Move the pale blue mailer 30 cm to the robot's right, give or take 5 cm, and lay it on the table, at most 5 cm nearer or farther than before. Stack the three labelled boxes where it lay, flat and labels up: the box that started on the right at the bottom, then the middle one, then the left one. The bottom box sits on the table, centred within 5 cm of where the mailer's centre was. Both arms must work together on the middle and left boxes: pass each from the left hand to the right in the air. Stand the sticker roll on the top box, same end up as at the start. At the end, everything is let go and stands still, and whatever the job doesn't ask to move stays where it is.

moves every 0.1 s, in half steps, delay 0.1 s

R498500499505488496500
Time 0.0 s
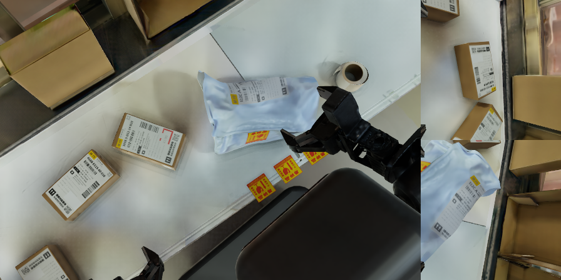C579 R540747311438558553565500576106e630685225 L452749237457559568585501553107e521686134

R496498495510474493500
R496498492518454488493e570476588
R497500488524440483493e577466612
R498502486528432478489
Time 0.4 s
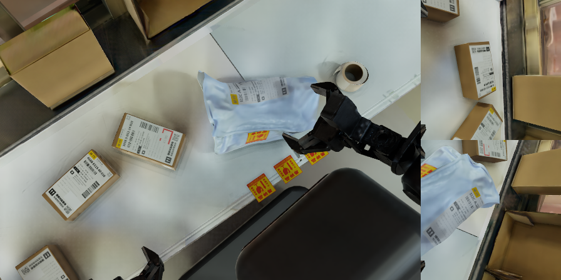C579 R538746310430557543545488588103e637682236 L452749237457559568585501553107e521686134

R496502485528430481493
R497500488528430481491
R498502489528430478494
R495498489528430481491
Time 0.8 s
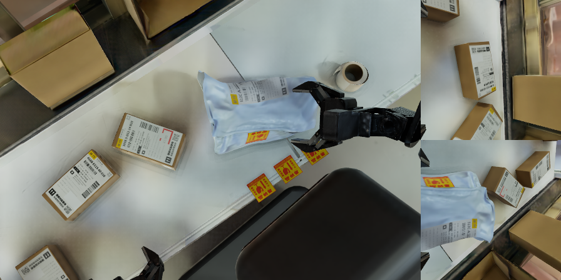C579 R537746306423562514487464592090e647674262 L452749237457559568585501553107e521686134

R496498492530430482493
R496498492530430482490
R495496494528430481493
R494496495528432481491
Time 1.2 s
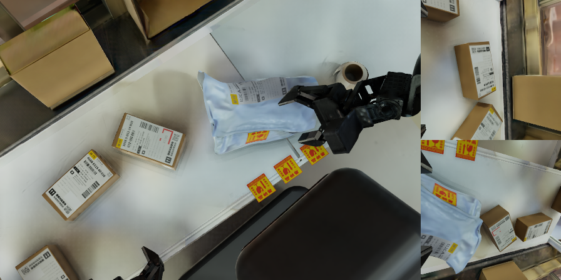C579 R536745304429570492445453569081e648668282 L452749237457559568585501553107e521686134

R494496495529434484494
R494496498521450488494
R494496501516466492500
R496498502508482496500
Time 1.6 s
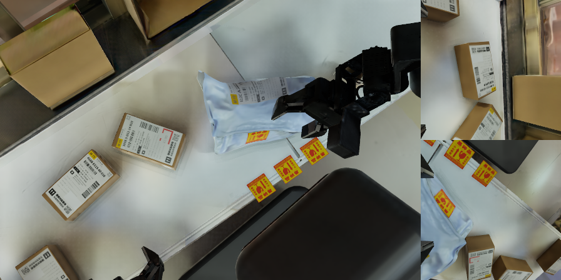C579 R536745302445580478418452530072e642661300 L452749237457559568585501553107e521686134

R498498503
hold
hold
hold
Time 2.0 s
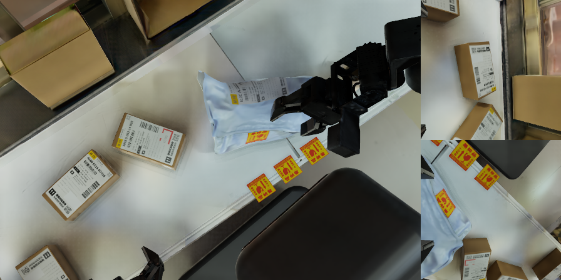C579 R535745302446581477417452528072e640661302 L452749237457559568585501553107e521686134

R502502480505488496500
R506504460512476494500
R506518440517456490500
R508538427522442486500
R493574458520448490500
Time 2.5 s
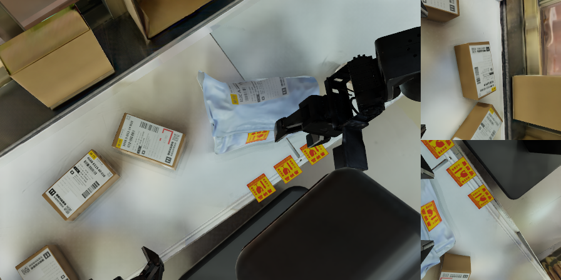C579 R539749293459587474409458501072e638665303 L452749237457559568585501553107e521686134

R485604489516458492500
R488594523514470495500
R493570537508476499500
R506536554506486499500
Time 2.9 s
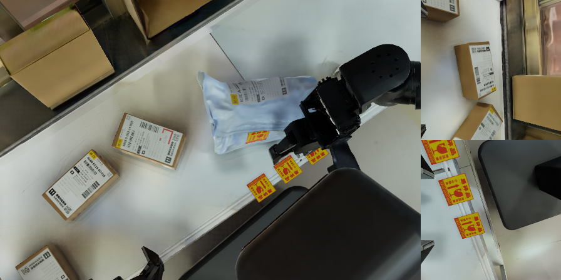C579 R539768290473593474412465469072e630681300 L452749237457559568585501553107e521686134

R512510558503494500500
R519500563502494501500
R522500565500494500500
R527498579503488500500
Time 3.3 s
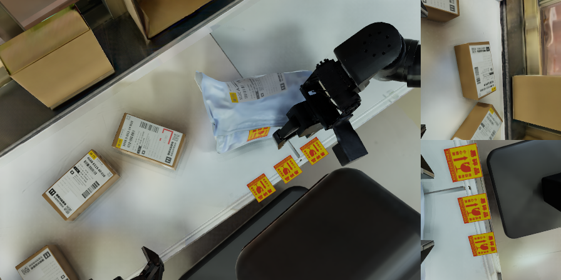C579 R543771301475593472414465462072e626681304 L452749237457559568585501553107e521686134

R529498590503480500500
R524498584503480500500
R513496571503484502500
R503496537502492501500
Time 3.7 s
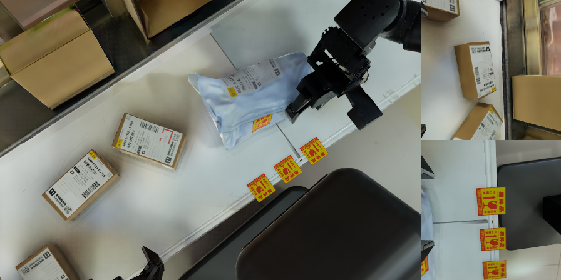C579 R549771315479593469420466451072e622679310 L452749237457559568585501553107e521686134

R497496515
hold
hold
hold
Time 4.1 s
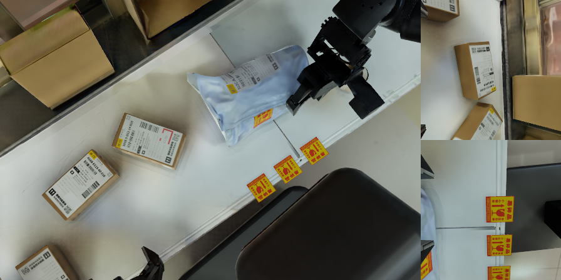C579 R549771319480593470421466449072e621678312 L452749237457559568585501553107e521686134

R504478498
R510454497
R521420498
R526394494
R502412497504510498500
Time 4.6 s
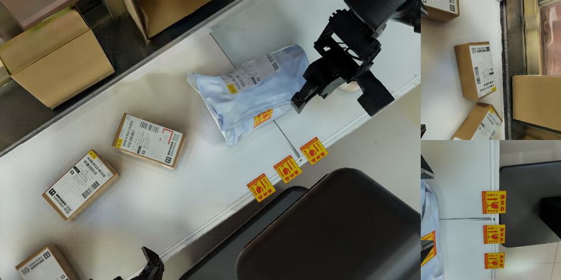C579 R551758317479592468421465450072e625672312 L452749237457559568585501553107e521686134

R475440497504522498500
R428474490503540500500
R393498494506554499500
R369506480503558502500
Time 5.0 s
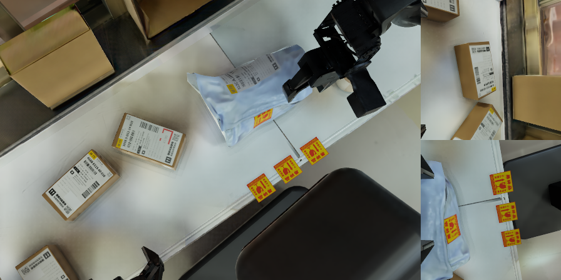C579 R541748319474594479410468469072e628667312 L452749237457559568585501553107e521686134

R363504478503560502500
R360502478502560504500
R359498480503558507500
R388496481501542506500
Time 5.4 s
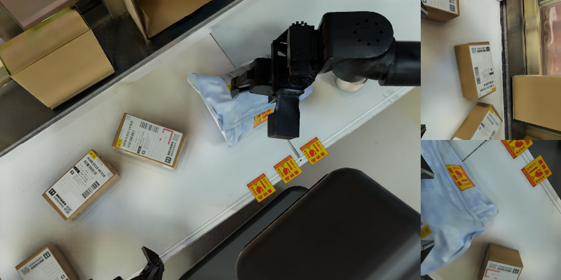C579 R516750318470595497405470510072e617688305 L452749237457559568585501553107e521686134

R418494480499528504500
R461496496500516503500
R485498494
hold
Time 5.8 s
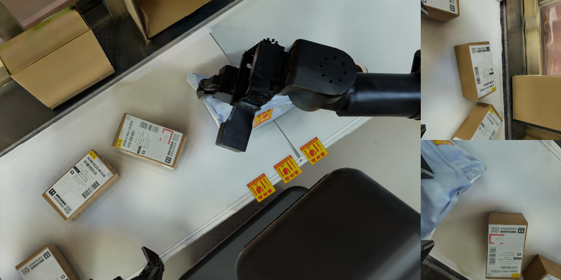C579 R502749315468595503409468527072e604700298 L452749237457559568585501553107e521686134

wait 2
R480500490501512498500
R460502481503524500500
R428514456502538501500
R417528450502552501500
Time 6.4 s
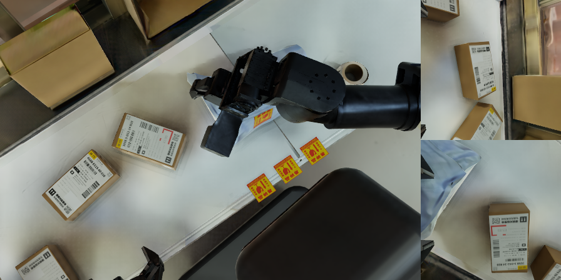C579 R498750315470595511414468539072e598704294 L452749237457559568585501553107e521686134

R435564453500550503500
R468598472502548501500
R511598495500536497500
R528578503497522498500e497504483
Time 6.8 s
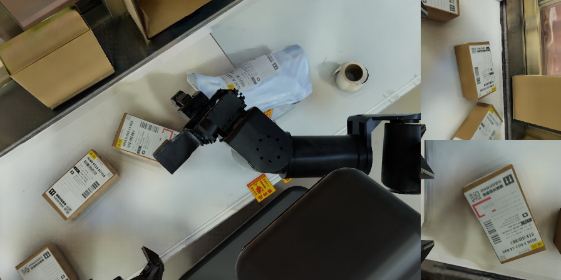C579 R488764310474594524433465566072e582712279 L452749237457559568585501553107e521686134

R545540527500510497500e527496517
R550512536
R557500551
R565500557
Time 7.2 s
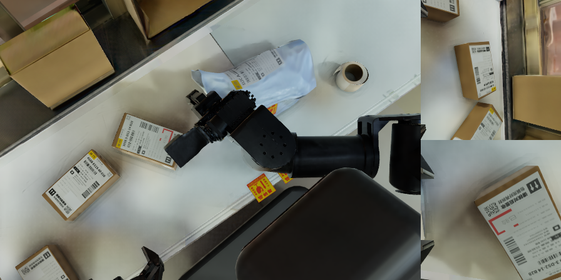C579 R496771315477594525437466570072e587712280 L452749237457559568585501553107e521686134

R569500565
R570500568502504501500
R568498569503510500500
R568500569501514498500
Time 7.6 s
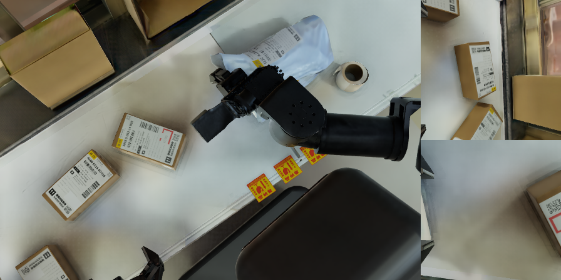C579 R509771328477594525439466571072e598709285 L452749237457559568585501553107e521686134

R564500568500516500500
R565498571501518498500
R565498567501520498500
R568500566501522498500
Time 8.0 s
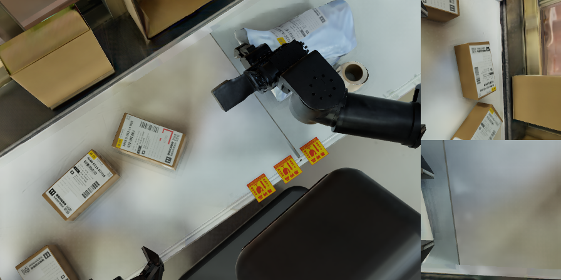C579 R521771341480594528448466578072e604706287 L452749237457559568585501553107e521686134

R572502564501526498500
R574502561500528500500
R579502555500530500500
R583500552501530498500
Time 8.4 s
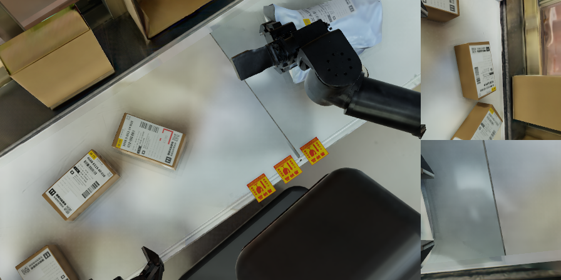C579 R535771354485594531463466586072e608704288 L452749237457559568585501553107e521686134

R571500539501526498500
R558500529501522498500
R531502512500512500500
R512502504
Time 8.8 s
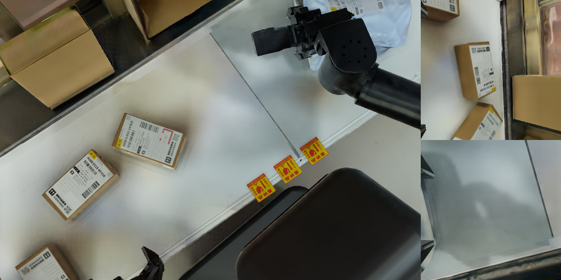C579 R547771361491594534478465591072e610704287 L452749237457559568585501553107e521686134

R503502500
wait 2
R480492493
R458484490
R417472472501482498500
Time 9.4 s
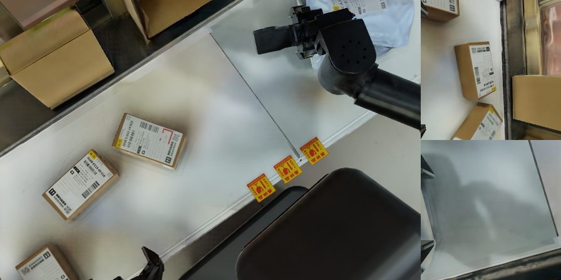C579 R547770361492594533479466592072e609704288 L452749237457559568585501553107e521686134

R393464457504466495500
R393472443506444492505
R405482437505428489505
R424488435508424486508
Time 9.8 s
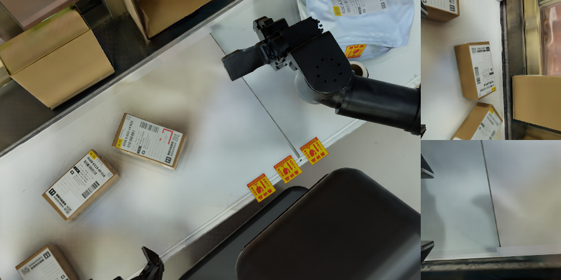C579 R527765351487594532451466580074e604704292 L452749237457559568585501553107e521686134

R427488437511424485505
R427488437508424486507
R426488439508424486505
R426486442509424487507
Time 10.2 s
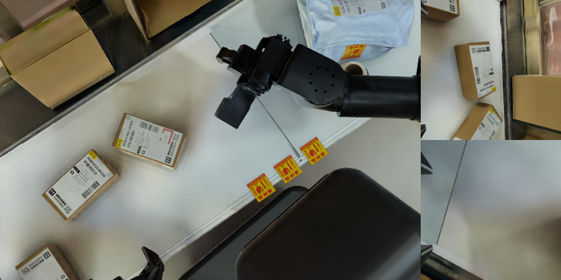C579 R510764335479594527410471532083e603699300 L452749237457559568585501553107e521686134

R426486442511424485505
R427486445511424485507
R422484444509424487505
R421484443509426487507
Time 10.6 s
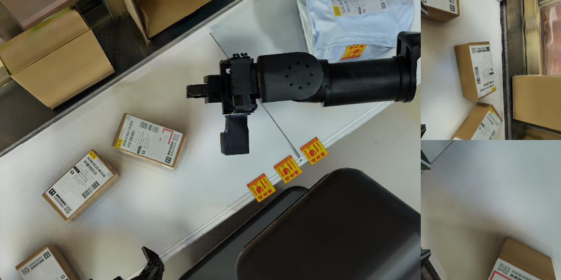C579 R496763321476595519405481476091e592696308 L452749237457559568585501553107e521686134

R418484443511426488505
R419484441508424489507
R418482443508424489505
R418482446511428488507
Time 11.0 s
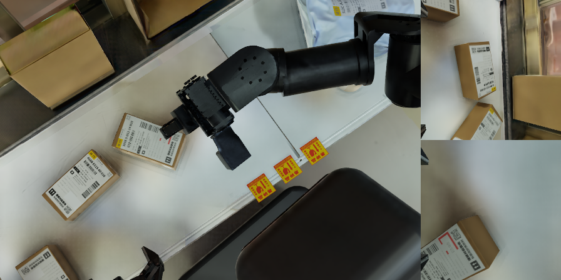C579 R483762308477597511426490433097e576692313 L452749237457559568585501553107e521686134

R419482444511428488500
R436484459509444491500
R453486476506462495500
R479494492504482498500
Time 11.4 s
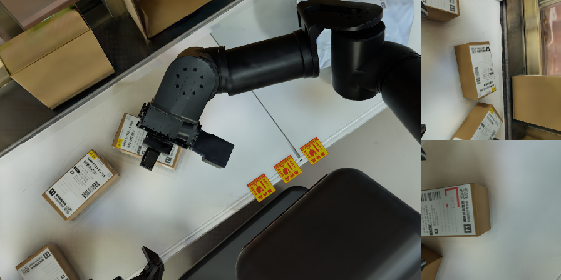C579 R470760297481598506462498407103e554685314 L452749237457559568585501553107e521686134

R492494501
hold
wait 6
R494526501
R489550505
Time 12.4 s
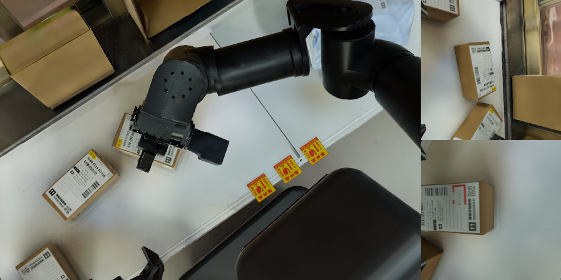C579 R468760297480598506467500406103e550683313 L452749237457559568585501553107e520686134

R488568503 Le465494480
R486576502 Le454492474
R490566500
R492552497
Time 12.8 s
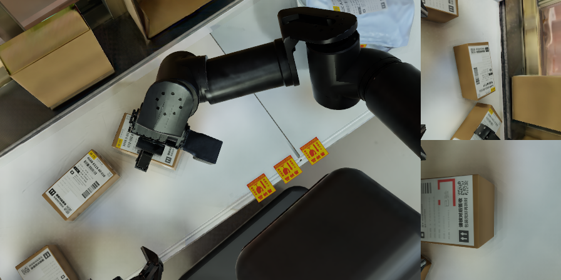C579 R465773299480598507467500405103e546684309 L452749237457559568585502553107e516686131

R497528498501502498460
R500510497501502498460 Le472494485
R500502497500500500466 Le473494486
R500502497500500500484
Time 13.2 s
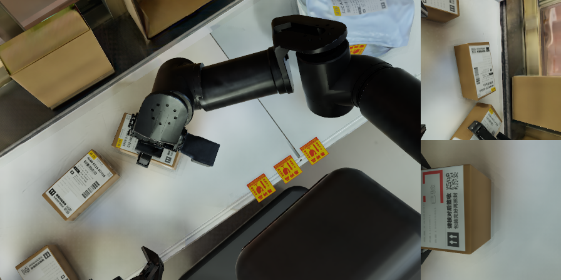C579 R464777299481598507467500406075e543685306 L452749237457559568585502553107e514685130

R501502498500500500485
R501502498500500500486
R501504498500500500486
R501482498
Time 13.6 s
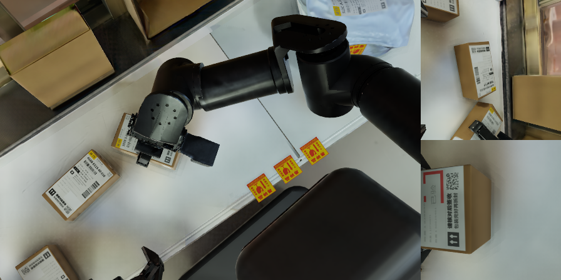C579 R464777299481598507467500406074e544685307 L452749237457559568585501553107e513685130

R501460498
R515448506499516502490
R529444514499532502490 Le477496491
R561476522497552500490 L495502514492510501500e446510493
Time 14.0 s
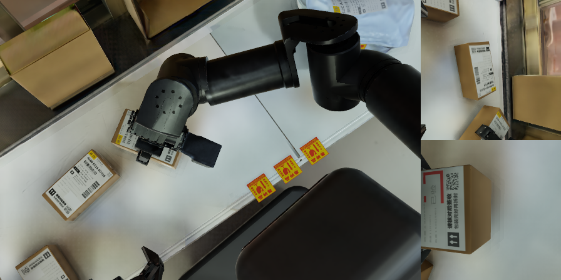C579 R466769300482598509460501408073e549686309 L452749237457559568585501553107e511686130

R580500523499566502490e607546508 L490506527483522503500
R598516521497570500490e614548496 L475500556474540506500
R599516520496570499490 L467502573464552506500
R596516520496574499490 L454492588460558511500
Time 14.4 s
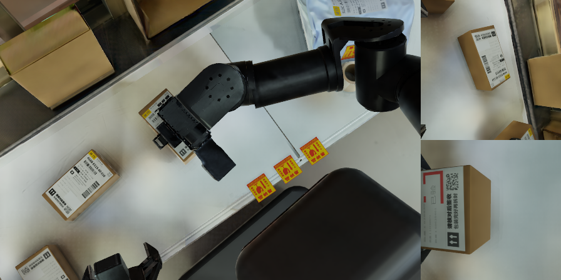C579 R482767306487598517422501437073e568694310 L451754241471572563594509533107e493691134

R598514519497574500490 L455492593460560511500
R596514517497572500490 L452494594460562511500
R598514519496572499490 L452496591457562511500
R596514520497572500490 L448498586456562513500
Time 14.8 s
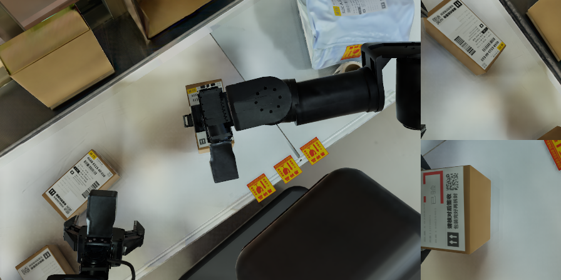C579 R500769312497598521401500487073e586700304 L446756257494589546598514486107e454695159

R596514520498572499490 L442500587452564515500e361398686
R593514518497570498490 L436504582449566515500e392384691
R589512517497568500490 L432502584447568516500e427382694
R567510514499552502490 L432498567457554516500e461404657
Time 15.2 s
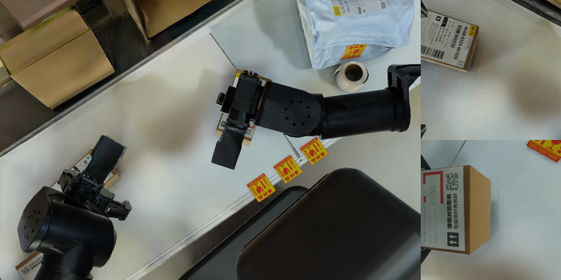C579 R521771319509598519410499544073e598703297 L441759273506599513580503440107e432680191

R549508508498536499490 L438492549471536516500e487432607
R523504502498518499490 L465494521489516509500
R506502499 L488498506
L494500498
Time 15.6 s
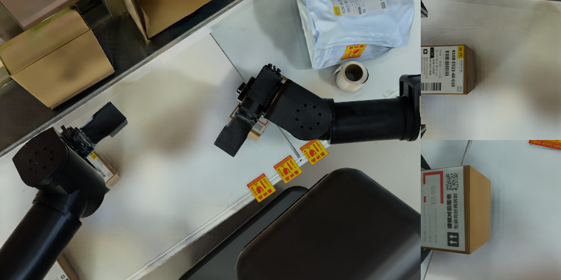C579 R527772320512598517418500557073e601704293 L434758280501600500568500427107e429671208

L494500498
L496500499
L496500499
L497500498
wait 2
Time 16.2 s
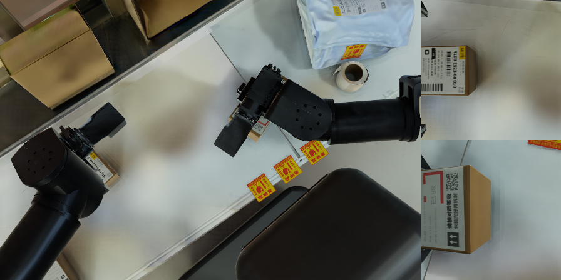C579 R527772320512598517418500557073e601704293 L433758279500600500568500427107e429670208

hold
hold
L500526500
L500550500500498500500
R500512497 L502572497
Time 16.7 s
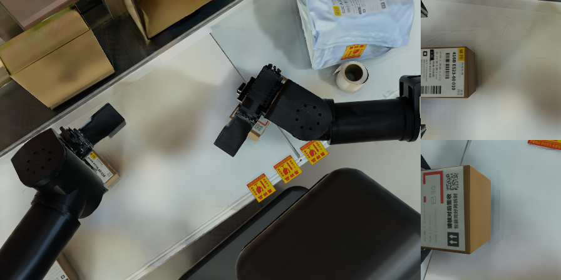C579 R527772320512598517418500557073e601704293 L433763279500600501569501427107e430673209

R498524496 L503578500
R499528494 L501566498
R499526494 L502554497
R500516497500498500528 L501528498499500502460
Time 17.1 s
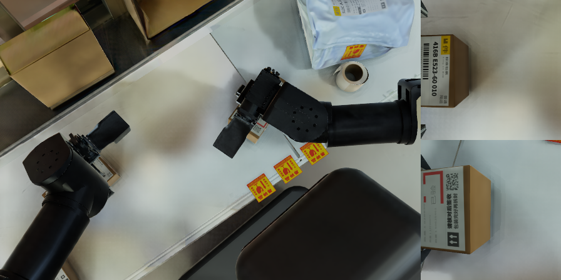C579 R527776320512598517418500558073e600705292 L433775279500600501569500428107e434678210

R500506497500498500528e500496507 L501510498499500502460
R501502498500498500521 L500500503500500500461
R500498503500498500505 L500500500500500500481
L500502500500500500485
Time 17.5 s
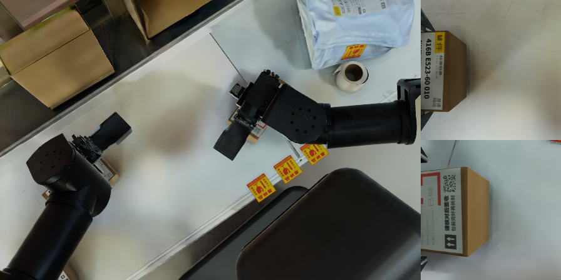C579 R527778319512598516418500557100e600705292 L433777279500600500569500428075e435679211

L500502500500500500486
L500502500500500500487
hold
R498478499 L500480500
R496456495 L500458500
R473428493486498509500 L510442503500516500490
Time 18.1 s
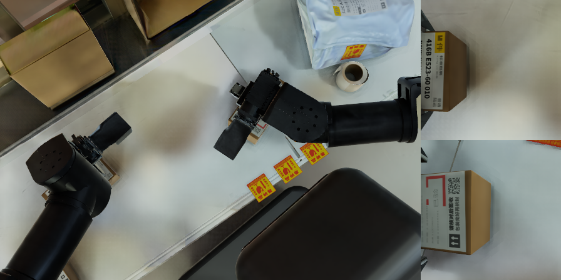C579 R527774319512598516418501557100e600704294 L433774279500600500569500428073e434678210

R454410492471494516500 L520438507502534501490
R429412503457488526500 L531456508502554501490
R414426502444486533500e479472554 L537474507500568500490
R413430511443488535500e466472554 L540486502499572502490
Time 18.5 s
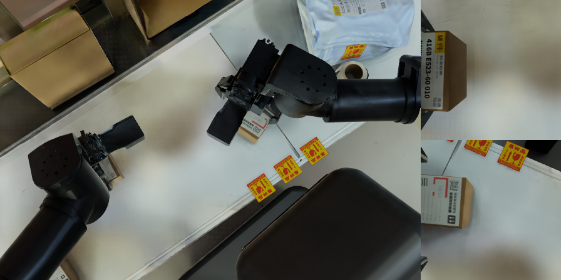C579 R516759313498599487413505549100e598701300 L439765280501600501544500410073e429671209

R414432517444488533500 L538486503500572503490e490480497
R415436512442488532500 L540486502499572502490e493484500
R415438508442488532500 L540488502500570500490
R434454506456492523500e436480530 L541486505500572500490
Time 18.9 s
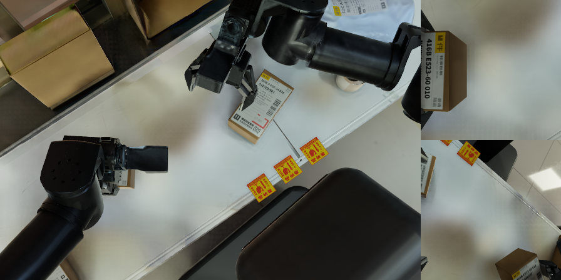C579 R499746313480580444407503537100e589698307 L448762281501600500491500400073e427666209

R451468507471496516500e453476530 L541484508499572502490
R479486509488498506500 L539484508500572503490
R494498505 L537486510502572501490
L539486511502572501490
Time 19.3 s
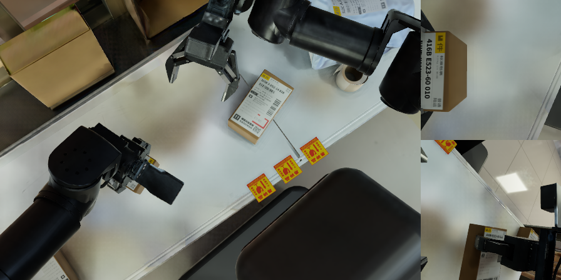C579 R491740314475567430406500534100e580695311 L458760281501600500441500419073e428661215

Re507484517 L539486511500570503490
Re506480522 L540486509500572503490e520488544
R504502505 L541486512502572501490e523490546
L545484513501570498490
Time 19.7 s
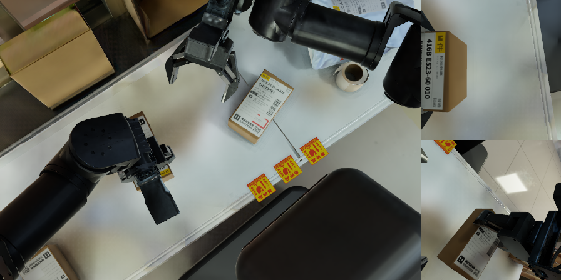C579 R491740314475567430406500534100e581693313 L467758282500600499408500462073e431657224

L545482513502572501490
L541486512500570503490
Re506480519 L541486512502566501490
Re506478519 L530488509502550501490e525500528
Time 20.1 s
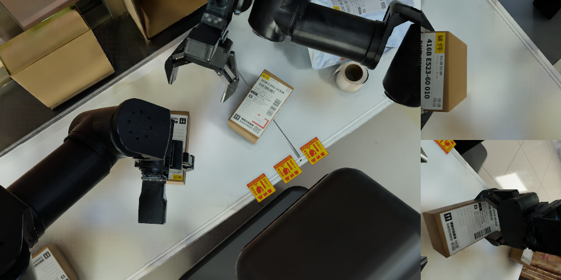C579 R490740313474566429406500534100e581692314 L476755283501600499401501513073e437654234

R504502505 L523490506502534501490e515508516
L518496506501516498490
L511498505
L504498505
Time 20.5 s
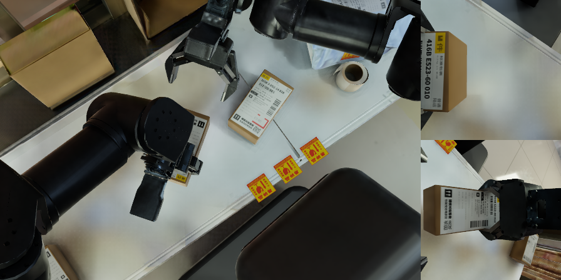C579 R491740314475567430406500534100e581691316 L480754284500600499406500534073e440653238

L502498504
L502498504
L502498504
hold
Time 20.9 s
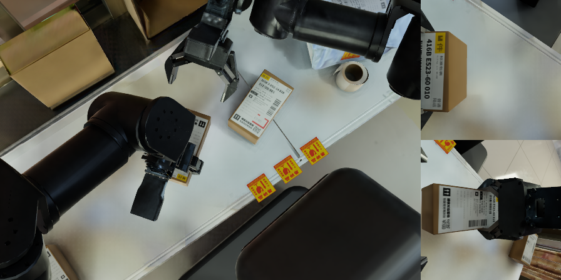C579 R491740314475566430406500534100e581690316 L480754284500600499406500534073e440653238

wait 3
R496520482
R492538467
R489554447
R486558441
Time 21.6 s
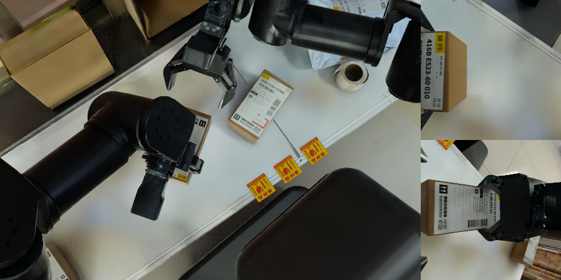C579 R489745310474567430406499535100e581692314 L480754284500600500406500534073e440653238

R489550447
R492538457
R495520476500498500460
R499508487500498500460
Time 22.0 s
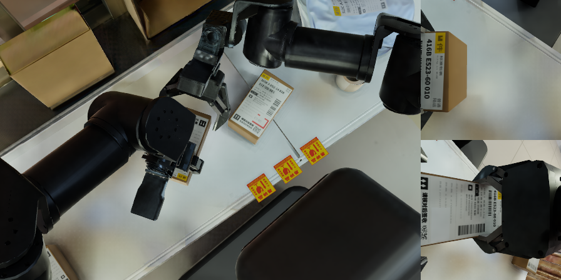C579 R487754302474567430406500534095e579695311 L480754285500600500406500534073e440653238

R500502497500500500470
R501502496498500499486
R501502496498500499488
R501502496498500499488
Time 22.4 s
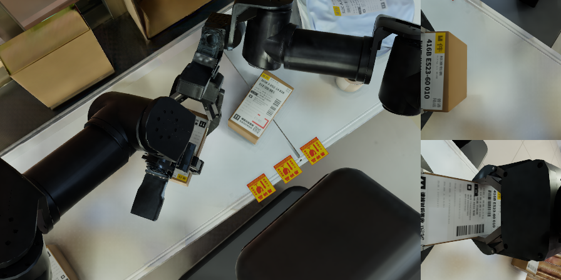C579 R487754301474567430406500534072e579696310 L480754284500600499406500534073e440654238

R501502496500500500488
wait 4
L500500503500500500532
L500500503500500500532
L500500500500500500524
R496496505 L499504492497500500507
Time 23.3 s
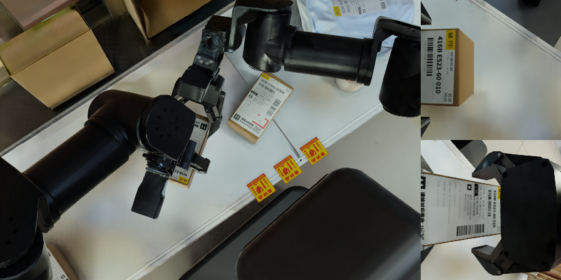C579 R487755300475567430406500534072e579696310 L480753285500600500406500534100e440653238

R496496505 L499504492
R496496505 L497504493
R499496504 L498504496
L500502497
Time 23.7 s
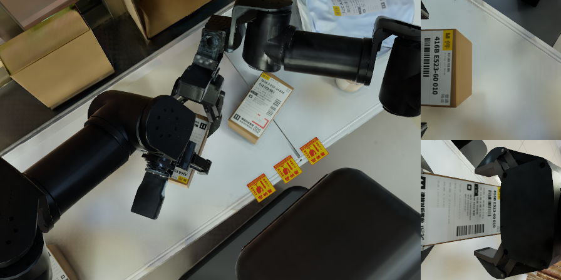C579 R487755300475567430406500534072e579696310 L480754285500600500406500534104e440653238

hold
L501478498
L501458498
R521500512500502500490 L493434503
R541500525500506500490 L487422501501496498500
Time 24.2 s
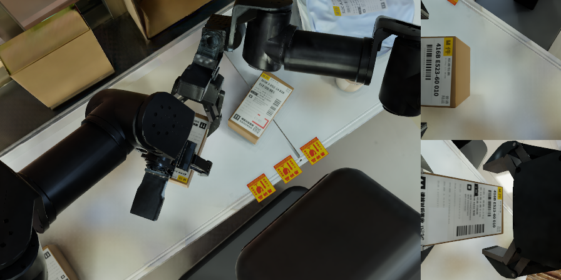C579 R487754301474567430406499534072e580695310 L480748283500600498406501534104e439651237

R580504546498514499490 L460452484497486500500e470482466
R607502557498518499490 L435488468493478500500e464502454
R626506569501520496490 L417516445485468497500
R627506567502518497490 L402524434484464498500
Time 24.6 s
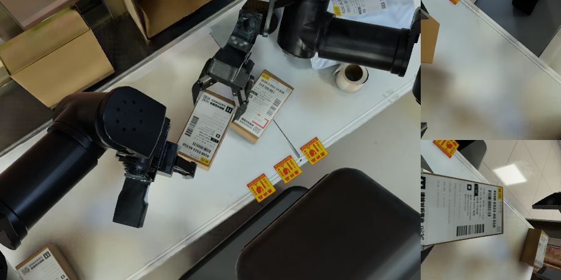C579 R503753311467566432410499543072e595692312 L471741278501600494403503522104e433647230

R625506566501518498490 L394530428484462498500
R624506565500520497490 L397530428482462497500
R596522547501516496490 L395530430482462497500
R568538532501510496490e521502485 L395530430482462497500e482520453
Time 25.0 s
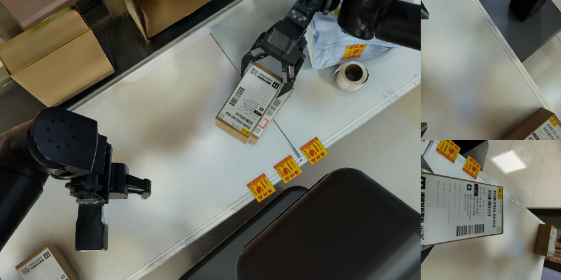C579 R526753324459567438416499555072e611685312 L450747264506598483400506495104e426649219

R530544509e493522485 L393530430481462499500
R510546500 L396530432484460498500
R499528494497500500528 L396530432484460498500
R500510497498500499528 L394530428481462499500
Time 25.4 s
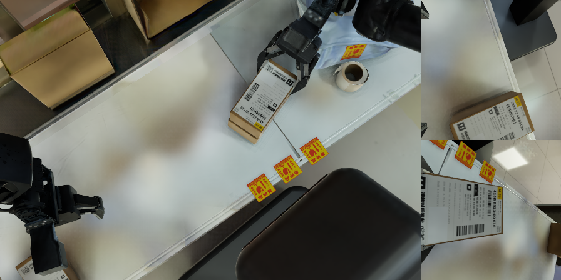C579 R532761327457567439418500557075e612687310 L429753250515595474406506468104e425653213

R501504498500500500520 L399528432483464500500
R502504497500500500505 L405528437483464500500
R502504497 L427522450487472501500
R504504498 L452516468492482501500
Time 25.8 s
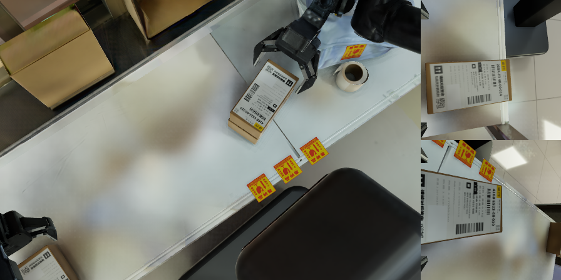C579 R532761327457567439418500557099e611688310 L407759236525591467418502442104e429659218

R504504498 L477508484494492501500
R502504497 L492502494
R501502498
hold
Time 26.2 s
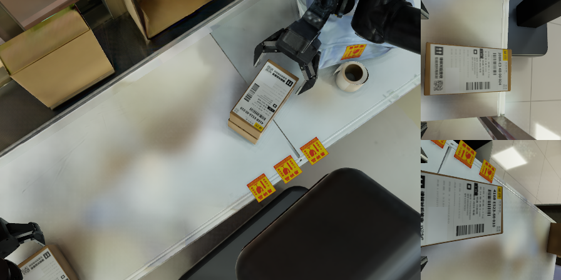C579 R532761327457567439418500557099e611688310 L405760234526591466420500440104e432663223

hold
hold
L509524491
L516546485
L525564476
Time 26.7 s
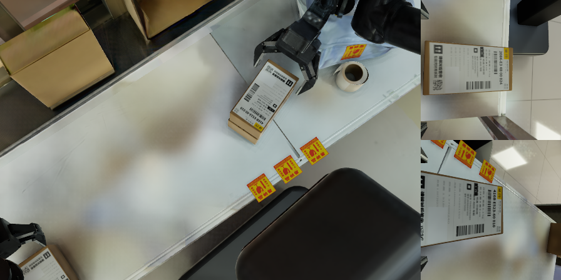C579 R532761327457567439418500557099e611688310 L405762233525591466420499440104e432664223

L526570474
L523560475
L518548481
L510526493501498498460
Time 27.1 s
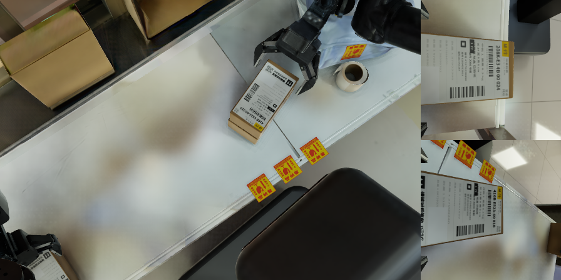C579 R532761327457567439418500557099e611688310 L409775228526591466420500440104e434671221

L504510495500500500460
L498500499500500500464
L499500502500500500483
L500502500500500500485
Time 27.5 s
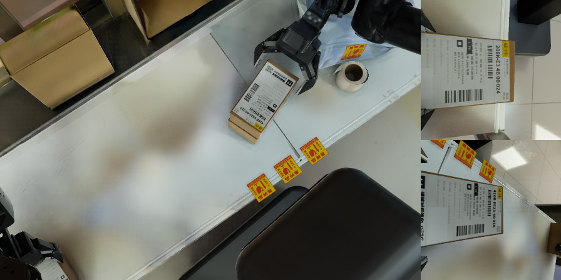C579 R532761327457567439418500557099e611688310 L410777227526590466421500439075e435673221

L500502500500500500486
L500502500500500500486
hold
R506478509 L500478500
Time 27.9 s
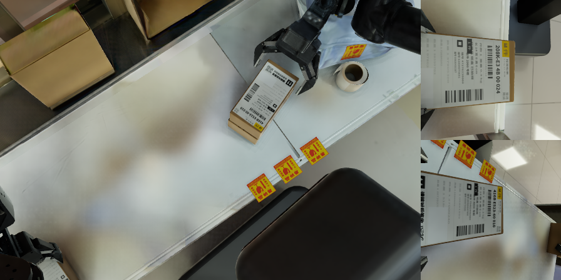C579 R532761327457567439418500557099e612687310 L410777227526590466421500439074e435672220

R512458518 L500454500
R503434510501510498500 L518432523503488500490
R490420493501520498500 L538424547503480500490
R465424450502532501500 L566434572504468498490e467452457
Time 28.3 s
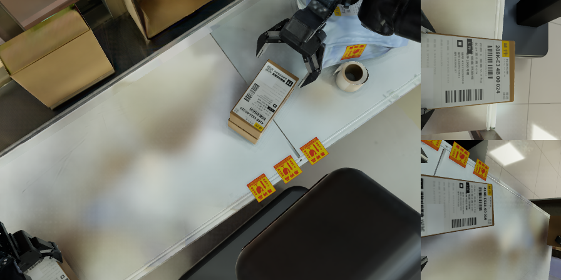C579 R532751329453567442422500563099e618682311 L413768229527590466423499436074e429666213

R443436419500546500500 L583446587503458500490e470448456
R438440394498548499500 L597448587496454499490e471448455
R438438394498548499500 L607446587495450496490e477454456
R437436396498546499500e513518475 L607450587498454496490
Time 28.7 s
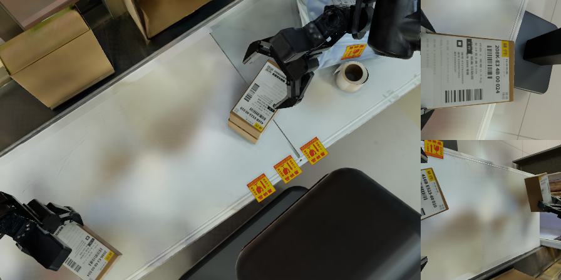C579 R518738315435567464451499587099e629672309 L429759247535591477445500416074e424658205

R433434398499546502500e488570462 L598454586501460498490
R443442419498536506500 L594454588503462500490
R455456443498522506500 L594452592503462500490
R475476477500510503500 L594454592503462500490e502500514
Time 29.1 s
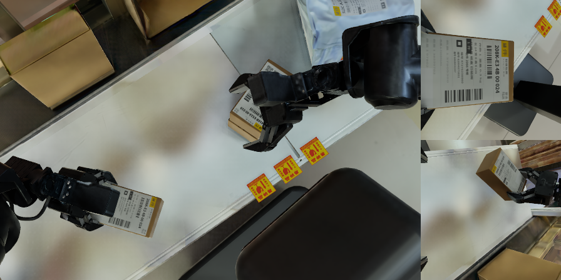C579 R508728298428568485480500598099e628680303 L449751264541591488476498403074e422653203

R484484491 L597454595504462498490e507508525
R496494502 L599454591505462496490
L595456591503464500490
L573466570503474500490
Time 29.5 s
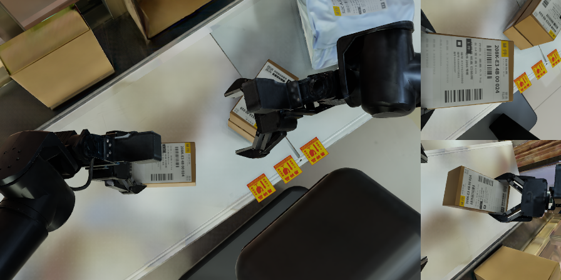C579 R506726296427567487482500598099e625684302 L467743282542591502507498400075e423653208

L551472552504484501490e514512532
L523486526503492500490e506512512
L513492512
L501498506
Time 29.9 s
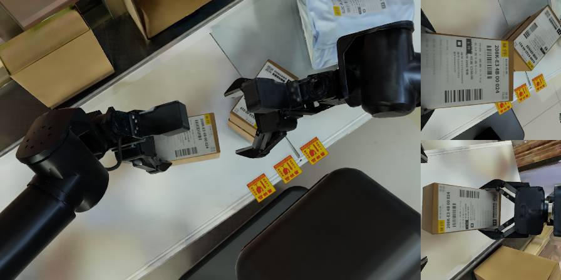C579 R506725297427567487482500598099e625684302 L476739290542591507517499402075e425654214

L501498506
L500498507
L500496507
L499498504
hold
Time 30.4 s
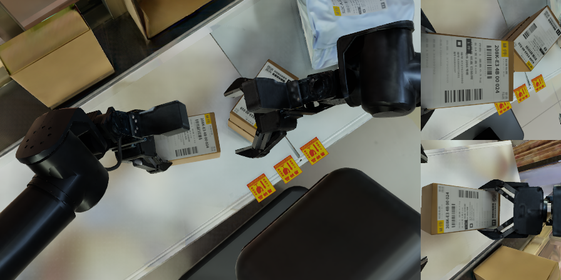C579 R505725297427567487482500598099e625685302 L476739291542590507518500402076e425654214

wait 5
R482518497
R467536494498502499500
R457548488
R448550490
R453544490
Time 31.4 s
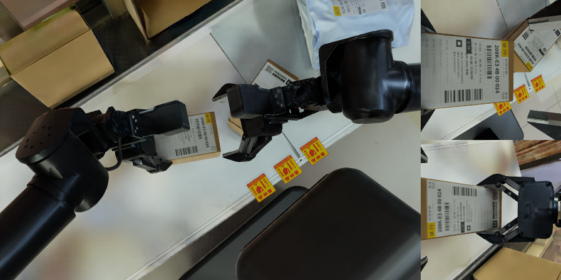C579 R499733296427567487483500599099e619690301 L476739291542590507518500402076e425654214

R461534492
R479516495499500502460
R492504497499500502460
R500502500500500500470
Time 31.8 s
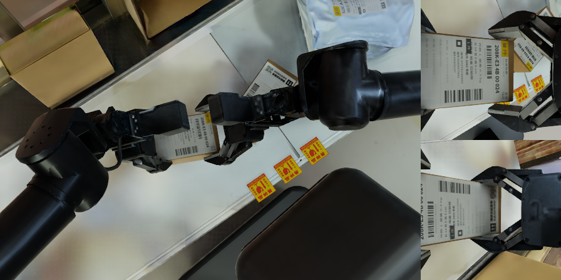C579 R493738294427567487483501598083e613695300 L476739291542590508518500402076e425654214

R500504500500500500484
R500502500500500500485
R500502500500500500485
R501502498500500500486
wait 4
L503498500500500500530
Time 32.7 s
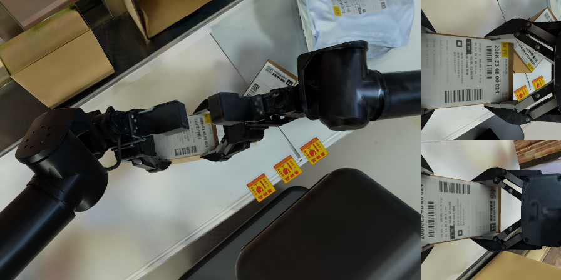C579 R493738294426566487483500598074e613695300 L475739291542591508518500402075e425654214

L503498500500500500530
L499500502500500500523
R499498504 L494504498499498502506
R499498504 L496504499
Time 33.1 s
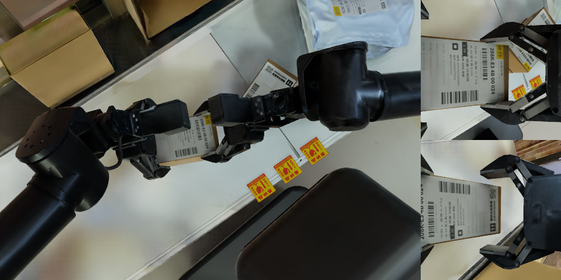C579 R493738294427567486483501598074e613695300 L476738291542590508518500402104e425654214

hold
hold
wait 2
L488478496
L479456495
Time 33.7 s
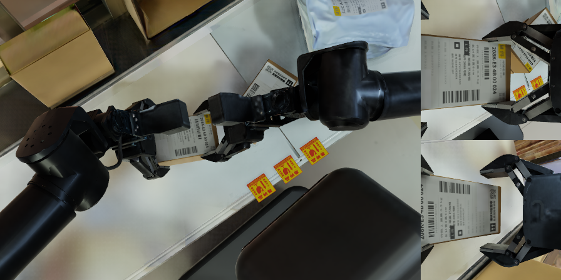C579 R493738294426566487483501598074e614694301 L476738291542590507518500402104e425653214

R518500516500490500490 L462432485
R535498530500480500490 L453420473
R569500565504466498490 L456442461
R592500581503452500490 L468472455
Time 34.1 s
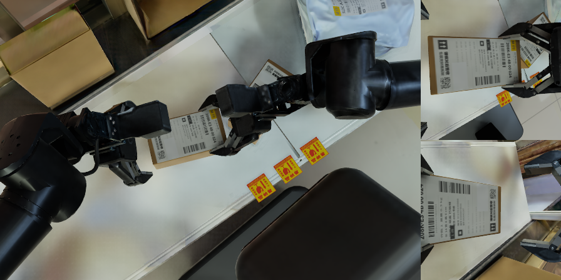C579 R498737297428565476470502596074e618688305 L468726286542591507518499402104e422648207

R608506603505450496490 L483492468e494504461
R609506601505450496490 L495498489e499508484
R605502598504450498490 L503498500
R600502597503450500490
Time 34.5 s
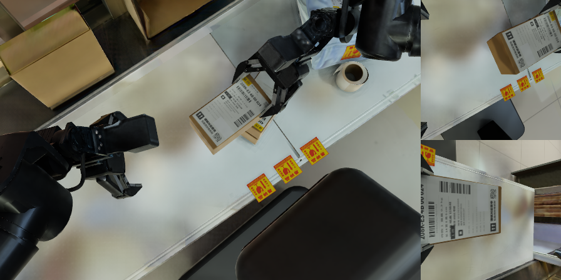C579 R519737314443566451435501576074e625672312 L465724281542591508518500402104e420647200

R569516575502466501490
R540530551502482501490
R517538517500490500490
R501540506
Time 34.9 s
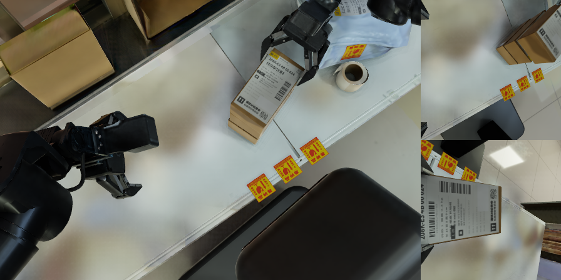C579 R532741327456567440419500559075e622674314 L465724281542591508518500402104e420647200

R497524498497500500526
R498508496497500500526e496514492
R501504496500500500520
R500502497500502500505
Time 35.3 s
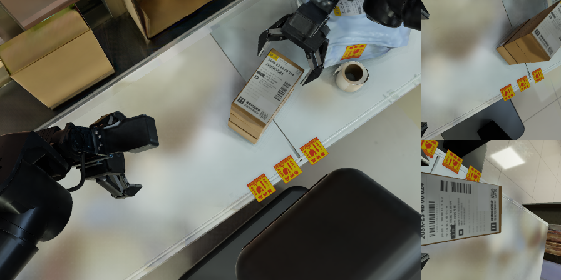C579 R532744327457567439419500558097e620677313 L465724281542591508518500402104e420647200

R502504497
R502504497
hold
hold
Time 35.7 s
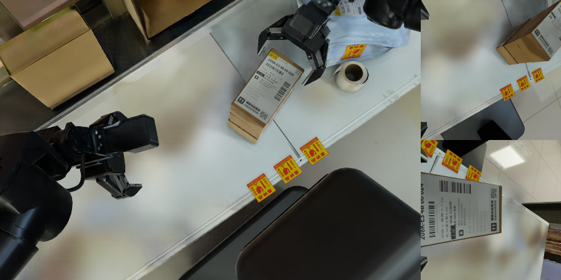C579 R532745327456567440419500559100e620677313 L465724281542591508518500402104e420647200

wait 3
R506480509
R512460518
R531454525501512498500
R547460527501524496500
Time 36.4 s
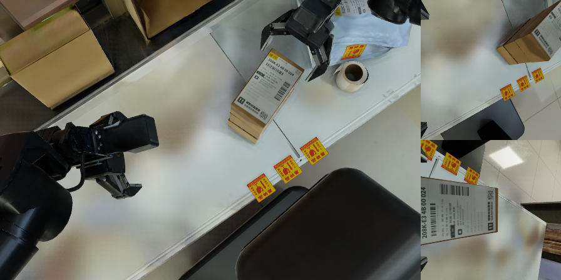C579 R534740329455566440420500560100e623673313 L465724281542591508518500402104e420647200

R575502515501544488500
R589538503502562487500
R611562486498566479495
R616566480496566478495
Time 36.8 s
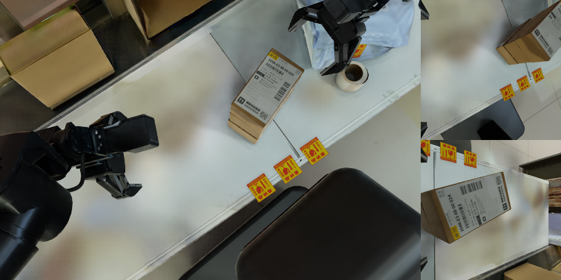C579 R545739334436568464450500587099e633651314 L465724281542591508518500402104e420647200

R617566478495566479494
R613562480496566482500
R605556484497568483500
R599554485498570486500
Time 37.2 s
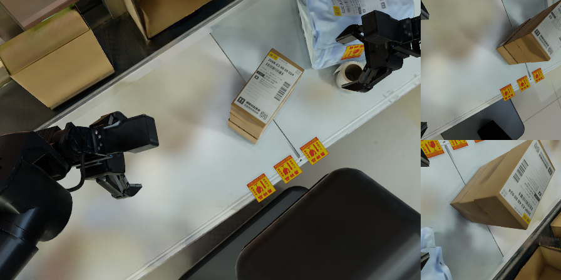C579 R569752334435576503508503600093e632633316 L465724281542591508518500402104e420647200

R594552486499568487495
R589550486498566489495
R565538485497548493500
R545528486496532495500
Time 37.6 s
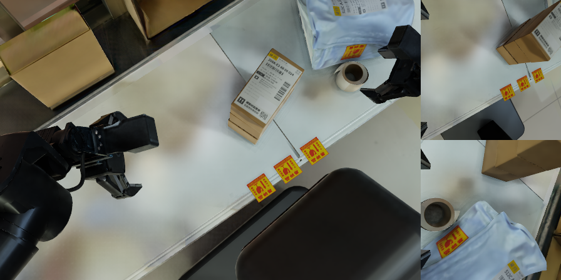C579 R585761333448581528548500588089e634635315 L465724281542591508518500402104e420647200

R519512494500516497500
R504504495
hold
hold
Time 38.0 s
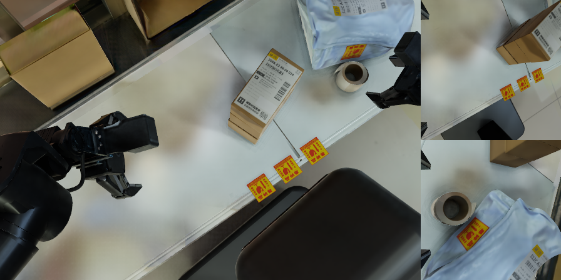C579 R589763332453582533557500582089e635637314 L465724281542591508518500402104e420647200

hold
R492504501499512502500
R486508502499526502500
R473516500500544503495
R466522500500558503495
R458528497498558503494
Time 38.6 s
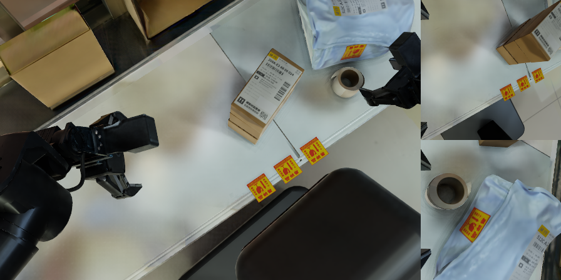C579 R587766333463582544576499565086e636642312 L465724281542591508518500402104e420647200

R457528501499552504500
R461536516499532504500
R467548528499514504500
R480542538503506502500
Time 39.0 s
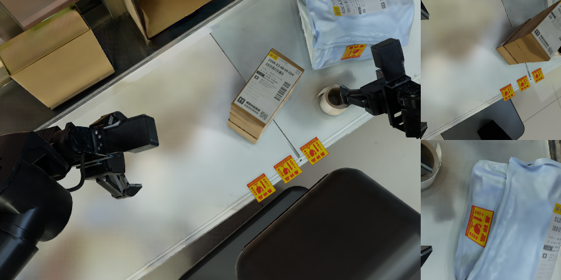C579 R581774334477582552592500539082e638656307 L465724281542591508518500402104e420647200

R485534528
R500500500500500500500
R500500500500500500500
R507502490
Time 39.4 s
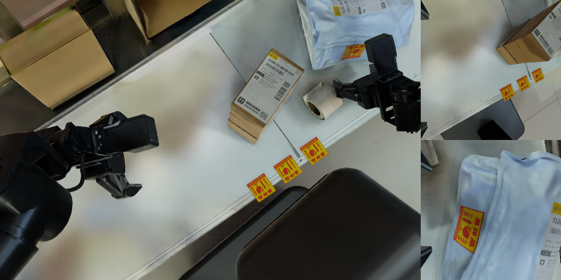C579 R579776337477581553592501539083e638660306 L465724281542591508518500402104e420647200

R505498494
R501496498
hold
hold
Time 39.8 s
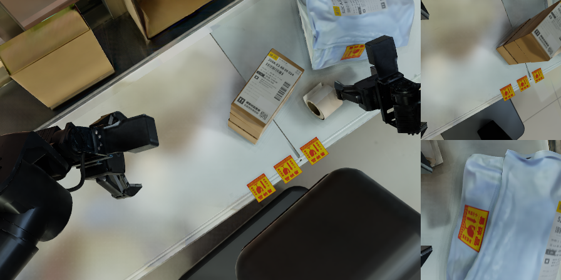C579 R580776336478582553592500539082e638658307 L465724281542591508518500402104e420647200

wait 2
R507480497
R512458494
R515446489496510499500
R513442485488522499500
R498460486479538502500
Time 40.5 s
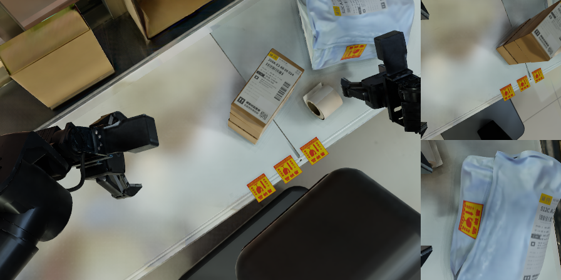C579 R582768335481583552595501532082e638652309 L465724281542591508518500402104e420647200

R484480488473552503500
R469486492472558505500
R462488495471560506500
R459490495469560509504
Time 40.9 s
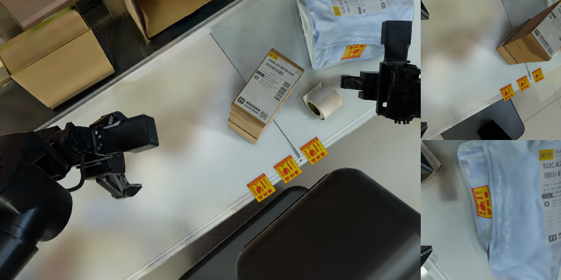C579 R582765331500593536600503492082e637649311 L465724281542591508518500402104e420647200

R455494494468560514500
R454498496466556517500
R454502496462554522500
R454504499464548526500
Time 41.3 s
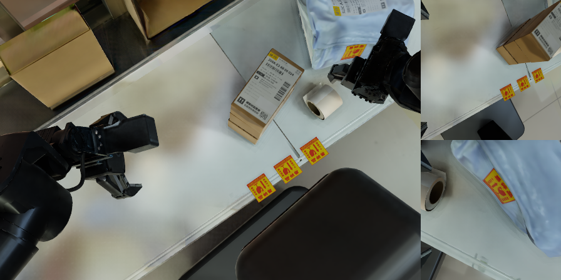C579 R575765326502600507586502448085e635653312 L465724281542591508518500402104e420647200

R457508498466544527500
R470508501474532523500
R479508505483520517500
R500512490488512506500
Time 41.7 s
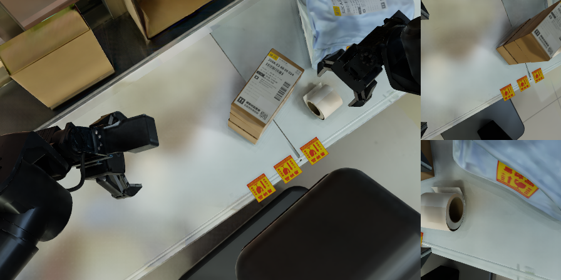C579 R566766326483598486569502427085e635655311 L465724281542591508518500402104e420647200

R508512489494506501500
hold
hold
hold
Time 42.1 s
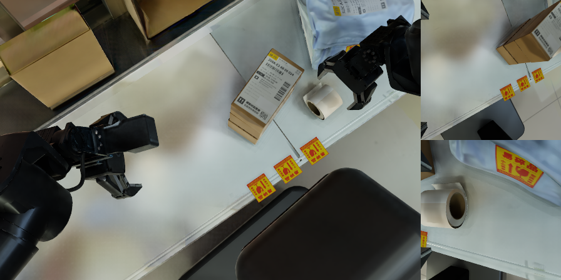C579 R567767324481597483566500425085e637660307 L465724281542591508518500402104e420647200

hold
R496518499
R492536497
R484548491
R483550493e492584450
R483544493e492576450
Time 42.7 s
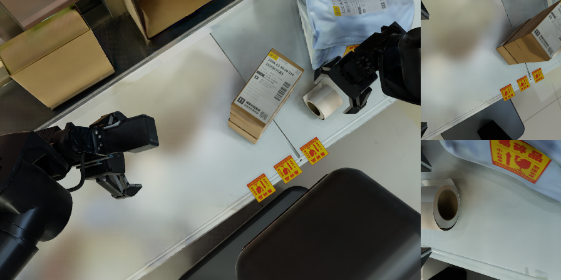C579 R566775324482597483567500425085e637668303 L465724281542591508518500402104e420647200

R485540489
R492522497500502500460
R494504501502500501460
R498498503502500501463
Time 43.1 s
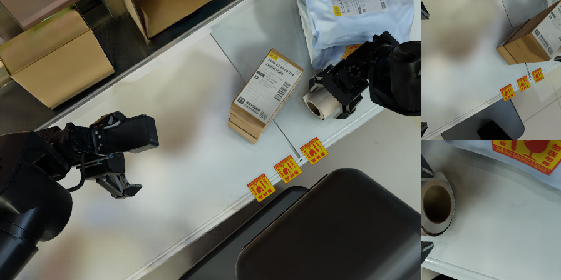C579 R564781322481597483566500425065e635678297 L465724281542591508518500402104e420647200

R499500502500500500483
R499500502500500500484
R499500502500500500484
R499500502500500500484
R499478502506496499490
R497456500510492500490
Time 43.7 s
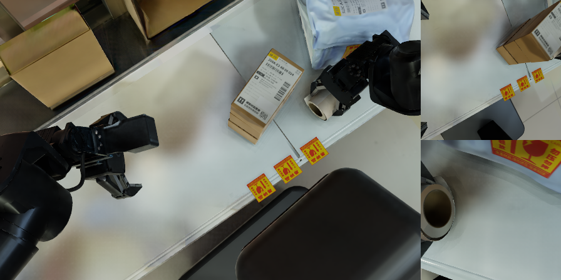C579 R563780322481597484566501425055e636675297 L465724281542591508518500402104e420647200

R494420501519486501490e529448504
R494394498524480500490e534426507
R494380491526478499490
R497378490527476497490
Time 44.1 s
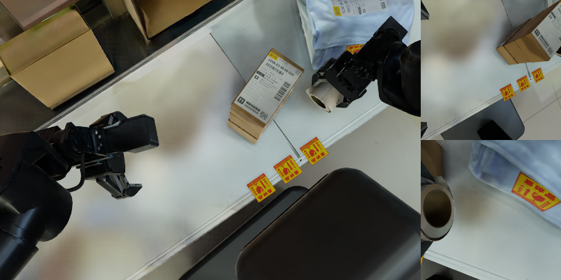C579 R561762324481598497573512433055e641666298 L465724281542591508518500402104e420647200

R492378487528472498490
R493382483531474498490e539482439
R479404485542468500490
R464422489550460502490
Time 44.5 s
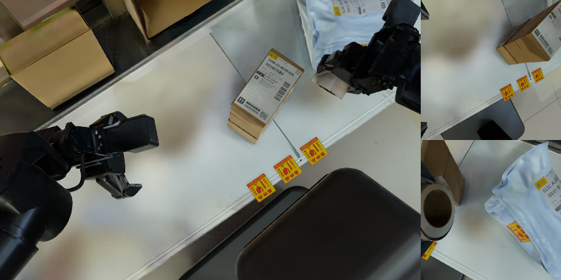C579 R558737325481596519585526454055e646655296 L465724281542591508518500402104e420647200

R457450484552456500490
R454472482552456500490
R454492479551456497490
R451502479551454497490
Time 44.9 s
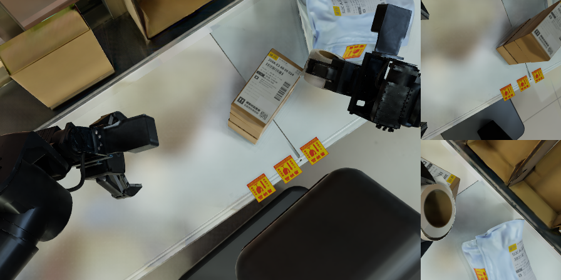C579 R547725325467577554592539502055e642651303 L465724281542591508518500402104e420647200

R450508481552452496490e509570460
R446516469552448493490e574618363
R453510483566448494490e612636314
R445508487581442494490e612638304
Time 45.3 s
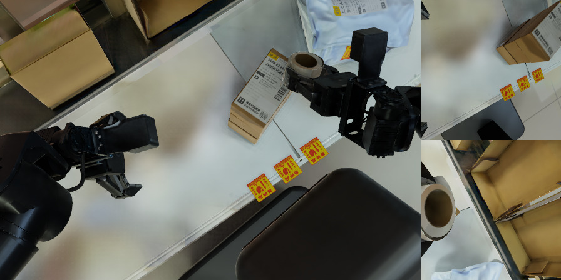C579 R539723323453563562588536531055e630651317 L465724281542591508518500402104e420647200

R442510488588438494490e610636300
R441512487592438495490e606634298
R452516488580448496490e604622301
R467518491566458494490e599610308
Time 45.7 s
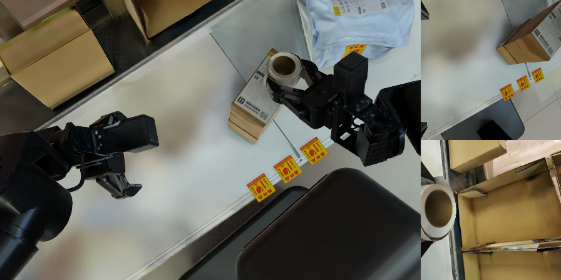C579 R527721321432536564572517567055e631659314 L465724281542591508518500402104e420647200

R488520496547474492490e595592317
R507524500525488493490e589574332
R514522498e577560349
R504506498e572554359
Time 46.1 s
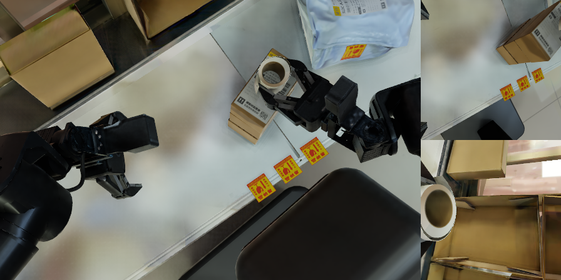C579 R525723321425525562564500577055e633665309 L465724281542591508518500402104e420647200

Re569554360
Re569554360
R498516499
R498532499
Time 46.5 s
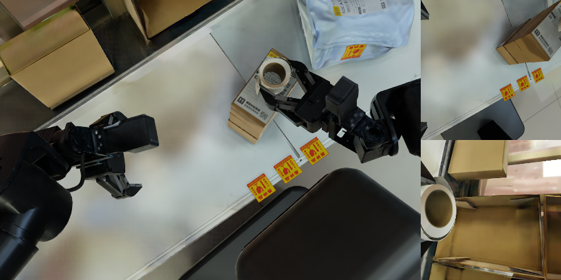C579 R525724321425525562564500577055e633665309 L465724281542591508518500402104e420647200

R500538497
R500534497
R500520497498500499534e486508509
R500508497498500499534e488500513
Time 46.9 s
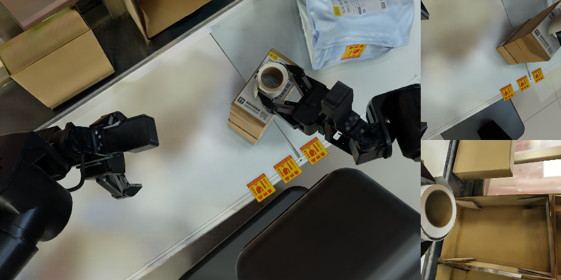C579 R525731321426525562564500577058e632669307 L465724281542591508518500402104e420647200

R496496505502500501526
R499496504502502501508
hold
hold
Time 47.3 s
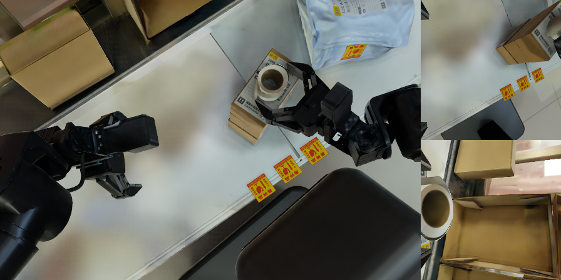C579 R525731321426525562564500577087e631669309 L465724281542591508518500402104e420647200

hold
R514486488
R530470475
R561466450
R581468433
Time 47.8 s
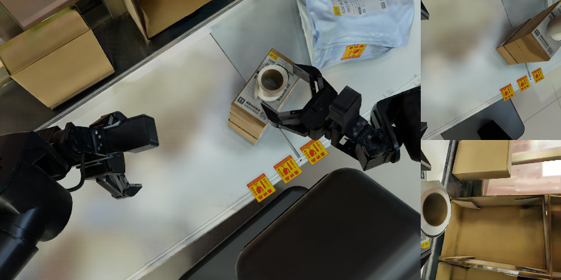C579 R529726317426524563564500576087e633666309 L465724281542591508518500402104e420647200

R574486438e515456503
R558496453e505470506
R523492482
R504496498
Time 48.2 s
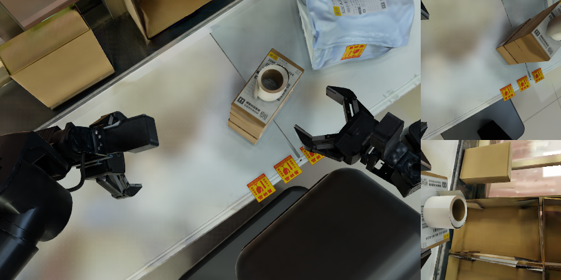C579 R542723306426525562564500577087e636659309 L465724281542591508518500402104e420647200

hold
hold
hold
hold
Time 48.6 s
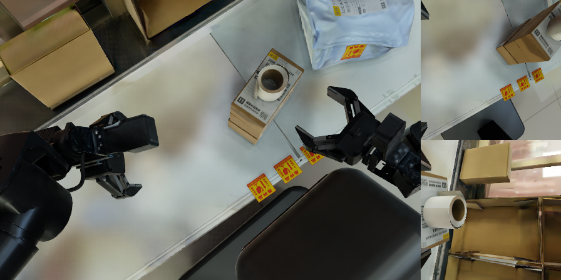C579 R542723306426525562564500577087e636658309 L465724281542591508518500402104e420647200

hold
hold
hold
hold
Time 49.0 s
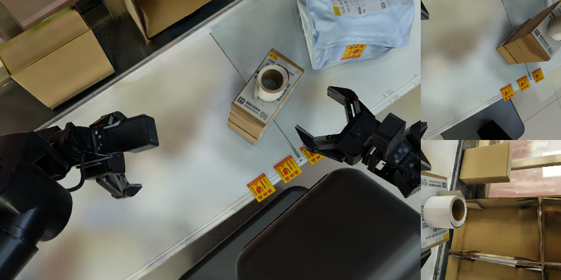C579 R542722306426525562564500577087e636658309 L465724281542591508518500402104e420647200

hold
hold
hold
hold
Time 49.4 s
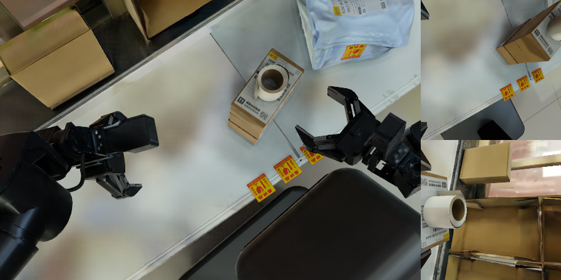C579 R542722306426525562564500576087e636658309 L465724281542591508518500402104e420647200

hold
hold
hold
hold
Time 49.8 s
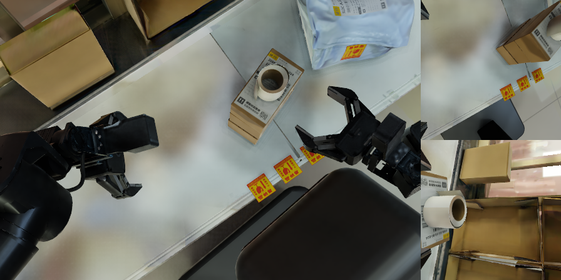C579 R542722306426525562564500576087e636658309 L465724281542591508518500402104e420647200

done
